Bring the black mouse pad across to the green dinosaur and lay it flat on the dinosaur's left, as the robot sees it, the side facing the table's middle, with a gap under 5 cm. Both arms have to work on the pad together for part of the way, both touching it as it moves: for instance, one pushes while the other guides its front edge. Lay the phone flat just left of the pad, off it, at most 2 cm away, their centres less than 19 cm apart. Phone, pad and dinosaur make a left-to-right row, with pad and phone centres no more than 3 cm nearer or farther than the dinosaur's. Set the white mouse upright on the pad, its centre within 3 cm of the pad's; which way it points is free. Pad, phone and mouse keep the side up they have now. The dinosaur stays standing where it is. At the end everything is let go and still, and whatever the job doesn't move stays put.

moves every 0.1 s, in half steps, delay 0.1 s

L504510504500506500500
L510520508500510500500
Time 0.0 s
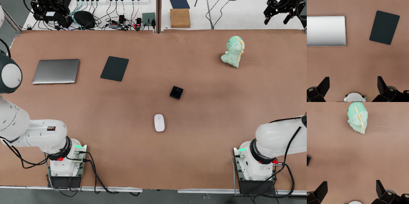C563 R640655431497600493600503504090e637603319 L381654436497599489600503502089e374604328

L520542518502524498500
L530560526502534498500
L536574532502542498500
L540580531502544498500
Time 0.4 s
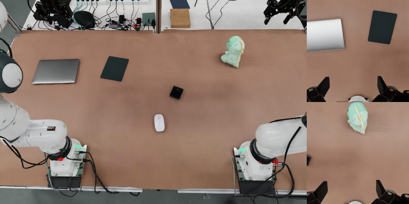C563 R640655431497600493600503504090e637603319 L385661439497599490599502490089e374604329

L540582533504546498500
L538580532504548498500
L536578532504548500500
L536576532504548500500
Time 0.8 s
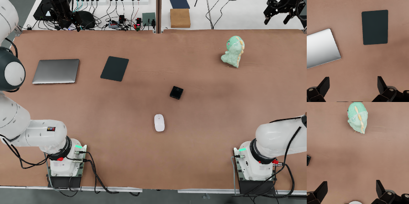C563 R640655431497600493600503504090e637603319 L391674445498600491595500468089e375605332

L536576532504548500500
L534576534502548500500
L534578534502548500500
L534578536502548500500
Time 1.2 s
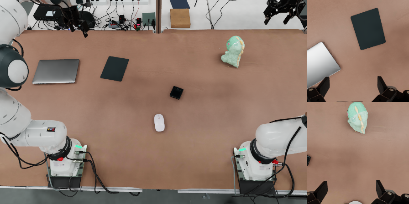C563 R640655431497600493600503504090e637603319 L397686449498600493585498447089e376606337

L534578536504548500500
L534578536504548500500
L534576536502550500500
L534576536502550500500
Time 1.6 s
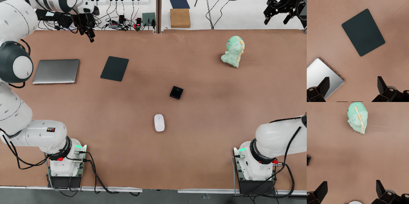C563 R640655431497600493600503504090e637603319 L403698454498600494570497429089e377609343

L536576538502548500500
L537576540502548500500
L539576540502548500500
L539574542502548498500
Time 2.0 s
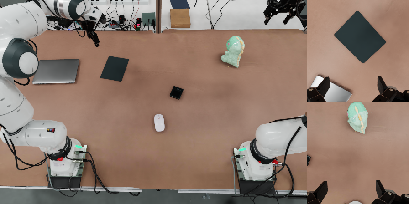C563 R640655431497600493600503504090e637603319 L408711458499600494552496414089e378613350

L541572543502548498500
L541570547502548498500
L541570549500550500500
L543572551500550500500
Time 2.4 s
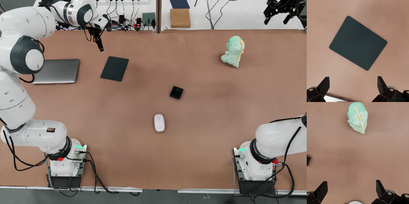C563 R640655431497600493600503504090e637603319 L413723462499600494530495405089e379618357

L543574553500548498500
L543576553500546498500
L539576552500542498500
L539578552500542498500
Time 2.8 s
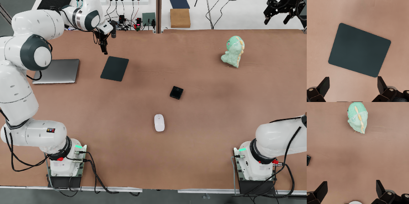C563 R640655431497600493600503504090e637603319 L419735466499600493508493401089e380625365

L537578548502538498500
L535580546502536498500
L531580542502532500500
L526576538502526500500
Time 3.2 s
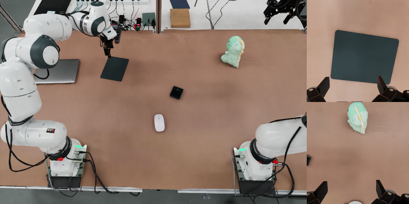C563 R640655431497600493600503504090e637603319 L423748470499600492491492401089e382633372

L520558534502520500500
L516546530502516500500
L512536526502512500500
L510530524502510500500
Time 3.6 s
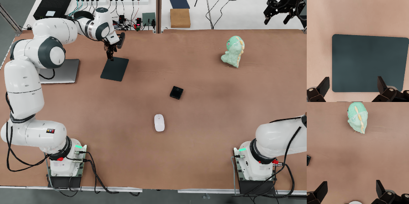C563 R640655431497600493600503504090e637603319 L425758472499600492484492402089e383639377

L508526522504508500500
L508522520504508502500
L508514518504506502500
L506512518502506502500
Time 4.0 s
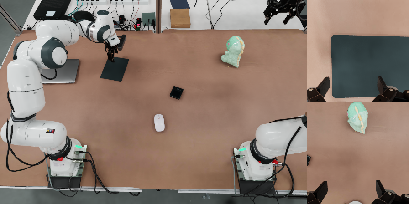C563 R640655431497600493600503504090e637603319 L426762473499600492482492402089e383642379

L506512518504506502500
L504514518504506502500
L504516518504506502500
L504512516
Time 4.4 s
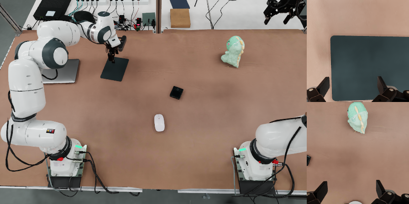C563 R640655431497600493600503504090e637603319 L426764473499600492481492402089e383643379

L504506516
L502500518
L502498518
L502496518
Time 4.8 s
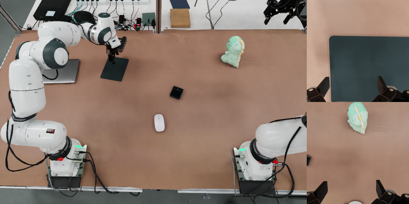C563 R640655431497600493600503504090e637603319 L426765473499600492481492402089e384644380

L502498514
L502500508
L500502504
hold
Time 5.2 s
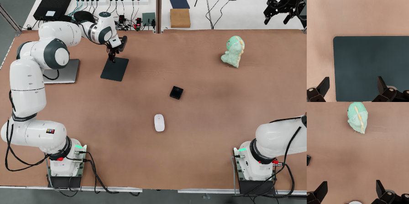C563 R640655431497600493600503504090e637603319 L427764475499600494479493402089e384645380

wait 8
L498506500
L498514502
L498528506498502500500
L498538510
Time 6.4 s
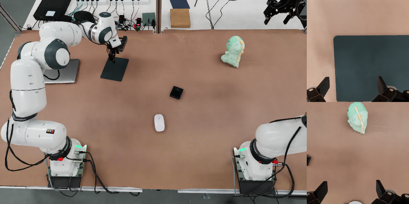C563 R640655431497600493600503504090e637603319 L426766475498600493479493402089e384646381

L500544512
L500536512
L502530512
L504524512
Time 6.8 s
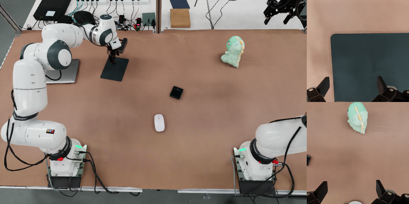C563 R640655431497600493600503504090e637603319 L426771476498600492479492403089e384649382

L504522510
L504520510
L502518510
L502516510
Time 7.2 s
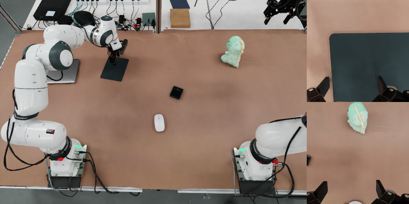C563 R640655431497600493600503504090e637603319 L426773476498600491478491403089e385651383

L502514510
L504512510
L504512510
L504512510
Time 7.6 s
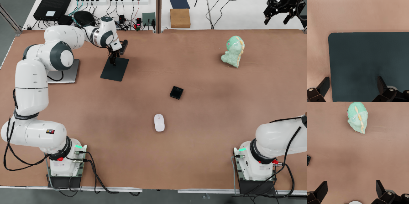C563 R640655431497600493600503504090e637603319 L425774476498600491478491403089e385652383

L504510510
L504510510
L504508510
L504506510
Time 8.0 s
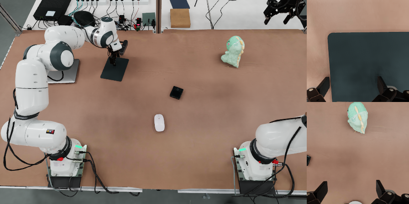C563 R640655431497600493600503504090e637603319 L425775476498600492478491403089e385652383

L504506508
L502504506
L502504504
hold
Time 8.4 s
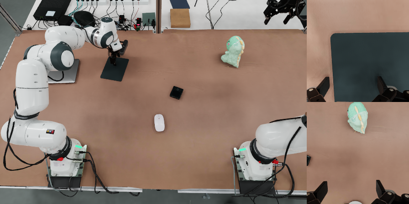C563 R640655431497600493600503504090e637603319 L426775477498600493478493403089e385653384

hold
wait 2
R490506500 L498500492
R478512500 L496496488
R454526499500500504500 L494494478
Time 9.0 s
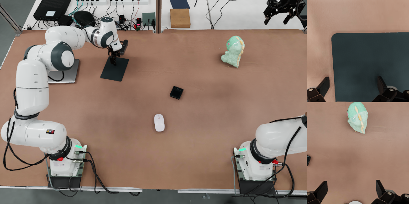C563 R640655431497600493600503504090e636603319 L426775477498600493478493403089e385653384

R434538499 L492490470
R416546499502502508492 L489488458
R408550497502502508492 L485486446
R408548493502504510489 L481486436
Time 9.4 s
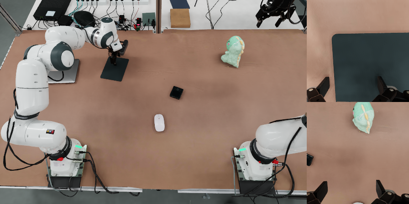C563 R630661432495600493600505506082e635603319 L426775477499600494478494403089e385652383

R408546491502504510500 L477486430496496500500
R410546489504504510494 L475484424496494500500
R410544487504504510500 L473484422496492502500
R410544487504504508494 L473484418496492502500
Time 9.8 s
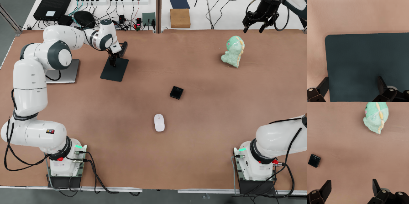C563 R617669432492599493599509506076e634603319 L425776473499600495477495403089e384648382

R412542485504504508500 L473484414496490502500
R412542485504504510493 L473484414496490502500
R412542485502504510500 L473484412496490502500
R412542485502504510493 L473484412496490502500
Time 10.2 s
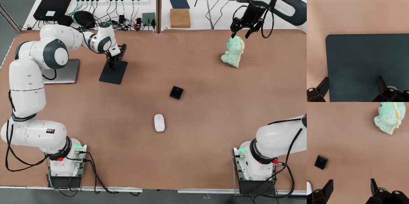C563 R604677432489599493599512506069e633603319 L424776467499600495479495402089e383643379

R412542489502504510500 L473484414496490500500
R410544491502504510494 L473484414496490500500
R410546493502504510500 L475484414496490500500
R410548497502504510493 L477484412496490500500
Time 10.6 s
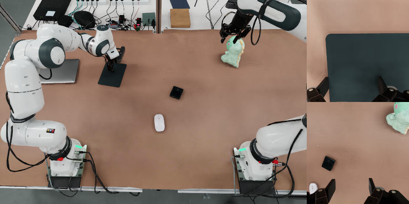C563 R591683430485599494599515506063e631603319 L422776461499600495481495402089e382639377

R408550497500504510500 L479484410496488500500
R408550499500502510493 L479484410496488500500
R408550499500502510500 L479484410496488500500
R408548499500504510494 L479486412496490500500
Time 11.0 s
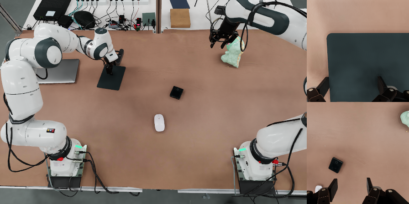C563 R580690430482598494598518506057e630604321 L421776455499600495483495402089e381635374

R408548499500504510500 L479486414494490500500
R408546499500504510493 L481486418494490500500
R408546499500504510500 L481486422494490500500
R408546499500504510493 L483486426496490500500
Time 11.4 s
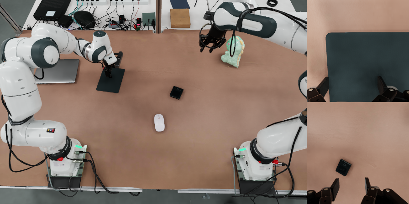C563 R566698429479598495597522506049e627605326 L419775449499600495485495401089e380632372

R408546499500504510500 L485486430496490500500
R408548499500504510494 L485486434496490500500
R408546499500504510500 L487486436496492500500
R408546499500504510494 L487484446496492500500
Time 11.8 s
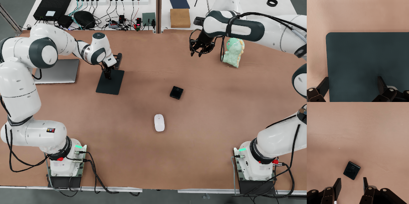C563 R553706429476597495597525507043e624607331 L419775446499600495486495401089e380630370

R406546499500504510500 L487480452496492500500
R404544501500504510493 L489468460496492500500
R404542503498504510500 L490454464496492500500
R402540505498502510493 L490436468496492500500
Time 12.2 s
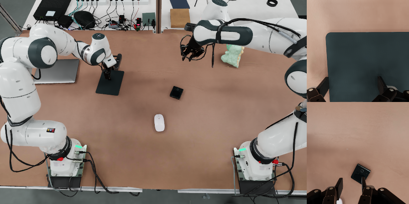C563 R541714428473596496596527507036e621610336 L419775445499600495486495401089e380629369

R400540507498502510500 L490420468496492500500
R400542507498504512494 L488428462494488502500
R400542507498504512500 L485444456494482504500
R400544507498504510494 L483460448494468508500
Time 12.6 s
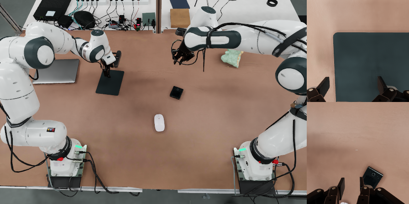C563 R529721427470595496595531507029e616614342 L418768447498600496488495401089e380626367

R400542507498502510500 L483472440494458510500
R398542509500502510493 L481476438494450514500
R398542509500502510500 L477476438494448516500
R400542509500504510493 L475472440494446518500
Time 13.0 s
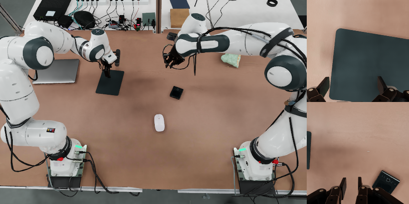C563 R516728427466594496594534507022e611619348 L417768444495600494509494401089e381625366

R400542509500504510500 L473470440494446518500
R402544511500502508494 L471468440492446518500
R402544511500502508500 L471468442492446518500
R402544513500502508494 L471470444490446518500
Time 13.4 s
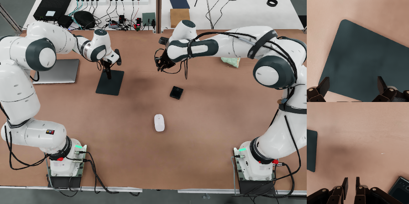C563 R503735426462592495592538506016e605626353 L415767440489599490534494406089e383624364

R402544513502502508500 L475470446490444516500
R402546513502502508493 L479470448488444514500
R402546513502502508500 L481470452488444514500
R402546513502502508493 L483470454486444514500
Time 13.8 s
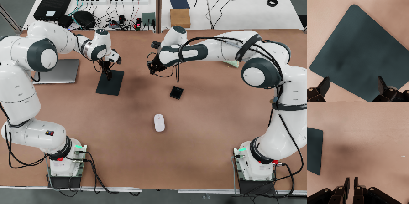C563 R490743426459591495591542506009e598634357 L412766436484597483556494418089e385624363

R402548515502502506500 L485470454486444512500
R404550515502502506495 L487472456484444510500
R404552517504502506500 L489476456484444510500
R406554519504502506495 L489478458482444510500
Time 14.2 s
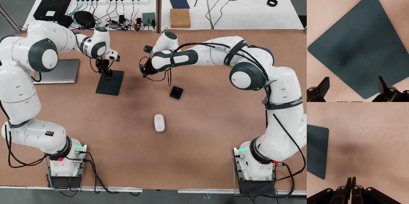C563 R479749425456590494590544507005e592643360 L409764432484595475573495432089e385624363

R408556519504502506500 L491482458482444510500
R414558519504504504500 L493486460482444508500
R422554519504504504500 L498488462482448506500
R438544519 L500490466484458504500
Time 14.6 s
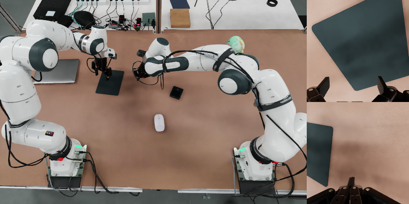C563 R466759425454589495589546507001e584656361 L407762429487592464590495456089e385624364

R450534519 L500488466482456502500
R460526519 L500488464482452502500
R472514516 L498496466482452502500
R482504512 L496504468482456500500
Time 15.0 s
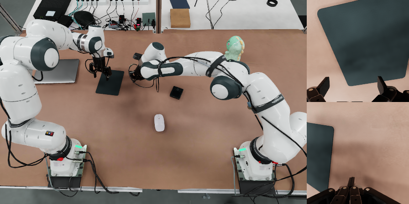C563 R461764426453588496588547507001e580665361 L406762426492590458596495471089e384625366

R488498510 L500508470484462500500
R494494508 L502506474486470498500
R496494506 L506506478488478498500
R496496506 L510504480490484498500
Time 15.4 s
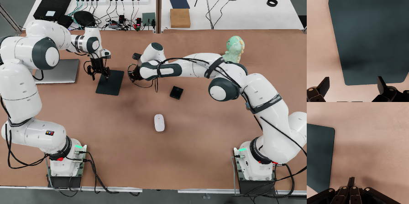C563 R459765427453588496588547507001e579667361 L404766424498588453599495486089e383627368

R496498504 L512504480492486498500
R496500502 L512502482492488498500
L510498482494488498500
L510494484494488498500
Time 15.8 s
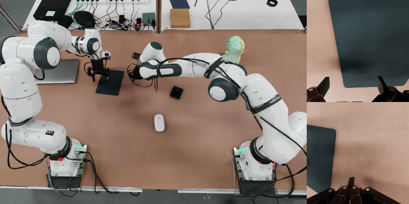C563 R459765427454588497588547506001e579668361 L404768424498588452599496488089e383629369

L510490486494490496500
L510490486494490496500
L510488486494490496500
L510488484494490496500
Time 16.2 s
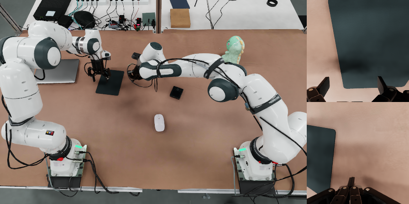C563 R459765427454588497588547506001e579668361 L405768424499587451599495489089e383629369

L506490486496492498500
L504490488496494500500
L502492492
L502492494
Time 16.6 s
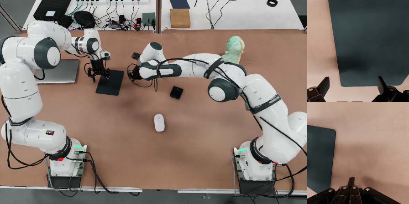C563 R459765427454588497588547506001e579668361 L405767422501586449600494493089e382629369

L502494496
L502494498
L502494498
L500494498
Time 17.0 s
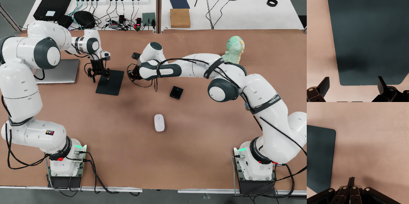C563 R459765427454588497588547506001e579668361 L405767422502586449600494493089e382629369

L500494498
L498496498
hold
hold
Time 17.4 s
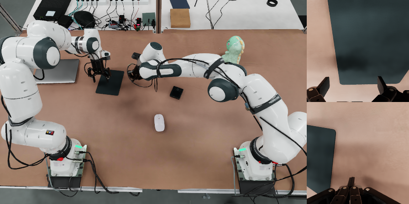C563 R459765427454588497588547506001e579668361 L406766422502586449600494493089e382629369

L498502496
L498502496
L498502496
L498502496
L498502496
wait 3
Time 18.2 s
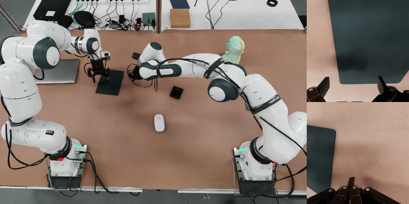C563 R459765427454588497588547506001e579668361 L405767422502586449600494493089e382629369

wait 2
L502506510502504500500
L506512516502506500500
L506520520502508500500
L506528526502510500500
L506534528502510500500
L504540532502512500500
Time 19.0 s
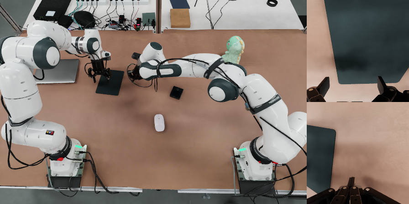C563 R459765427453588497588547506001e579668361 L407767422501586449600494493089e382629369

L502540532502512500500
L502542530502510500500
L500542528502508500500
L500538526500508502500
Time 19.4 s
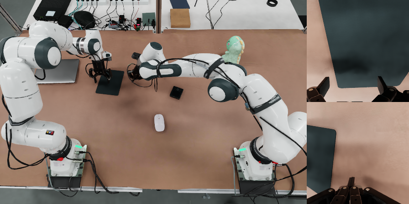C563 R459765427453588497588547506001e579668361 L407769422501586449599494491089e383630370

L500534526500508502500
L500530526502508502500
L500528526502508502500
L498528524502508502500
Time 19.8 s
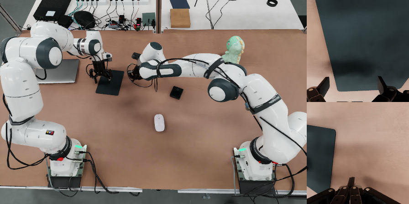C563 R459765427454589497588547506001e579668361 L407771423501586449599494491089e383632371

L500528524502508502500
L500526524502508500500
L500526524502508500500
L500526524502508500500
L500524524502508502500
L500522522500506502500
L500518516
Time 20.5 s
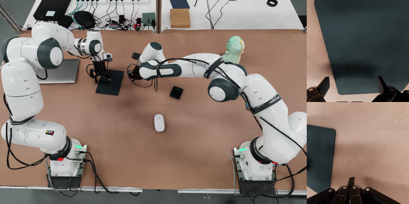C563 R459765427454589497588546506001e579668361 L407773424500586450599494489089e383633372

L500510510
L496502504
L496502500
L496502498
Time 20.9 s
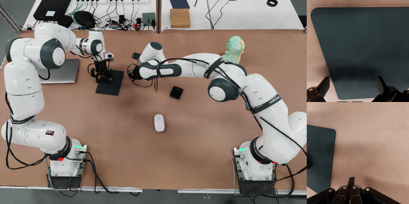C563 R459765427454589497588546506001e579668361 L407774426499586450599494488089e384635374

L496502498
L496502498
L496502498
L496502498
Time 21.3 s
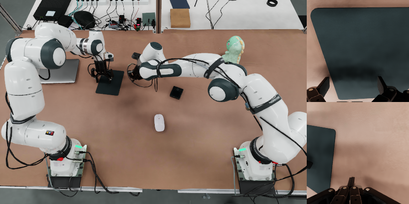C563 R459765427454589497588546506001e579668361 L407774426499586450599494488089e384635374

L496502496
L498502496
L498502496
L498502496
L502502496
R500502500 L506502496
L510502494
L516502494
R500502502 L522502492
L530502490500498498500
L540502489500496498500
R500504502 L548502487500492498500
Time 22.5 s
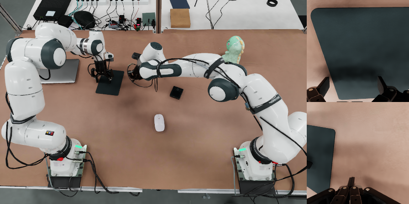C563 R459765427454589497588546506001e579668361 L408774426498586450599495487090e385635374

R500504502 L556500487500490498500
R500506502 L562500487500488498500
R500506504500502500499 L568500487500486498500
R498506504 L570500487500484496500
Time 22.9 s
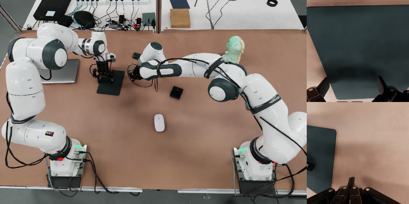C563 R459765427454589497588546506001e579668361 L410774425497586450599496487089e386635374

R500500500 L500500500500500500500
L500500500
L494500502
L494500502
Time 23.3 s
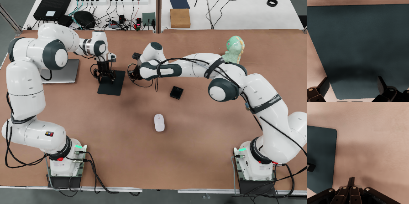C563 R460765427454589497588546506001e579668361 L411774425498586449599496488089e386635374

L494500502
L498500502500500500500
R500500502 L502500500500498498500
L508500500
L514500500500494496500
R500502502 L522500498500492496500
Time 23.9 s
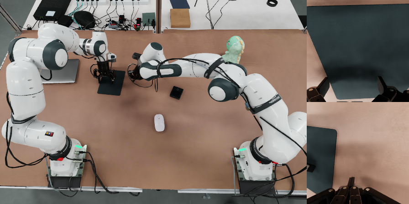C563 R460765428454589497588546506001e579668361 L411774425498586449599496488089e386635374

L530500496500490496500
L540500495500488496500
R500504502 L550500493500486496500
R500504502 L560500491500486496500
R500506502 L570500491500484496500
R500506502 L576500491500484496500
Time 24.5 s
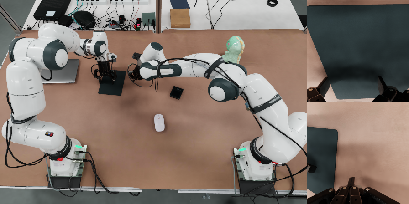C563 R460765428454589497588546505001e579668361 L414774424499586449599496491089e387635373

R498508502 L578500493500484496500
R498508502500502500499 L576500493500484496500
R496510502 L576498495500482496500
R496510504 L574498495500482494500
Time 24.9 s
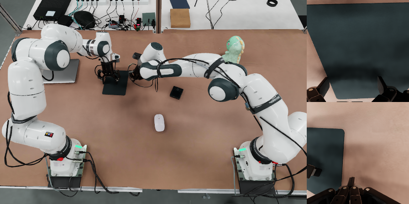C563 R460766428454589497589546505001e579668361 L421774423500586449600496495090e389636373

R496510504 L574498495500482494500
R500500500 L500500500500500500500
R500500500 L500500500
L496500500
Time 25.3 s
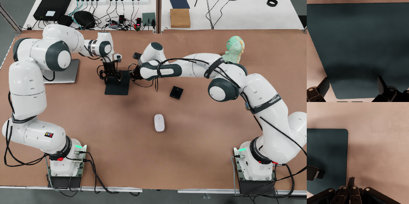C563 R460766428454589498589546505001e579668361 L423774423501586449600496496089e390636373

L496500500
L496500500
L496500500
L498500500500500498500
L502500500
R500500498 L508500498500498496500
R500500500 L512500498500496496500
R498502500 L520500498500494496500
L526500498500492496500
L534500496500492496500
R498504500 L544500495500490496500
R498504500 L554500495500488496500
R496506500 L564500495500486496500
R496506500498502500499 L568498495500484496500
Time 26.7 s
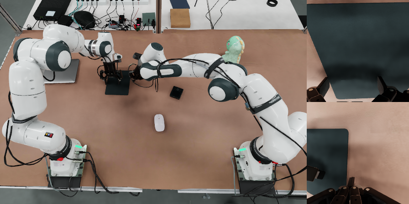C563 R460766428454589498589546505001e579668361 L425774423502586449600496497089e390636373

R496508500 L570498495500484494500
R496508500 L558498497500486494500
R496510502 L554498497500488494500
R496510502 L552498497500486496500
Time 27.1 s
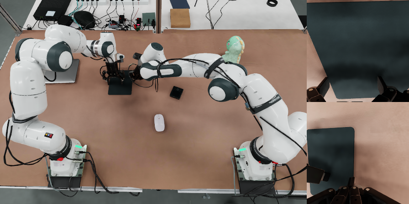C563 R460766428454589498589546504001e579668361 L429774422503586449600496500090e391637373

R496510502 L550498497500488496500
R496510502 L552498497500488496500
R494512502 L552498497500488496500
R494510502 L552498497500488496500
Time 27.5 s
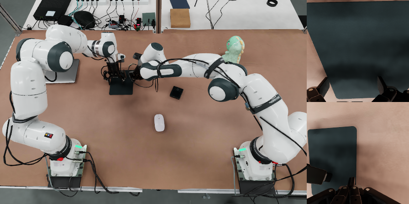C563 R461767428454589498589546504001e579669361 L431774422504586449600496501089e392637373

R494508502 L550498497500488494500
R492504504 L546500497500488494500
R492502504 L542500499500488494500
R492500502 L540500499500490494500
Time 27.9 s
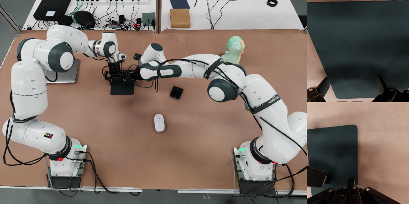C563 R460768428454589497589546503001e579670361 L432774422504586450600496502089e392637373

R496500502 L538500498500490496500
L538500498500490496500
L538500498500490494500
L532500498500492496500
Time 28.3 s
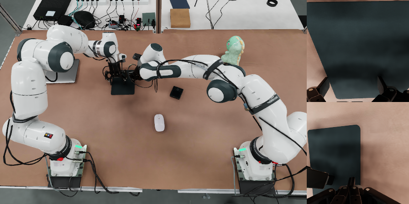C563 R460768429454589497589546503001e578671361 L434774422506586450600496504090e392637373

L500500500500500500500
L500500500
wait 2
R494504502500502500499
R488508504
R488508504
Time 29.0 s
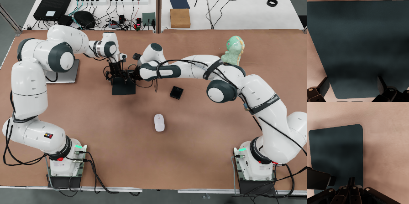C563 R459768429454589498589546503001e578672361 L435774422506586450600495504089e393637373

R484510506500504502499
R484514508
R488512508
R490510506
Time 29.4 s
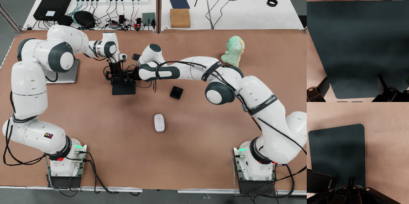C563 R458770429454589498589546502001e577674360 L435774422506586450600495504089e393637373

R494508506
R496506504
R498508504
R500508504
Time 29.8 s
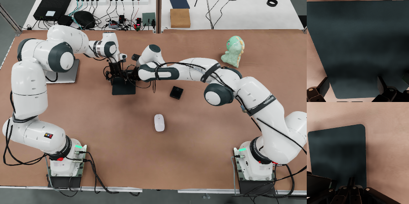C563 R457770429453588498588547501001e577676360 L435774422506586450600495504089e393637373

R500510504
R500512502
R500514502
R500514502
R500514502
R500514502
R500514502
R500514502
R500514502
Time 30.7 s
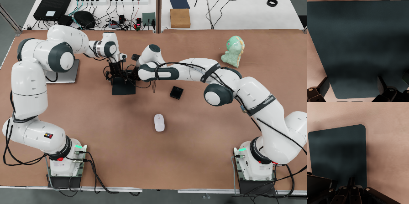C563 R457770430453588498588547501001e577677360 L435774422506586450600495504089e393637373

R502514502
R502514502
R502514502
R502514502
R502514502
R502514502
R502514502
R510506502 L502500502
R518500504 L504500502500498500500
R528496506 L510500506
R538494508502498500499 L516500508500496498500
R546494507 L524498510500494498500
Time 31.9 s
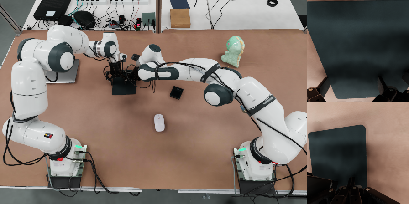C563 R457770430453588498588547501001e577676361 L435774422506586450600496504089e393637374

R552494505502494498499 L530498510500492498500
R556492501502490498499 L538498508500492498500
R558492497500490498499 L544498505500490498500
R558492495500488498499 L548498503500488496500
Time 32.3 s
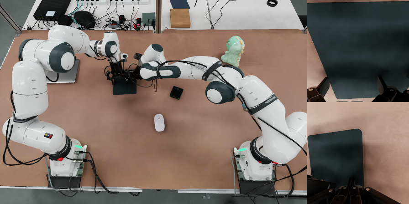C563 R461770432453588499588547502001e579674362 L437774423506586450600496505090e393638374

R558492493500488498499 L552498501500488496500
R556490491500488498499 L552498501500486496500
R556490489500488498499 L554498501500486496500
R554490487500488500499 L554498501500486496500
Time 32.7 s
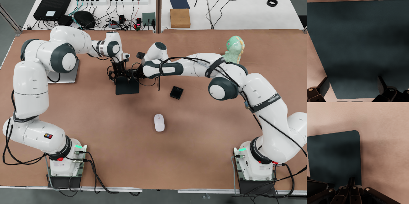C563 R466770434453588497588547504001e581670364 L441774423507587450600496507090e395639374

R554490487500488500499 L556498503498486496500
R500500500500500500499 L500500500500500500500
R500500500 L500500500
R494500498 L494500500
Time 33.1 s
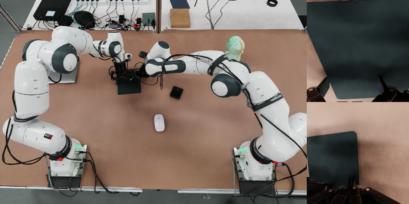C563 R468770435453588497588547505001e583668365 L443774423507587451600496508090e395640374

R496500496 L494500500
L494500500
L494500500
L494500500
R504502496500496500499 L498498500
R508502496 L502496500500498498500
R516500494500494500499 L508496502500494496500
R522496494500492500499 L512496502500492496500
R528494492500490500499 L520496502500490496500
R536492490500486500499 L528496504500488494500
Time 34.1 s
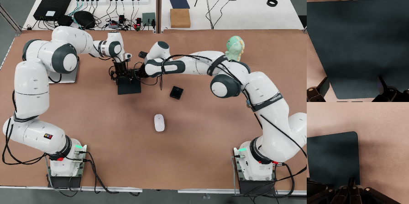C563 R468770435453588497588547506001e583669365 L443774423507587451600496508090e395640374

R544492489500486500499 L538496504500488494500
R550492489500486498499 L548496505500486494500
R556492489500486498499 L556496505500484496500
R558492489500488498499 L562496507500484496500
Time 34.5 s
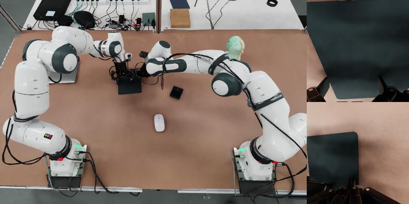C563 R471770435452588496587548509001e585668366 L445774424508587451599496510090e396640374

R560492489498488498499 L564496507500484496500
R560492489498488498499 L564496507500486496500
R558492489500488498499 L564496509500486496500
R558492489500486498499 L562496509498486494500
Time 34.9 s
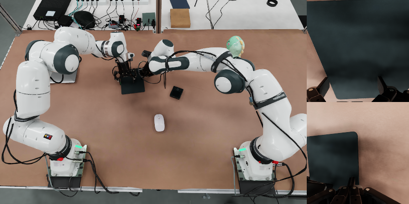C563 R476770437453588494587548511001e588665368 L451774424510587451599496513090e397641375

R556492487500486498499 L564496509500484494500
R556492487498488498499 L564496509502484496500
R556492487498488498499 L564496509504484496500
R558492487498488498499 L566496511508486496500
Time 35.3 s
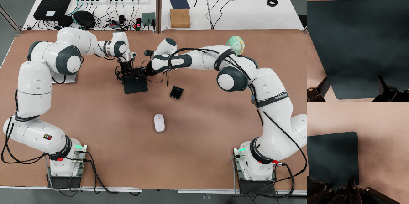C563 R480770438453588493587548514001e590664369 L455774425511587452599496516090e399643375

R500500500500500500499 L500500500500500500500
R500500500 L500500500
R496500498 L484500496
L484500496
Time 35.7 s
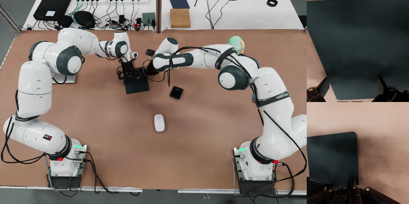C563 R481770439453588493587548513001e591663370 L457774425511588453599496516090e399643375

L484500496
L484500496
R504500498 L488496496
R508502500500498500499 L492494498498498498500
R512500500 L498494498496496496500
R516500500500496500499 L502494500494492496500
R524496502 L510494502496492494500
R530494502500494500499 L518494504498490494500
R538494504500492500499 L528494506500488496500
R546492503500490500499 L538494508504488496500
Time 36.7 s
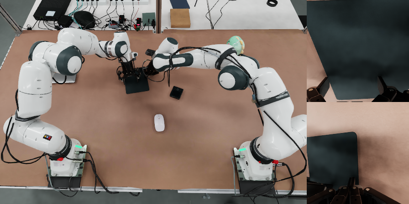C563 R482770439453588493587548514001e591663370 L457774425511588453599496516089e399643375

R550492501500490500499 L548494509506486496500
R552492497500488498499 L556494511508486496500
R554492493500488498499 L560494511510486498500
R556492489500488498499 L562494511512486498500
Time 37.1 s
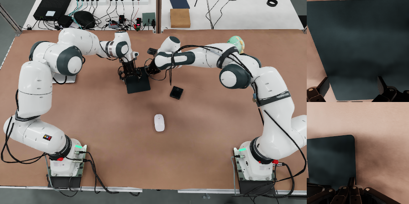C563 R485770442452588493586548516001e593663371 L460774426512589456598496519090e400643374

R556492487498488498499 L564494513512486498500
R500500500500500500499 L500500500500500500500
R500500500 L500500500
R496500498 L496500498
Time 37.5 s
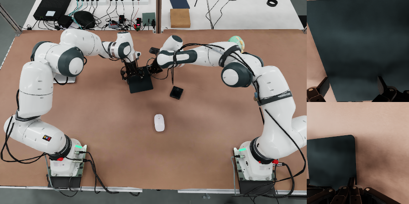C563 R487770442452587492586549516001e595662372 L463775427512590458598496520090e402643374

L496500500
L496500500
L496500500
R500492498 L498498500500500498500
R502486496500498500499 L502494502500498498500
R504486494 L508494504502494496500
R508484492500496498499 L514494506504492494500
R512484488500494498499 L522494508506490494500
R514484484500492498499 L528494510508490494500
R518486480500490496499 L538494514510488496500
R524486476500488496499 L546494515512488496500
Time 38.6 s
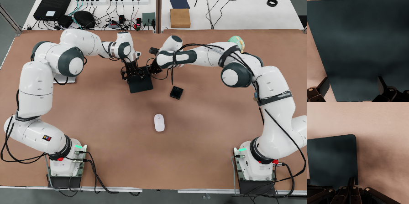C563 R487770442452587492586548516001e594662371 L464775427513590459598495520090e402643374

R532488476500488496499 L550494513512488496500
R542492479500488496499 L554494511512488498500
R552492483498488496499 L558494511512488498500
R560492487498488496499 L558494511512488498500
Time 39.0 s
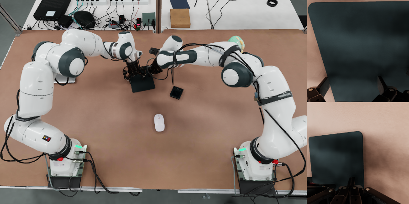C563 R488770442453588491586548518001e595661372 L467775429513592463597495522090e403643373

R500500500500500500499 L500500500500500500500
R500500500 L500500500
R494500496 L492500498
R498500498 L492500498
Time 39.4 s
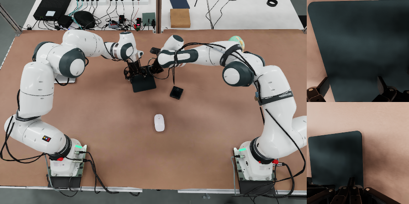C563 R489770442453588491586548518001e596661372 L468775429513592464597494522090e403643373

L492500498
L492500498
L492500498
R506498500 L496496500500498500500
R512494500500498500499 L500494502
R520494500 L504494506502496498500
R528492500500496498499 L510494508502494498500
R536492498 L516494512504492498500
R542492497500494498499 L522494514506492498500
R550492497500492498499 L528494518508490498500
R554492495498490498499 L534494520508490500500
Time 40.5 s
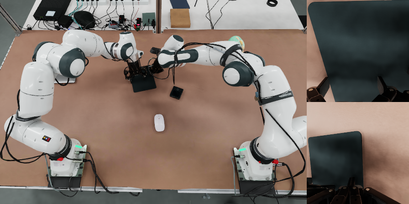C563 R490770443453588491586548518001e596661372 L469775429514592464597494522090e404643373

R556492493498490496499 L538494520508490500500
R554492491498490496499 L538494520508492500500
R554492489498490496499 L536494520508492500500
R552492489498490496499 L536494522508492500500
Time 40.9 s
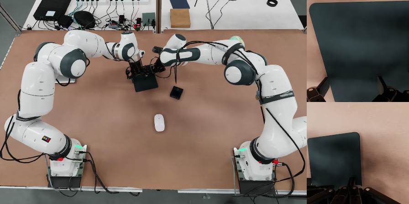C563 R494770445453588491586548519001e598660373 L472774430514593467597493523089e405643372

R552492487498490496499 L536494522508490502500
R554494487498490496499 L536494524508490502500
R554494487498490496499 L536494522510492502500
R554494487498488496499 L536494522510492502500
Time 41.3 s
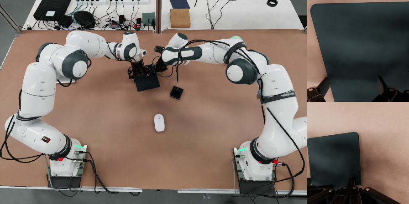C563 R497770446453588490586548519001e600659374 L475775432514594469597493525089e406644372

R554494487498488496499 L538494522510492502500
R554494487498490496499 L538494522510492502500
R552494487498490498499 L538494522510492502500
R554494487498490498499 L536494522510492502500
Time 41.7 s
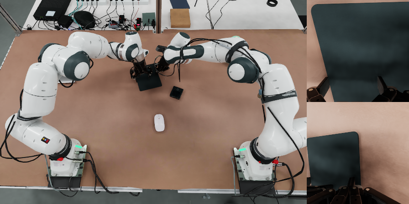C563 R501770447453588490585548521001e602658374 L478775433514595471596494525090e408645372

R554494487498490498499 L538494522510490502500
R552494487498490496499 L538494522508490502500
R552494487498490496499 L538494520508492502500
R552494487498490496499 L536494522508492500500
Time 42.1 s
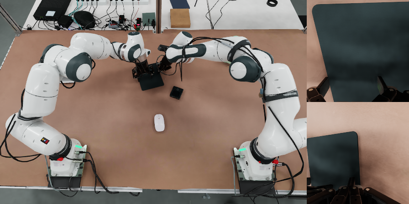C563 R504770448453588489585548521001e603658375 L482775434513596474596494527090e410646371

R552494487500488496499 L536494522510492500500
R554494487500488496499 L538494522510492500500
R554494487500490496499 L538494522510492502500
R554494487498490496499 L540494521510490502500
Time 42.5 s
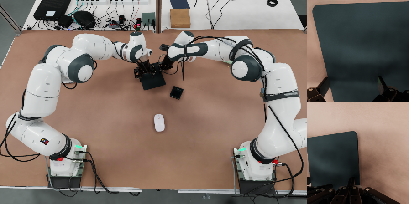C563 R507770449453588489585548523001e605657375 L485775434513596476596494527090e412647371

R554494487498490496499 L540494521510490502500
R554494487498488496499 L540494521510490500500
R554494487498488496499 L538494522510492500500
R554494489500490496499 L538494522510492500500
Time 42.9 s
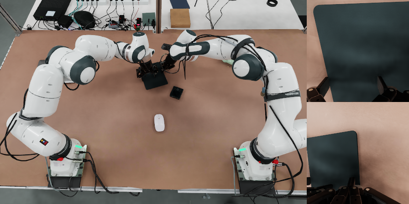C563 R511770450454588488585548524001e607657376 L488775435513597479596494528090e414649370

R554494489500490496499 L536494524510492500500
R554494489500490496499 L538494524510490502500
R554494489500490496499 L538494524510490502500
R554494487498490496499 L538494524510492500500
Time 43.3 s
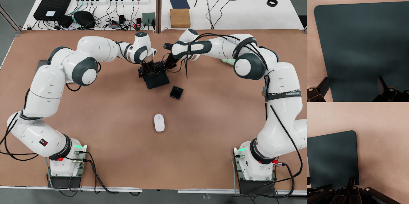C563 R514770452454588488584548524001e608656377 L491775437512598482595494530090e416650370

R554494487498488496499 L538494522508492500500
R554494487498488496499 L538494522508492500500
R554494489500488496499 L536494524508490502500
R552494489500490496499 L536494524510490502500
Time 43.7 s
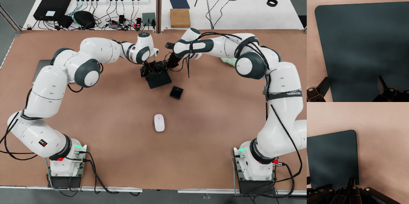C563 R517770453454588486584548526001e610656377 L495775438512598484595494530090e418652369

R552494489500490496499 L536494522510492502500
R552494489500490496499 L538494522508492500500
R554494489500490496499 L538494522508492500500
R554494489500488496499 L538494524508490500500
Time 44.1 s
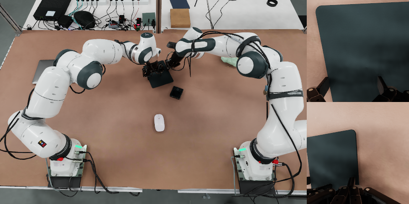C563 R520770454454588486584548526001e612656378 L498775439511599487595494531090e420654369

R554494489500488496499 L538494524510490500500
R554496489500488496499 L536494522510490500500
R554496489500490496499 L536494522510492500500
R554496489500490496499 L538494522508492500500
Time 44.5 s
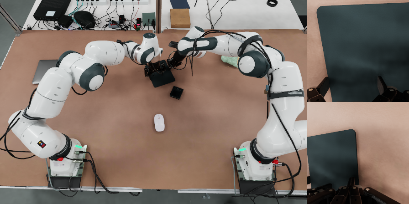C563 R524770456454587486583548528001e613656378 L501775440510599489594494532090e422656368

R554496489500490496499 L538494524508492500500
R554494489498488496499 L538494524508490500500
R554496489498488496499 L538494524508490502500
R552496489500488496499 L536494522508492502500
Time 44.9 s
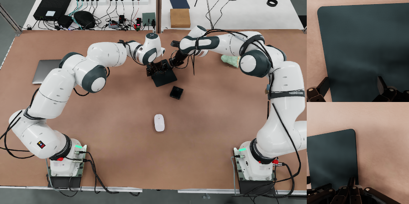C563 R527770457454587485583549528001e615656378 L504775441510599491594493532090e423658368

R500500500500500500499 L500500500500500500500
R500500500 L500500500
L496500498
L496500498
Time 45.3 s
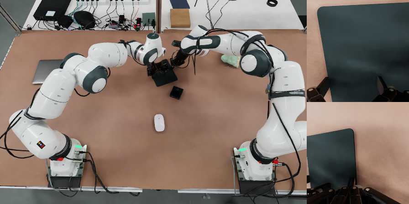C563 R528770457454587485583549528001e615656379 L505775442509599492594494532090e424658368

L496500498
L496500498
R500496498 L494496498
R500494498 L492494496
R500480498 L490480496
R500468498 L486468494
R500450498 L484448494
R502432498 L482430494
R502438494500498496499 L472426494
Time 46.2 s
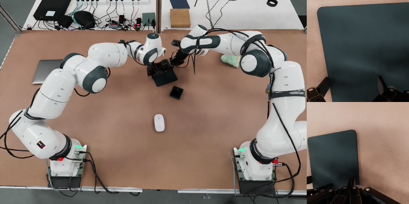C563 R527768458453587486582549528001e615655378 L505775442510599492595493532089e423658368

R500450488500496494499 L460426493
R494466482502496486514 L436424491500498504500
R486478478504496480511 L416424491
R476484474506496472524 L400420493502498506500
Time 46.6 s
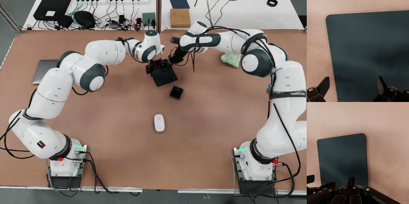C563 R524764457455588487584547528014e613653376 L501769443509599493595493532089e421653367

R468484474508494468512 L392416493502498506500
R460480473510494464529 L390414493504498506500
R456478475511494460517 L392416491504498504500
R456478477513496458531 L392418491506500504500
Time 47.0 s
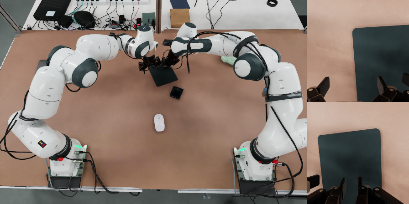C563 R516764453467594489588535531033e605653373 L489763445506600493595496532089e416645366

R454478481513496458518 L394420489506500504500
R454482485513496458532 L394422489506498504500
R450490489513496460519 L396422489506498504500
R454504497514496462529 L398422489506498504500
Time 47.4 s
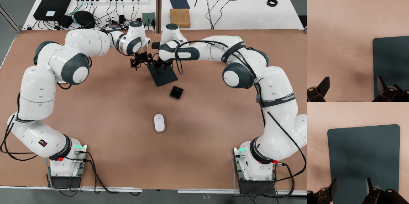C563 R506762446489599495593512535071e591656367 L474756446503600495595498531089e410635363

R460516503514498468515 L404426489506498504500
R474518512512498476512 L422436487506498502500
R488524512508498482500 L438436491506498500500
R496524512504498488500 L450436493508498498500
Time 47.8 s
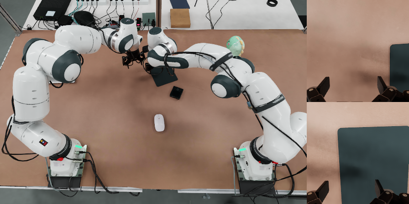C563 R500764445502600500593498536086e582666363 L462751446500600495595501531089e405629360

R500518510504498490500 L458440495508498498500
R502508510504498492500 L460444493506498498500
R504502508504498492500 L464450490
R506494508502498492500 L468456490
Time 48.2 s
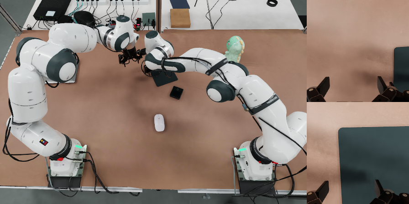C563 R498768445504600501593496536086e580673363 L458748447500600497595501531089e403626358

R510492508502498494500 L470458488
R510494512502498494500e498512500 L470460488504498500500
R512496512504498494500 L468458488
R514496512504498494500 L466458486
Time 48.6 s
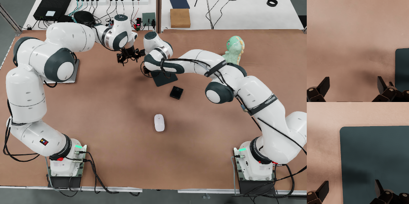C563 R498769444504600501593496536086e579675363 L456746448500600497595501531089e402625358

R514494512502498494500 L468460486
R512490512 L472462484
R512488512 L476466484
R512488512 L480468484
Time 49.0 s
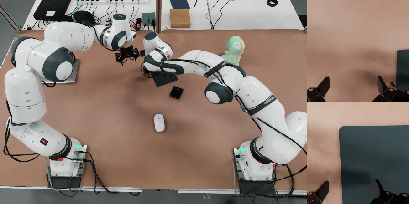C563 R498770444505600501593495536086e579676363 L455745448500600498595501531089e401624357

R512488510 L482468484
R510488508e500494500 L482468484
R506492506e500492500 L484468486
R504496504 L488474490
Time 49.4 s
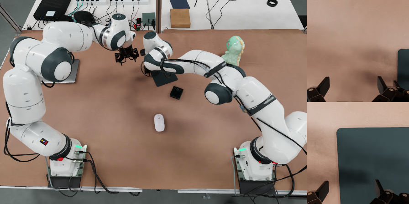C563 R499769446507600502593493536086e579677363 L453744447500600498595501531089e400622356

Re502492500 L492482494
Re502492500 L498494498
Re502490502
Re502490502 L504508504
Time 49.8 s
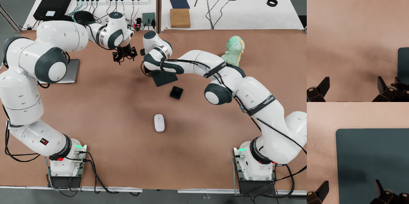C563 R499769446507600502593493537086e579677363 L452740445501600499595500532089e398620353

Re502488500 L506508506
Re502488500 L506506506
Re502488500 L506506506
Re502488500 L506506506
Re502488500 L506506506
Re502488500 L506504506
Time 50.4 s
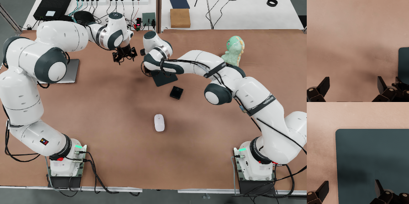C563 R499769446507600502593492537086e579677363 L452741445501600499595500532089e398620353

Re502488500 L506502506
Re502488500 L506500506
Re502488500 L506498506
Re502488500 L504498504
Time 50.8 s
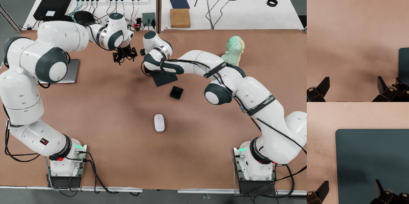C563 R499769446507600502593492537086e579677363 L452741446501600499595500532089e399620354

Re502488500
Re502488500
Re502488500
Re502488500
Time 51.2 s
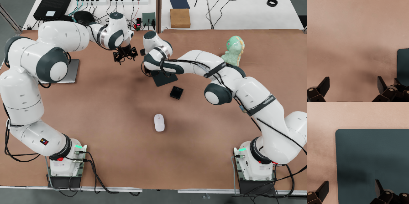C563 R499769446507600502593493537086e579677363 L453741447501600499595499532089e399620354

Re502488500
Re502488500
Re502488500
Re502488500
Re502488500
Re502488500
Re502488500
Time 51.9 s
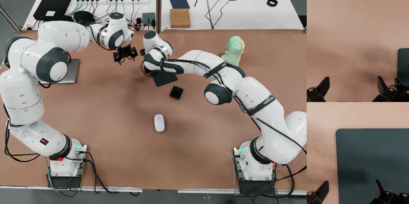C563 R499769446507600502593493537086e579677363 L452741446500600499595500532089e399620354

Re502488500
R502506500e502488500
R506514502e502490502
R508520502
R508526502
R508528502
R506524500
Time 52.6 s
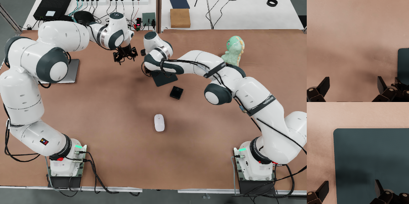C563 R500771446507600502593492537086e579677363 L452741446500600499595500532089e399620354

R504522500
R502522500
R502520502
R502518502
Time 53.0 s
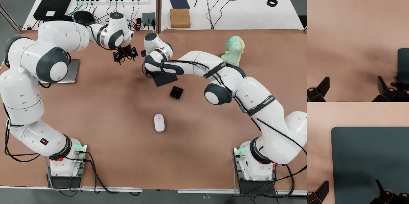C563 R501772446508600502593492537086e579678363 L452741446500600499595500532089e399620354

R500518502
R500518502
R500516502
R500514502
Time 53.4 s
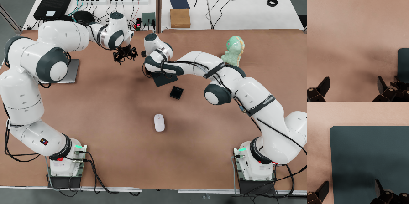C563 R501773446508600502593492537086e579678363 L452741446500600499595500532089e399620354

R500512502
R500510502
R500510502
R500510502
R500508502
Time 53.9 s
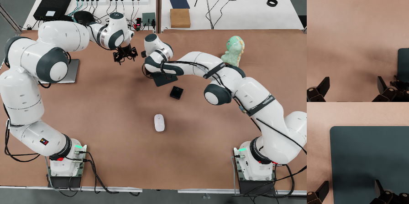C563 R501774446507600502593492537086e579678363 L452741446500600499595500532089e399620354

R500506500
R500506500e502496502
R500504500
R500504500
R500504500
R500504500
R500504500
R500504500
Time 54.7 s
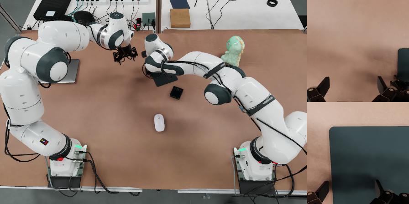C563 R501774446507600502593493537086e579679363 L452741446500600499595500532089e399620354

R500504500
R500504500
R504500500
R508496500
R514494502
R520492502
R530490502
R538486500
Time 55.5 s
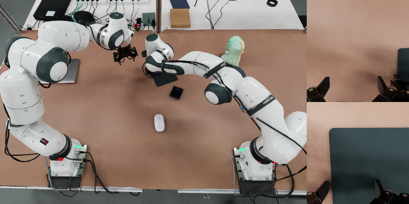C563 R501774447505600502593494537086e580677364 L452741446500600499595500532089e399620354

R546486501
R552486501
R554486503
R556486503
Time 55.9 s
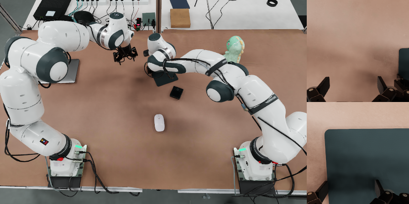C563 R504774449504600502593495537086e582674365 L452741446500600499595500532089e399620354

R556486503
R556486503
R556486503
R558486503
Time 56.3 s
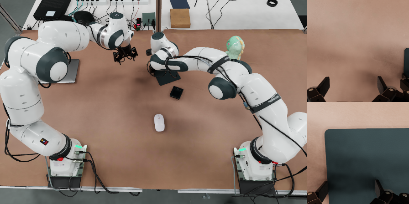C563 R508774450504600502593495537086e584670366 L452741446500600499595500532089e399620354

R558484505500500494500
R558484505502500494500
R558484505502500494500
R560484505502500494500
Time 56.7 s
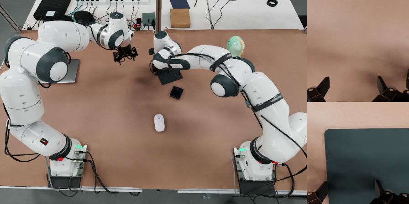C563 R512775452504600502593496537086e586667367 L452741446500600499595500532089e399620354

R560484505500500492500
R562484507500500492500
R560484507500500492500
R560484509502500494500
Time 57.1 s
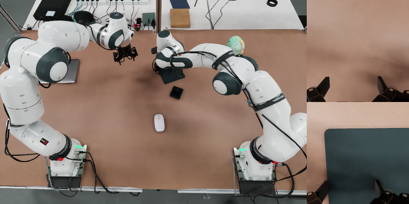C563 R517775454504600501593496537086e587665368 L452741446500600499595500532089e399620354

R560484507502500494500
R560484507502500494500
R560484507502500492500
R560484507502500492500
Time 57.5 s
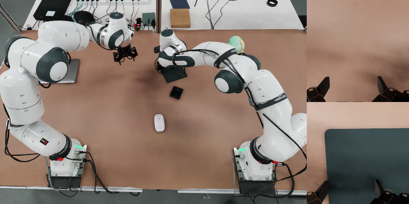C563 R521775456504600502593496536086e589663368 L452741446500600499595500532089e399620354

R560484507502502494500
R560484509502502494500
R562484509502502494500
R562484509500500492500
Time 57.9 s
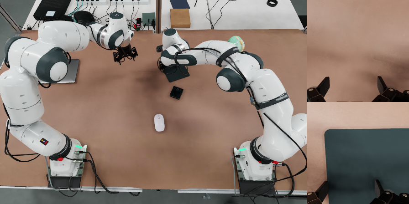C563 R525775458504600502593496536086e591662369 L452741446500600499595500532089e399620354

R562484507500500492500
R560484507502502494500
R560484507502502494500
R560484507502502494500
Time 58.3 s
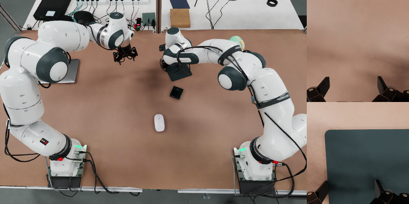C563 R530775460504600502594496535086e593660370 L452741446500600499595500532089e399620354

R562484505500502492500
R562484507500502494500
R562484507500502494500
R560484507502502494500
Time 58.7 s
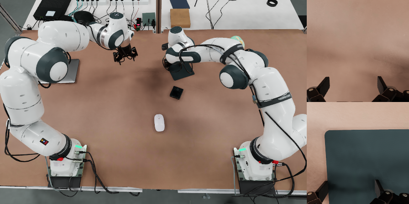C563 R534775462504600501594496534086e595659371 L452741446500600499595500532089e399620354

R560484505502502494500
R558484505502502494500
R560484503500502494500
R560484505500502494500
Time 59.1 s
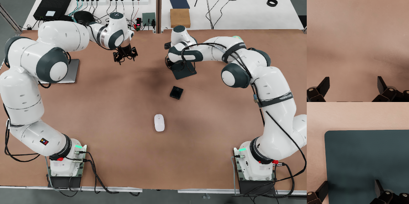C563 R538775463504600502594496533086e596658371 L452741446500600499595500532089e399620354

R560484505500502494500
R558484503500502494500
R552484501502502494500
R500500500500500500500
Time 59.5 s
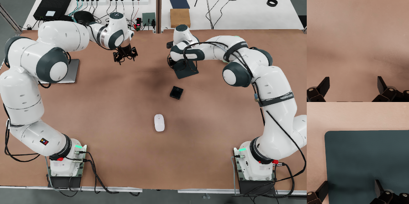C563 R541775465504600501594496533086e598658372 L452741446500600499595500532089e399620354

hold
R488500494
R490500494
R490500496
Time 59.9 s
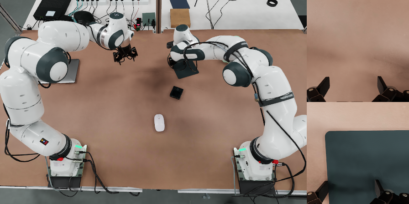C563 R541775464504600501594496533086e598658372 L452741446500600499595500532089e399620354

R494500498
R496500498
R496500498
R500496500
R504494500500502496500
R510492500
R518488502502504494500
R526486502502504492500
R534482504502506492500
R542482505502506492500
R548482507502508492500
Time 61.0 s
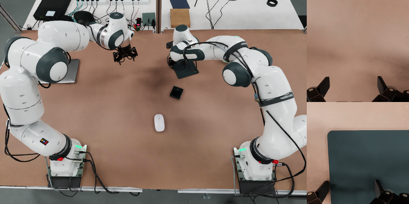C563 R541775465504600501594496533086e598658372 L452741446500600499595500532089e399620354

R552482507502508492500
R552484507500508494500
R554484505500508494500
R556484505500508494500
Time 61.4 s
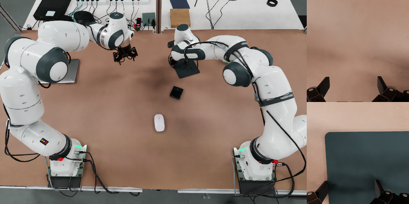C563 R544775466505600502595495532086e598658372 L452741446500600499595500532089e399620354

R556484503500508494500
R556484503500508494500
R558484501500508494500
R558484501500508496500
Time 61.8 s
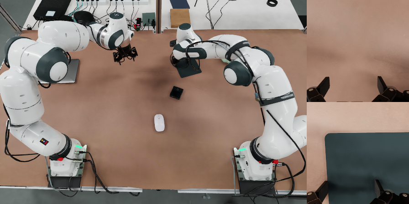C563 R547775468505600502595495530086e600658373 L452741446500600499595500532089e399620354

R560484499500508496500
R560484499500508496500
R558484499500506496500
R556484499500506496500
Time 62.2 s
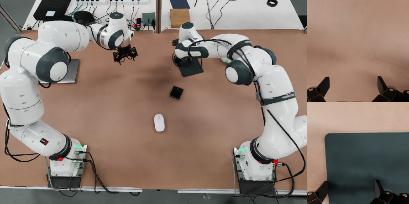C563 R552775470505600502596495528086e601657374 L452741446500600499595500532089e399620354

R556484497500506496500
R556484497500506496500
R558484497500506496500
R558484497500506496500
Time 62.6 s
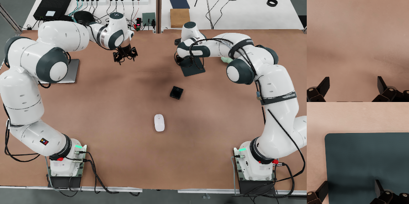C563 R555775471505600502596494526086e603656374 L452741446500600499595500532089e399620354

R558484497500504496500
R558484497
R558484497500504496500
R558484497
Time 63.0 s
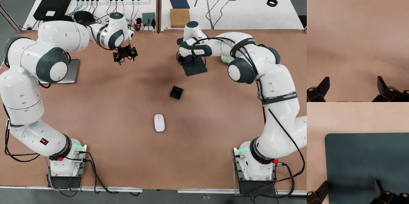C563 R559775472506600502597494524086e604656374 L452741446500600499595500532089e399620354

R558484497500504496500
R558484495
R558484495500504498500
R558484495
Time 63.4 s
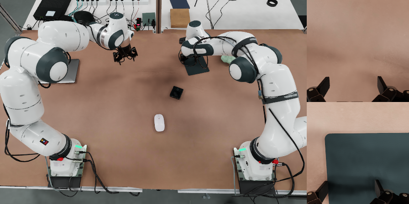C563 R563774473506600502597494523086e606655375 L452741446500600499595500532089e399620354

R558484495498504498500
R556484493
R556484493498504496500
R554484491
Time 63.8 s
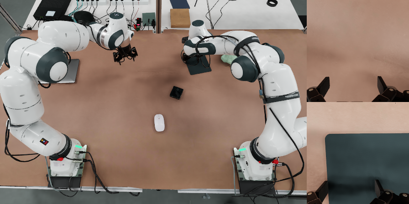C563 R568775474506600502598494521086e607654375 L452741446500600499595500532089e399620354

R554484491500504498500
R556484491
R558484491498504498500
R560484491
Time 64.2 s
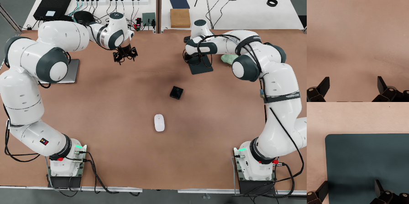C563 R571775475506600502598494520086e609654376 L452741446500600499595500532089e399620354

R558484491498504498500
R556484489
R554484489498504498500
R554484489
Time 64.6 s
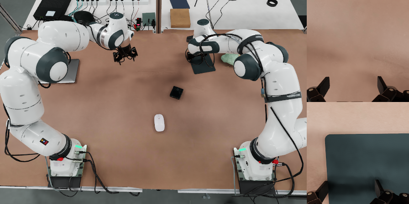C563 R575775476506600501598494519086e610653376 L452741446500600499595500532089e399620354

R554484489500504498500
R554484489
R552484487
R552484487498504498500
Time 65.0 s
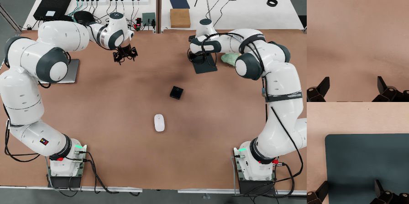C563 R579775477506600502598494518086e612652376 L452741446500600499595500532089e399620354

R548484487
R544484487
R538488490
R532492492
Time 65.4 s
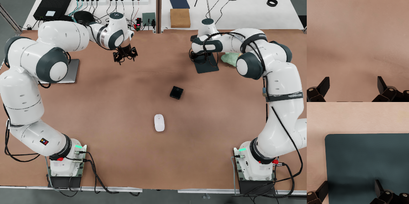C563 R582775477506600501598494517086e613652376 L452741446500600499595500532089e399620354

R528496494
R526496494
R526496494
R526496494
R526496494
R526496494
R524496492
R522496492
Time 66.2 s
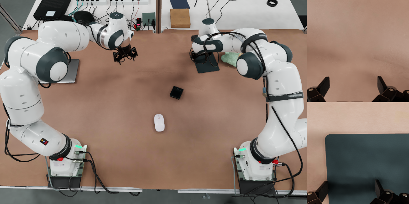C563 R583775478506600501598494517086e613652376 L452741446500600499595500532089e399620354

R518496490
R514496490
R508496490
R502496490
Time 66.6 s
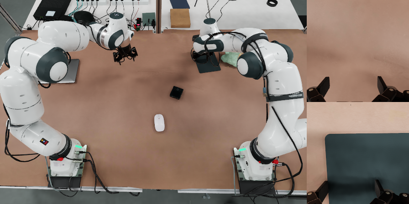C563 R585775477507600501598493516086e613651376 L452741446500600499595500532089e399620354

R498496492
R496496494
R496498494
R496498496
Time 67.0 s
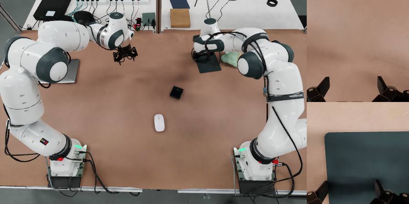C563 R586774477507600501598493516086e613651376 L452741446500600499595500532089e399620354

R494498498
R494498500
R494498500
R494498500
R494498500
R494498500
R494498500
R494498500
R496498502
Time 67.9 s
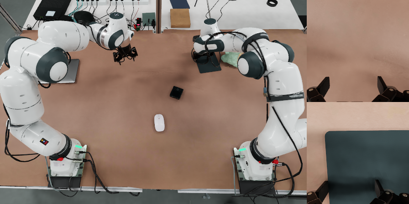C563 R585774476507600500598493517086e613651376 L452741446500600499595500532089e399620354

R498498502
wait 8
R498494502
R496492502
R494478502
R490466502
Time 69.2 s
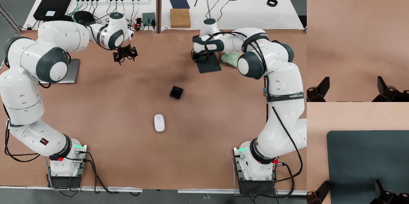C563 R585774476507600500598493517086e613650376 L452741446500600499595500532089e399620354

R490448500
R490438500
R482438498
R472444498
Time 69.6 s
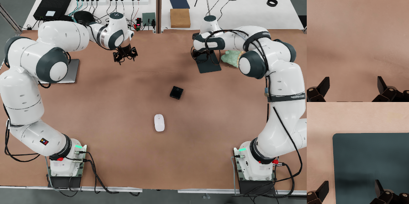C563 R583767476506600501598494517086e613647374 L452741446500600499595500532089e399620354

R454446491500504498500
R440444487
R432450471500510498500
R431454459502514500500
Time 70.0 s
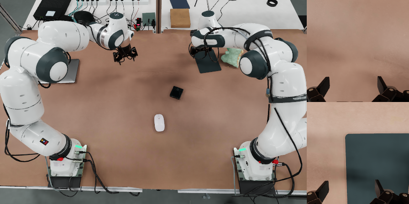C563 R576759474507600500598493516086e611644371 L452741446500600499595500532089e399620354

R441468443502518500500
R451482427500520502500
R461490415500522502500
R465492412502522502500
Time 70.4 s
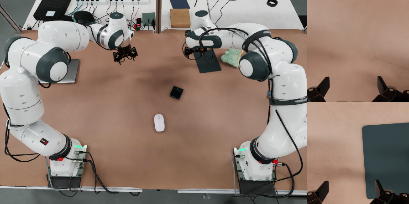C563 R566756465506600499599494508086e608639367 L452741446500600499595500532089e399620354

R465492410502524502500
R465490408504524502500
R463490410504524502500
R463490410504522502500
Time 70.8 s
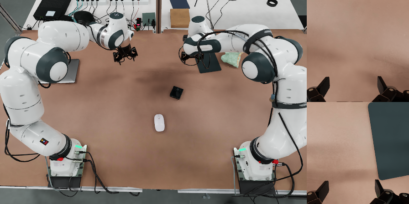C563 R559755452505600498600495498086e607632361 L452741446500600499595500532089e399620354

R463490412504522504500
R463490414504522504500
R465490414504524504500
R463490414504524504500
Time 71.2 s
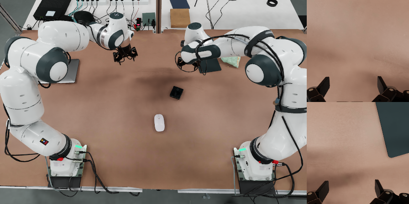C563 R553755439504600498599496488086e605627354 L452741446500600499595500532089e399620354

R463490416504524504500
R461488416504524504500
R461488416504522504500
R459488417504522504500
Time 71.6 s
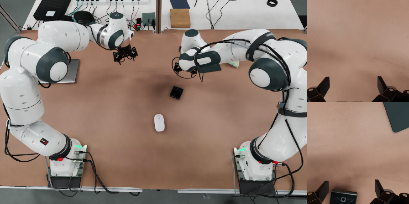C563 R546755426503600497597497477086e604622348 L452741446500600499595500532089e399620354

R459490417504522504500
R461490422504522504500
R471492444504518504500
R477498456504516504500
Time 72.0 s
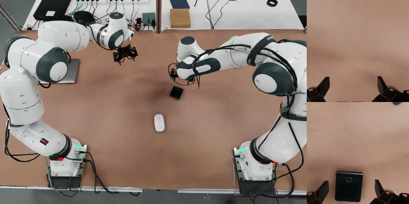C563 R540755413502600498595497468086e604619343 L452741446500600499595500532089e399620354

R482504466504514504500
R482510470504512504500
R482510472504512504500
R484506480504510504500
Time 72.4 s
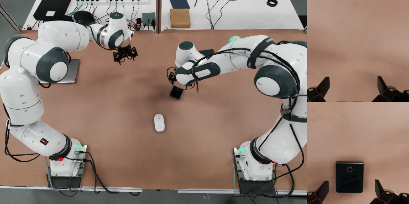C563 R538756408502600498593498464086e603618341 L452741446500600499595500532089e399620354

R488506488504508502500
R490508496504506502500
R492510500504504502500
R492514502504504502500
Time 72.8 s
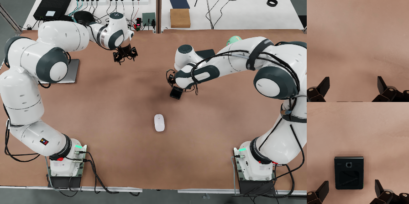C563 R537758406502600498592498462086e602618341 L452741446500600499595500532089e399620354

R492518502504504502500
R490518504504504502500
R488516506504504502500
R488512508504504502500
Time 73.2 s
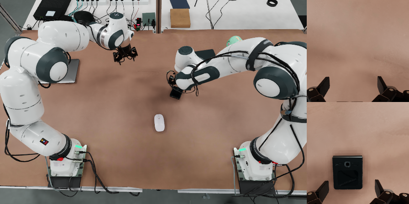C563 R537759405501600498592498462086e602618341 L452741446500600499595500532089e399620354

R488510510
R488510510
R488510510
R492510510
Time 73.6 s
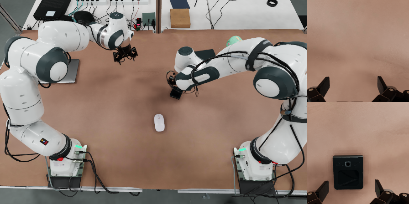C563 R537760405501600499592499461086e602619341 L452741446500600499595500532089e399620354

R494508508
R498504508
R498500508
R498496508
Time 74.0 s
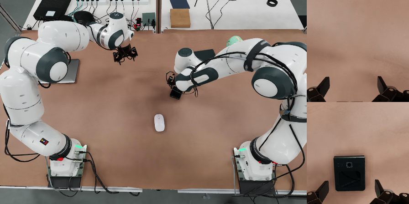C563 R536761405500600499592499460086e601619341 L452741446500600499595500532089e399620354

R498496506
R498498504
hold
hold
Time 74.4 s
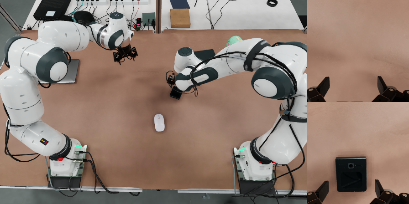C563 R536760406500600500592500460086e601620341 L452741446500600499595500532089e399620354

hold
hold
hold
hold
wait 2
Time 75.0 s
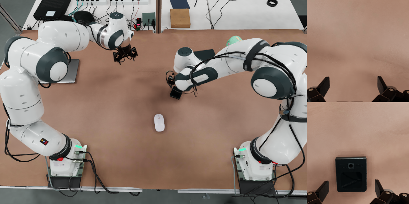C563 R536761406500600500592499460086e601620342 L452741446500600499595500532089e399620354

R500504500
R500512502
R496526502
R492538504
R490534506
R490536508
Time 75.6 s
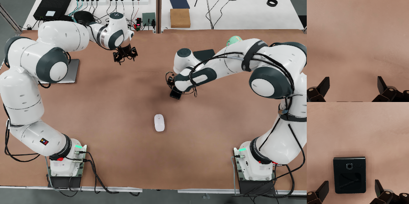C563 R536764405502600499592498460086e599621343 L452741446500600499595500532089e399620354

R490532508
R492528508
R492526506
R492524506
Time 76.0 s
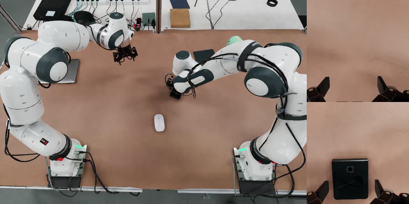C563 R535768406502600498592498460086e597624345 L452741446500600499595500532089e399620354

R494522506
R494516506
R494516506
R494516506
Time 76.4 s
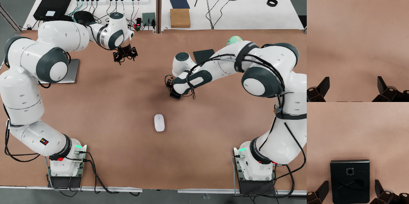C563 R535771406502600498592498460086e596625346 L452741446500600499595500532089e399620354

R496512506
R496510504
R496506504
R496502504
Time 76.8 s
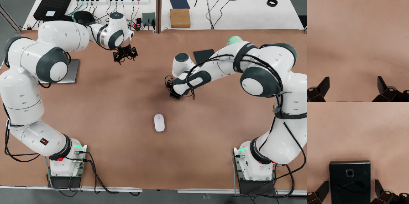C563 R535773406502600498592498460086e596626346 L452741446500600499595500532089e399620354

R496502504
R496502504
R498502504
hold
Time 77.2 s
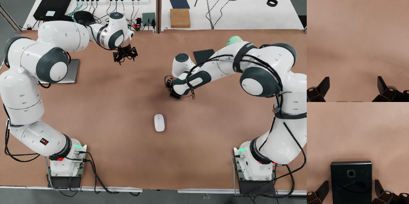C563 R534773407501600499592499460086e596626346 L452741446500600499595500532089e399620354

hold
hold
hold
hold
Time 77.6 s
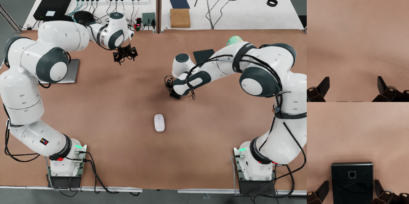C563 R534773407501600500592499460086e595626347 L452741446500600499595500532089e399620354

R502498498500502500460
R502498498500502500460
R502498498500500500460
R502500496500500500460
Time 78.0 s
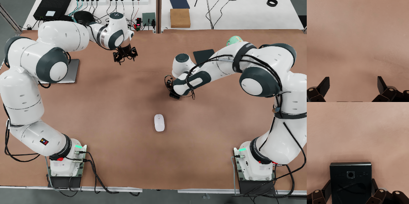C563 R534773407501600500591499459073e595626347 L452741446500600499595500532089e399620354

R502498496500500500460
R502498496500500500460
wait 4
R502488496
R502476496
R502450500
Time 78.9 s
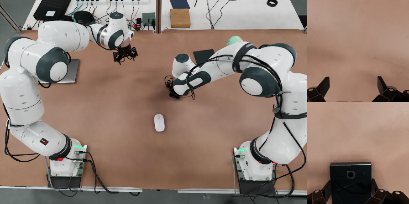C563 R534773407501600500591499459073e596626346 L452741446500600499595500532089e399620354

R504422506500498500490
R512408526500494500490
R521402544498490500490
R531422566498484500490
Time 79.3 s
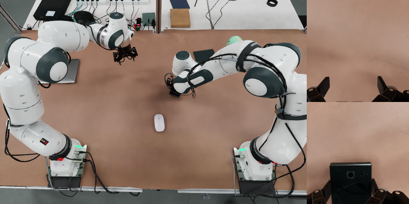C563 R535765409500600501592500460073e598623345 L452741446500600499595500532089e399620354

R537446582498480500490
R537468594498476500490
R533484600496476500490
R527492602496474500490
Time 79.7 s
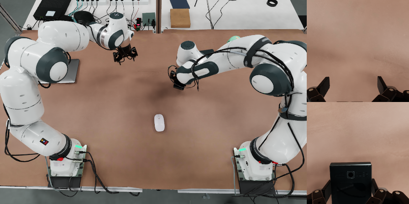C563 R542758419500600501595500469073e602621346 L452741446500600499595500532089e399620354

R521498604496474500490
R519502606496474500490
R517502606496476500490
R517502608496476500490
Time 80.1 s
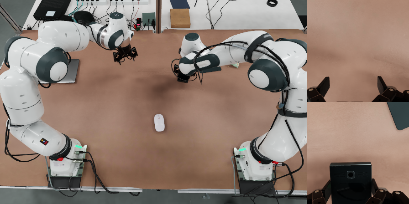C563 R547758432501600501598499479073e604625351 L452741446500600499595500532089e399620354

R519500608496474500490
R519500608496474502490
R519500608496474502490
R519500608496474502490
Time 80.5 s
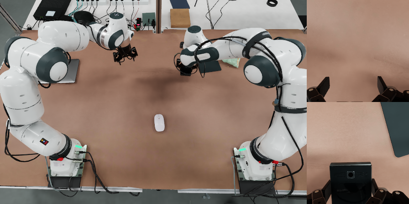C563 R553758446501600501600499490073e605630357 L452741446500600499595500532089e399620354

R519500608496474502490
R517500606496474502490
R517500608496474502490
R517502606496476504490
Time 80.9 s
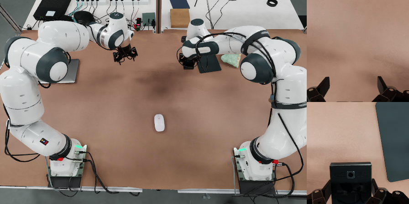C563 R557758457502600501600498500073e606635363 L452741446500600499595500532089e399620354

R515504598496478504490
R511506582496482504490
R507514568498484504490
R501518556498486504490
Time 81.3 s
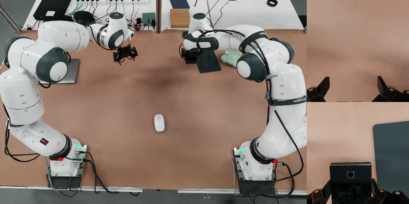C563 R562759470502600501600498509073e607643369 L452741446500600499595500532089e399620354

R499518546496486504490
R499516540496488504490
R498512538496490504490
R498506532496492504490
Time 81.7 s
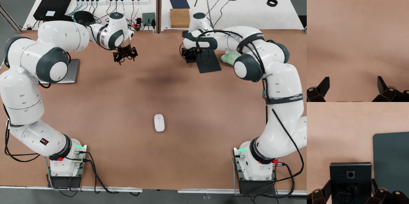C563 R562763474502600501599498513073e607648372 L452741446500600499595500532089e399620354

R498506526496492504490
R496508520496494504490
R496512516496494504490
R496514516496494504490
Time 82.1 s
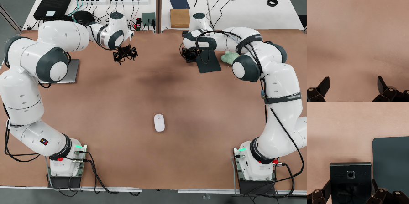C563 R563765475502600501599498514073e607651374 L452741446500600499595500532089e399620354

R496508516496494504490
R496502516498494504490
R496498516498494504490
R496494516498494504490
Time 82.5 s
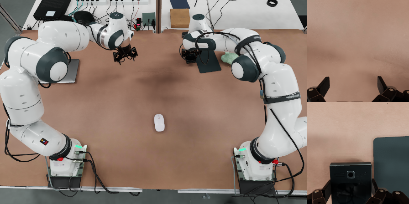C563 R563766475502600501599498514073e607652374 L452741446500600499595500532089e399620354

R496494516498494504490
R496494514498494504490
R496496512498496504490
R498498510
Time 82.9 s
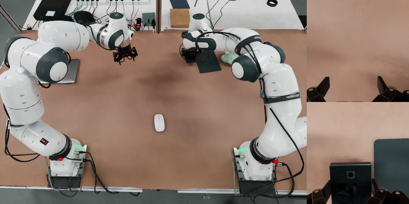C563 R563766476501600500599499516073e607653375 L452741446500600499595500532089e399620354

R498500506
hold
hold
R498500498
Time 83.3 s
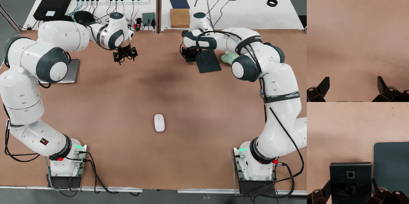C563 R562766478500600500599500516073e608655376 L452741446500600499595500532089e399620354

R500498498
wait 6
R502504498
R502510498
R502520500
R502526500
R502530500
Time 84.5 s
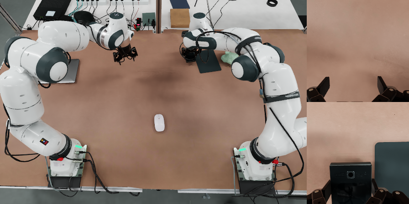C563 R562767477500600499599500516073e608655376 L452741446500600499595500532089e399620354

R500526504
R500524506
R498522510
R498520512
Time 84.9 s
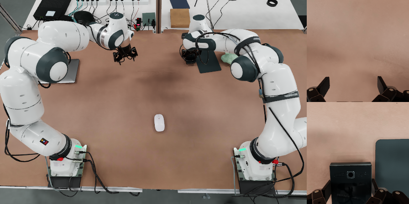C563 R563770476501600498599500517073e607656376 L452741446500600499595500532089e399620354

R498520512
R498518512
R498514512
R498512512
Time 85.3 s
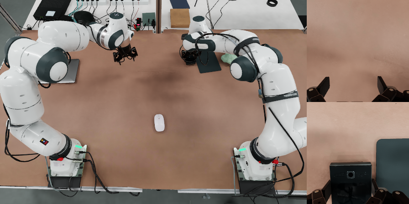C563 R563772476501600498599500517073e607657376 L452741446500600499595500532089e399620354

R498508512
R498508512
R498506512
R498506512
R498506510
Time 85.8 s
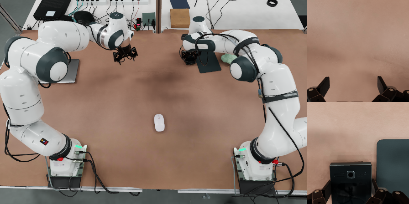C563 R563772477500600499599500516073e607658377 L452741446500600499595500532089e399620354

R498506508
R498504504
hold
hold
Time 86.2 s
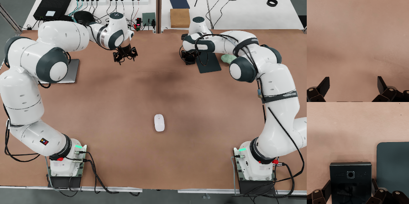C563 R563773478500600500599500516073e607659377 L452741446500600499595500532089e399620354

hold
hold
hold
R502498498498502500517
R502498498498500500517
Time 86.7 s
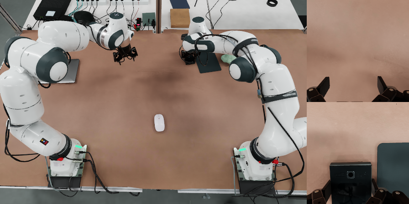C563 R562773478500600500599499517073e607659377 L452741446500600499595500532089e399620354

R500498498498500500517
R500500496498500500513
R502502494
R502504494
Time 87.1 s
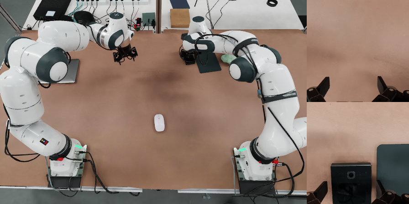C563 R562772478500600500599499517090e607659377 L452741446500600499595500532089e399620354

R502504494
R500504496
hold
hold
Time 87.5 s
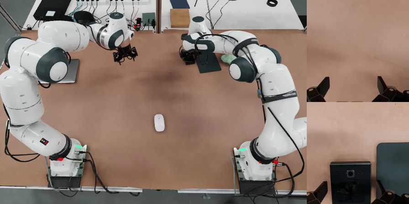C563 R563773478501600500599499517090e607658377 L452741446500600499595500532089e399620354

hold
R498490500
R498478500
R498450500
R498426498
R494406484
R490398468
R481416442
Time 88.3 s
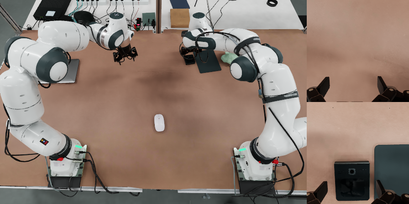C563 R562763479501600500599499517090e607654375 L452741446500600499595500532089e399620354

R475438416498502500500
R471464396
R469480388
R469486388500506500500
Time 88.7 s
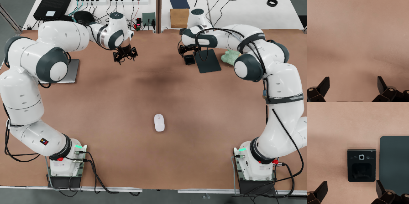C563 R556756469501600499598499517090e606645370 L452741446500600499595500532089e399620354

R471488388
R475486390
R477484392
R477484394
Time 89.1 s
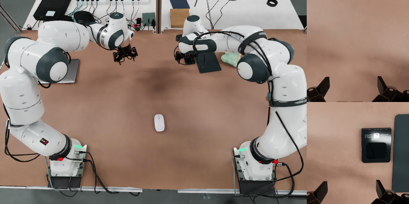C563 R550757456501600498599499516090e605638364 L452741446500600499595500532089e399620354

R477484394502506502500
R477484394504506502500
R477484394504506502500
R479484396
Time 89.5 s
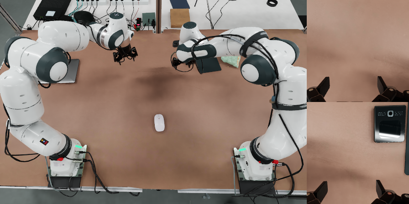C563 R544757442500600498599500515090e604631358 L452741446500600499595500532089e399620354

R479484396
R479484398
R479484398
R479484400
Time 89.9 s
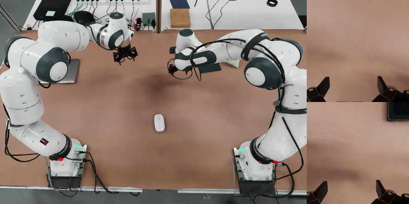C563 R538756429500600498599500514090e603626352 L452741446500600499595500532089e399620354

R479484402504504500500
R481482402504506500500
R481484404504506500500
R481484404504504500500
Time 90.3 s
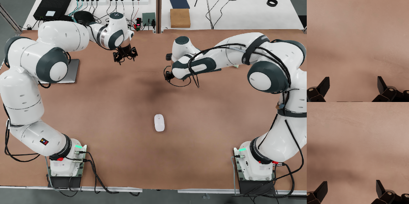C563 R532756415500600498599500513090e601623347 L452741446500600499595500532089e399620354

R481484406506504500500
R481484406506504500500
R481484406506504500500
R483484408506504500500
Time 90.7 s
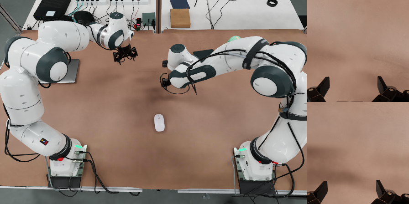C563 R526756402501600498599499512090e600620342 L452741446500600499595500532089e399620354

R483484408506504502500
R483484410504504502500
R483484410
R481484410
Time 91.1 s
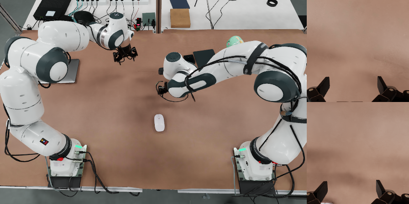C563 R520755388501600497599499512090e599618337 L452741446500600499595500532089e399620354

R481486412506504502500
R481486412506504502500
R481486412506504502500
R481486412506504502500
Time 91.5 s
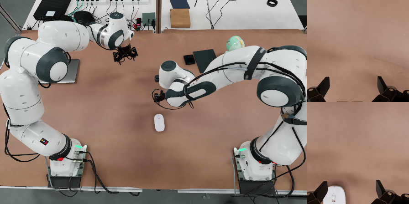C563 R514755375501600497599499511090e598617333 L452741446500600499595500532089e399620354

R481486414506504502500
R481486416506504502500
R485488424506502502500
R491488442
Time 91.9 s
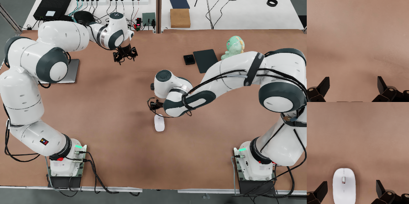C563 R509755362501600498599499510090e596617329 L452741446500600499595500532089e399620354

R497492454
R500496464
R502498468504504502500
R502500472
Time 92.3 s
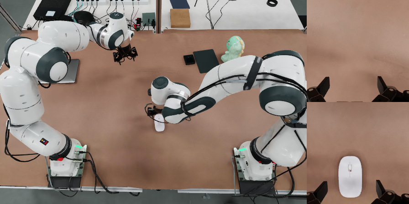C563 R506755355501600498599499510090e595617327 L452741446500600499595500532089e399620354

R502502476
R504502482
R506508488
R506512490
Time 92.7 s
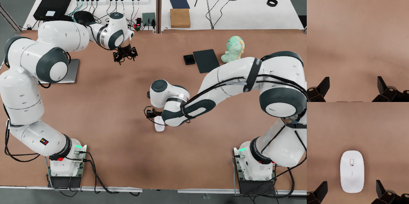C563 R506755352501600498600499510090e595617326 L452741446500600499595500532089e399620354

R506516492
R504518492
R504516494
R502512496
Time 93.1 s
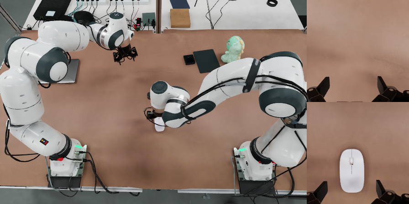C563 R506757352501600498600499510090e594617326 L452741446500600499595500532089e399620354

R504508498
R504504498
R504504498
R504504498
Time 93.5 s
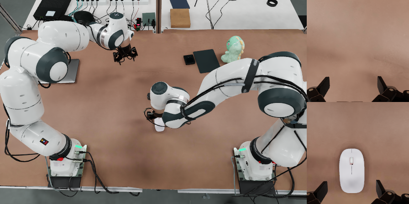C563 R506758352501600499600499509090e594617327 L452741446500600499595500532089e399620354

R504504498
R504502498
hold
R502496500
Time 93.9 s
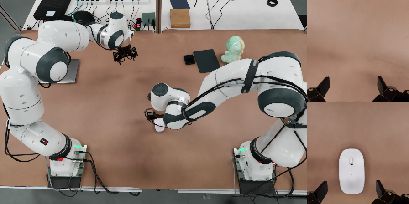C563 R506759351500600500600500509090e594617327 L452741446500600499595500532089e399620354

R502496500
R502496500
R502496500
R500502502
R498510502
R496526504
R492542506
R492542506
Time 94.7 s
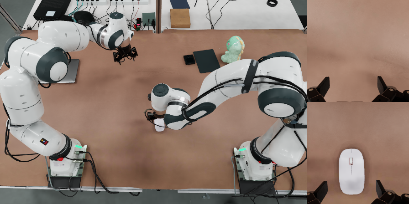C563 R506760351500600500600500509090e593618327 L452741446500600499595500532089e399620354

R490550506
R490548508
R488544508
R486540508
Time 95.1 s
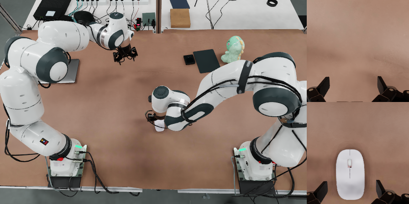C563 R506764351500600500600500509090e591619328 L452741446500600499595500532089e399620354

R486536508
R484534508
R484528508
R484528510
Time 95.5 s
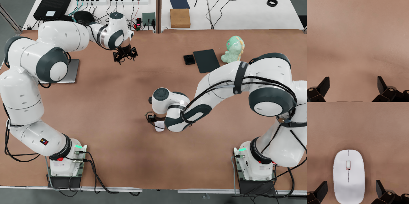C563 R506768351500600500600500509090e589621329 L452741446500600499595500532089e399620354

R486528510
R486526510
R486524508
R486518508
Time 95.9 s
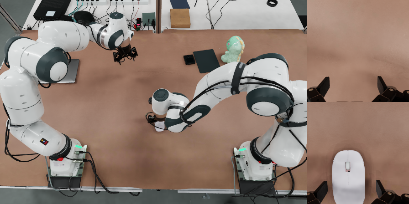C563 R506770351500600500600500509090e588622330 L452741446500600499595500532089e399620354

R486516508
R486514510
R486512510
R488512508
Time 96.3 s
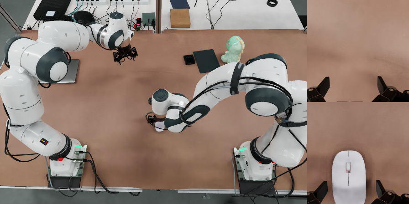C563 R506771352500600500600500509090e587623330 L452741446500600499595500532089e399620354

R492510504
R496506502
hold
hold
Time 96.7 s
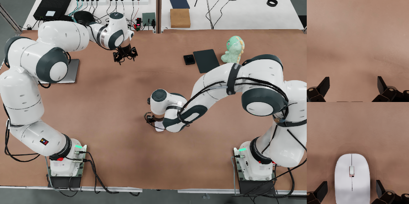C563 R504773352500600500600500509090e586625331 L452741446500600499595500532089e399620354

R504496500
R504496500
R504496500
R504496500
R504496500
R504496500
R504496500
R502494500
R502494500500502500460
R502494500500502500460
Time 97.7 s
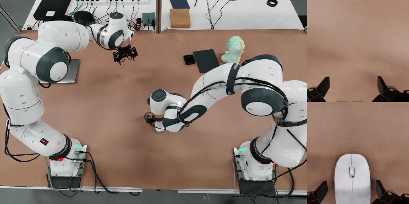C563 R504773352500600500600500509090e586625331 L452741446500600499595500532089e399620354

R502496500500502500460
R502496498500502500460
R502498498500500500460
R502498498500500500460
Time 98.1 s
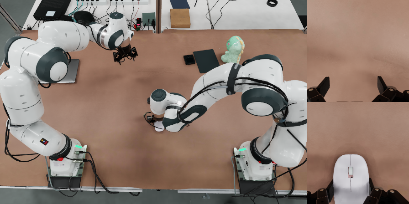C563 R504773352501600500600499508063e586625331 L452741446500600499595500532089e399620354

R502498498500500500460
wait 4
R502488498
R502476498
R506450502
R508426504
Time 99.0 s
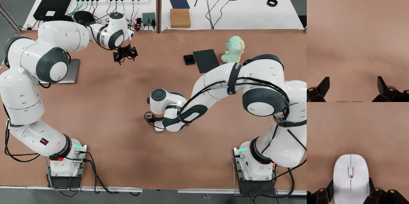C563 R504770353501600500600499508063e588623330 L452741446500600499595500532089e399620354

R520418518
R532418530
R547442547
R555466559494496502490
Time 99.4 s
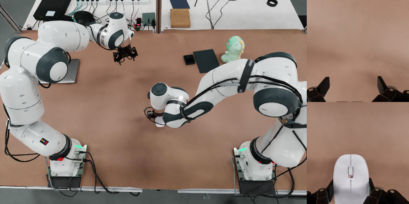C563 R507758358502600503600498507062e593618328 L452741446500600499595500532089e399620354

R559488567494496502490
R559502569494496502490
R557506569494496504490
R553504569494496504490
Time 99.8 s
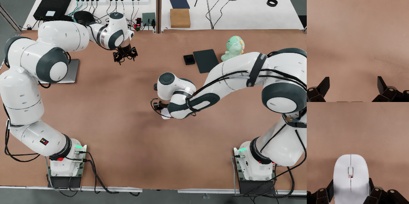C563 R517756369503600502600497508062e599615330 L452741446500600499595500532089e399620354

R551502571494496506490
R549500573496496506490
R549498573496496506490
R547498573496496506490
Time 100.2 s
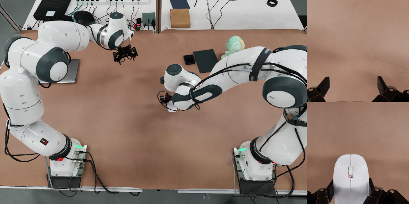C563 R526757381504600501600496509062e602615333 L452741446500600499595500532089e399620354

R547500573496496508490
R547500573498496508490
R547500575498496506490
R547500575498496506490
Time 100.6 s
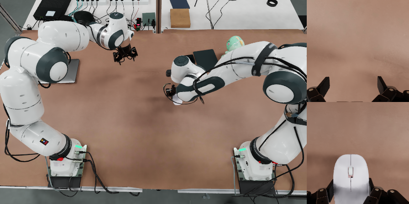C563 R535757392503600501600497509062e605615335 L452741446500600499595500532089e399620354

R547500575498494506490
R545500579498494508490
R541500581498496508490
R539500585498496508490
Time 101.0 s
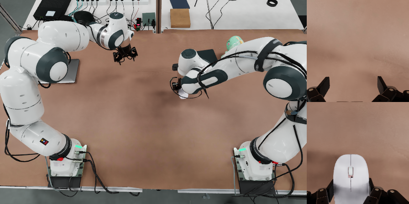C563 R545756403503600501599497510062e608615338 L452741446500600499595500532089e399620354

R537502588498496506490
R537504588496496506490
R537510588496496506490
R537514590496496506490
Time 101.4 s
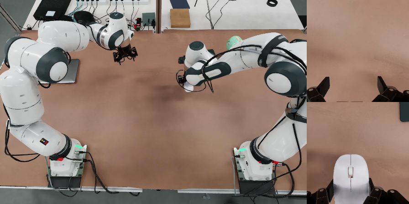C563 R554754415503600502599497511062e611615341 L452741446500600499595500532089e399620354

R537518590496496504490
R537522592494494504490
R535522592494494504490
R535522596494494506490
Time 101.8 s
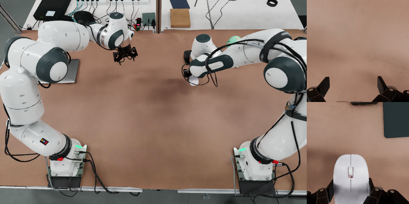C563 R563754426503600502599497512062e613617345 L452741446500600499595500532089e399620354

R537522596496496506490
R537522596496496506490
R537522596496496506490
R537522596496496506490
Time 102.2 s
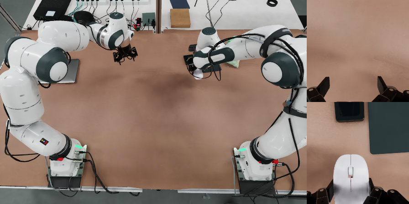C563 R570754436503600502599497512062e614619350 L452741446500600499595500532089e399620354

R537522598496496506490
R539522597496494506490
R539522597496494506490
R539524597496494506490
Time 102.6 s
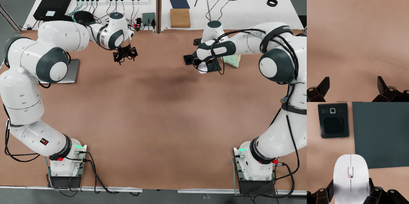C563 R580754450503600501599497513062e616623356 L452741446500600499595500532089e399620354

R539524597496496506490
R539524599496496506490
R537526598496496506490
R533528594496494506490
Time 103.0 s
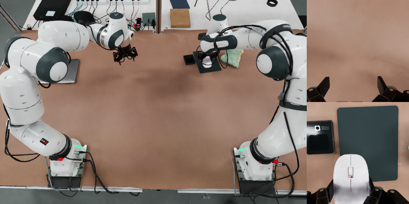C563 R589753461503600501599496514062e618628361 L452741446500600499595500532089e399620354

R523530578496494508490
R515536568498494508490
R511540558498496508490
R507542550498496506490
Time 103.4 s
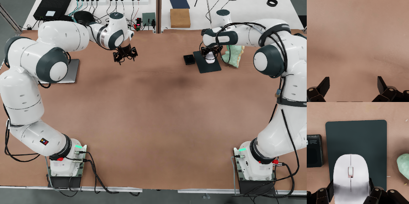C563 R594755470503600501599497514062e619633366 L452741446500600499595500532089e399620354

R505540544498496506490
R503536540498496506490
R500532534498496508490
R498534528498496508490
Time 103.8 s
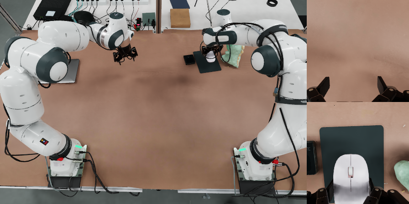C563 R596757473504600501599496514062e620636369 L452741446500600499595500532089e399620354

R496536524496496508490
R494540520496496508490
R492542520498496508490
R492538520498496508490
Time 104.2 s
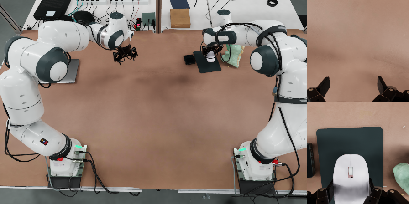C563 R596759474504600500599496514062e620638370 L452741446500600499595500532089e399620354

R492532520498496508490
R492526520500496508490
R492524520500496508490
R490524520500496508490
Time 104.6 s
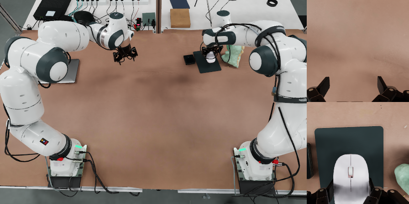C563 R597760474504600500599496514062e620639371 L452741446500600499595500532089e399620354

R490524518500496508490
R492522518500496506490
R494518514
R494510510
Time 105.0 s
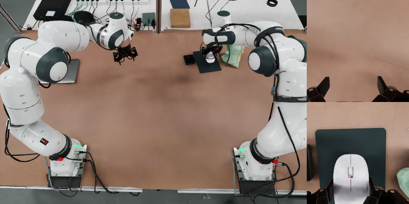C563 R596763476501600500599499516062e620641372 L452741446500600499595500532089e399620354

R494502504
R496496500
R498494496
R500494496
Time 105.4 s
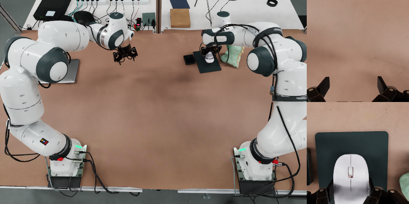C563 R595764477500600500599500516062e620642373 L452741446500600499595500532089e399620354

R502496494
R502496494
R502496494
R502496494
R502496494
R502496494
R502502494
R502510492
R502522492
R502528492
R502532494
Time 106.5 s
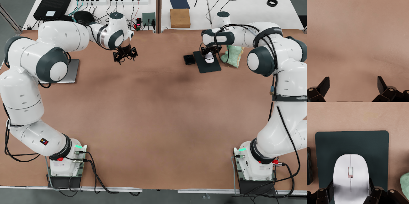C563 R595765476500600500599500516062e620642373 L452741446500600499595500532089e399620354

R500530498
R500530500
R498532504
R498532504
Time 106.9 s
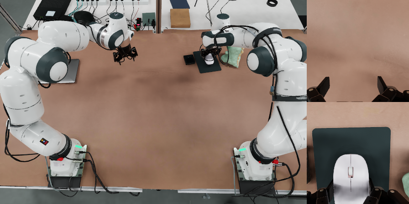C563 R596767475500600499599500516062e620643373 L452741446500600499595500532089e399620354

R498532506
R498532506
R500526506
R498520506
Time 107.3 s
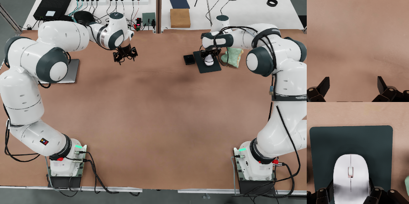C563 R596769475500600499599500516062e620644374 L452741446500600499595500532089e399620354

R498516506
R498514508
R498514508
R498514508
R500514506
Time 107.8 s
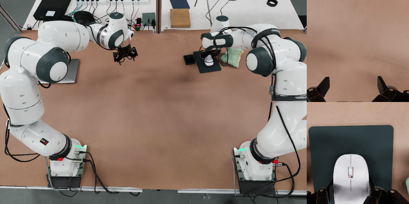C563 R596770475500600500599500516062e619644374 L452741446500600499595500532089e399620354

R500512506
R500506506
R500502506
R500498506
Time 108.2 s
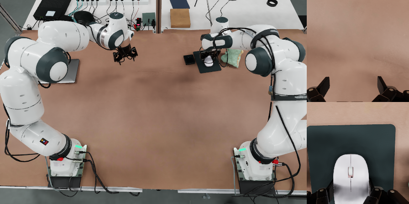C563 R595772475500600500599500516062e619645375 L452741446500600499595500532089e399620354

R500496504
hold
hold
hold
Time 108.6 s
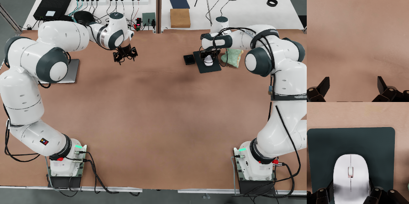C563 R595771476500600500599500516062e619645375 L452741446500600499595500532089e399620354

hold
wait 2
R502500498498500500528
R500500498498500500528
R500500500500500500528
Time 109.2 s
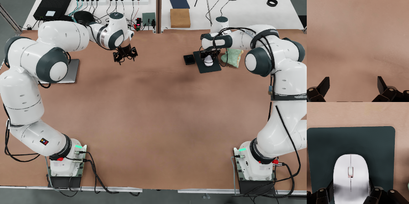C563 R596771476500600500599500516068e619645375 L452741446500600499595500532089e399620354

R500500500500500500522
R500502500500500500508
hold
hold
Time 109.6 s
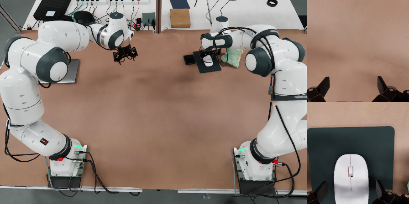C563 R596772476500600500599500516090e619645375 L452741446500600499595500532089e399620354

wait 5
R498488500
R498478500
R500454500
R500432496
R500410488
R500396478
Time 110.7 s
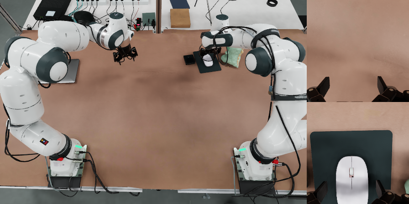C563 R595766477500600500599500516090e620643374 L452741446500600499595500532089e399620354

R498394464
R493400448
R491412430
R489420416
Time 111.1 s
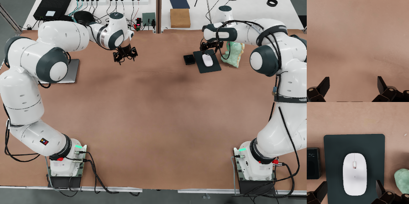C563 R594754477500600500599500517090e620637370 L452741446500600499595500532089e399620354

R489424408
R489426402
R491428402
R493430404
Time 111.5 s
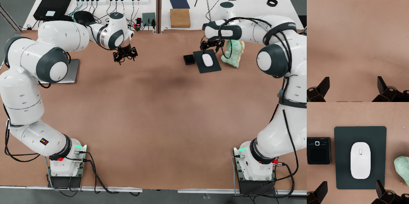C563 R591742467500600500598500518090e621627362 L452741446500600499595500532089e399620354

R497440416
R499452426
R503470444
R505484458
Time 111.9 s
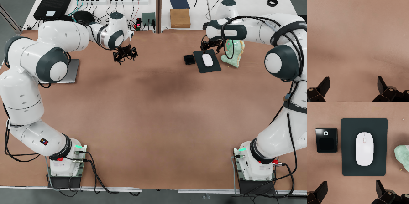C563 R590735460500600500598500518090e622621355 L452741446500600499595500532089e399620354

R506492468
R504496474
R504494480
R502492486
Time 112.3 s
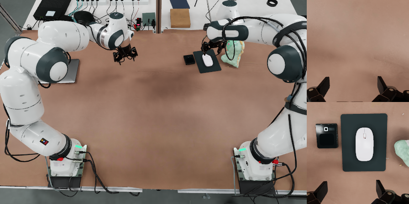C563 R590735457500600499599500517090e622619353 L452741446500600499595500532089e399620354

R502494494
R502496500
R502500504
R502504506
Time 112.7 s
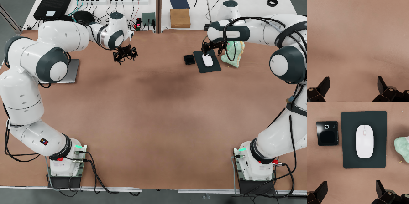C563 R590733455500600499599500516090e622618351 L452741446500600499595500532089e399620354

R502504506
R502504506
R502502506
R500502506
R500502504
R500502504
R500502504
R500502504
R500502504
R500502504
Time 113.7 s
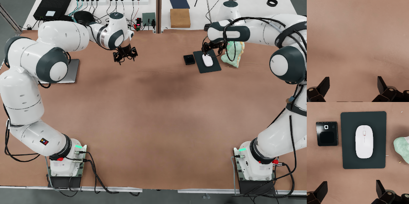C563 R591734455500600500599500516090e622618351 L452741446500600499595500532089e399620354

R500502504
R500502504
R500502504
R498502504
R498502504
R498500504
hold
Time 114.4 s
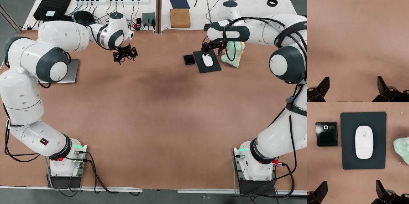C563 R590734456500600500599500516090e622618351 L452741446500600499595500532089e399620354

done
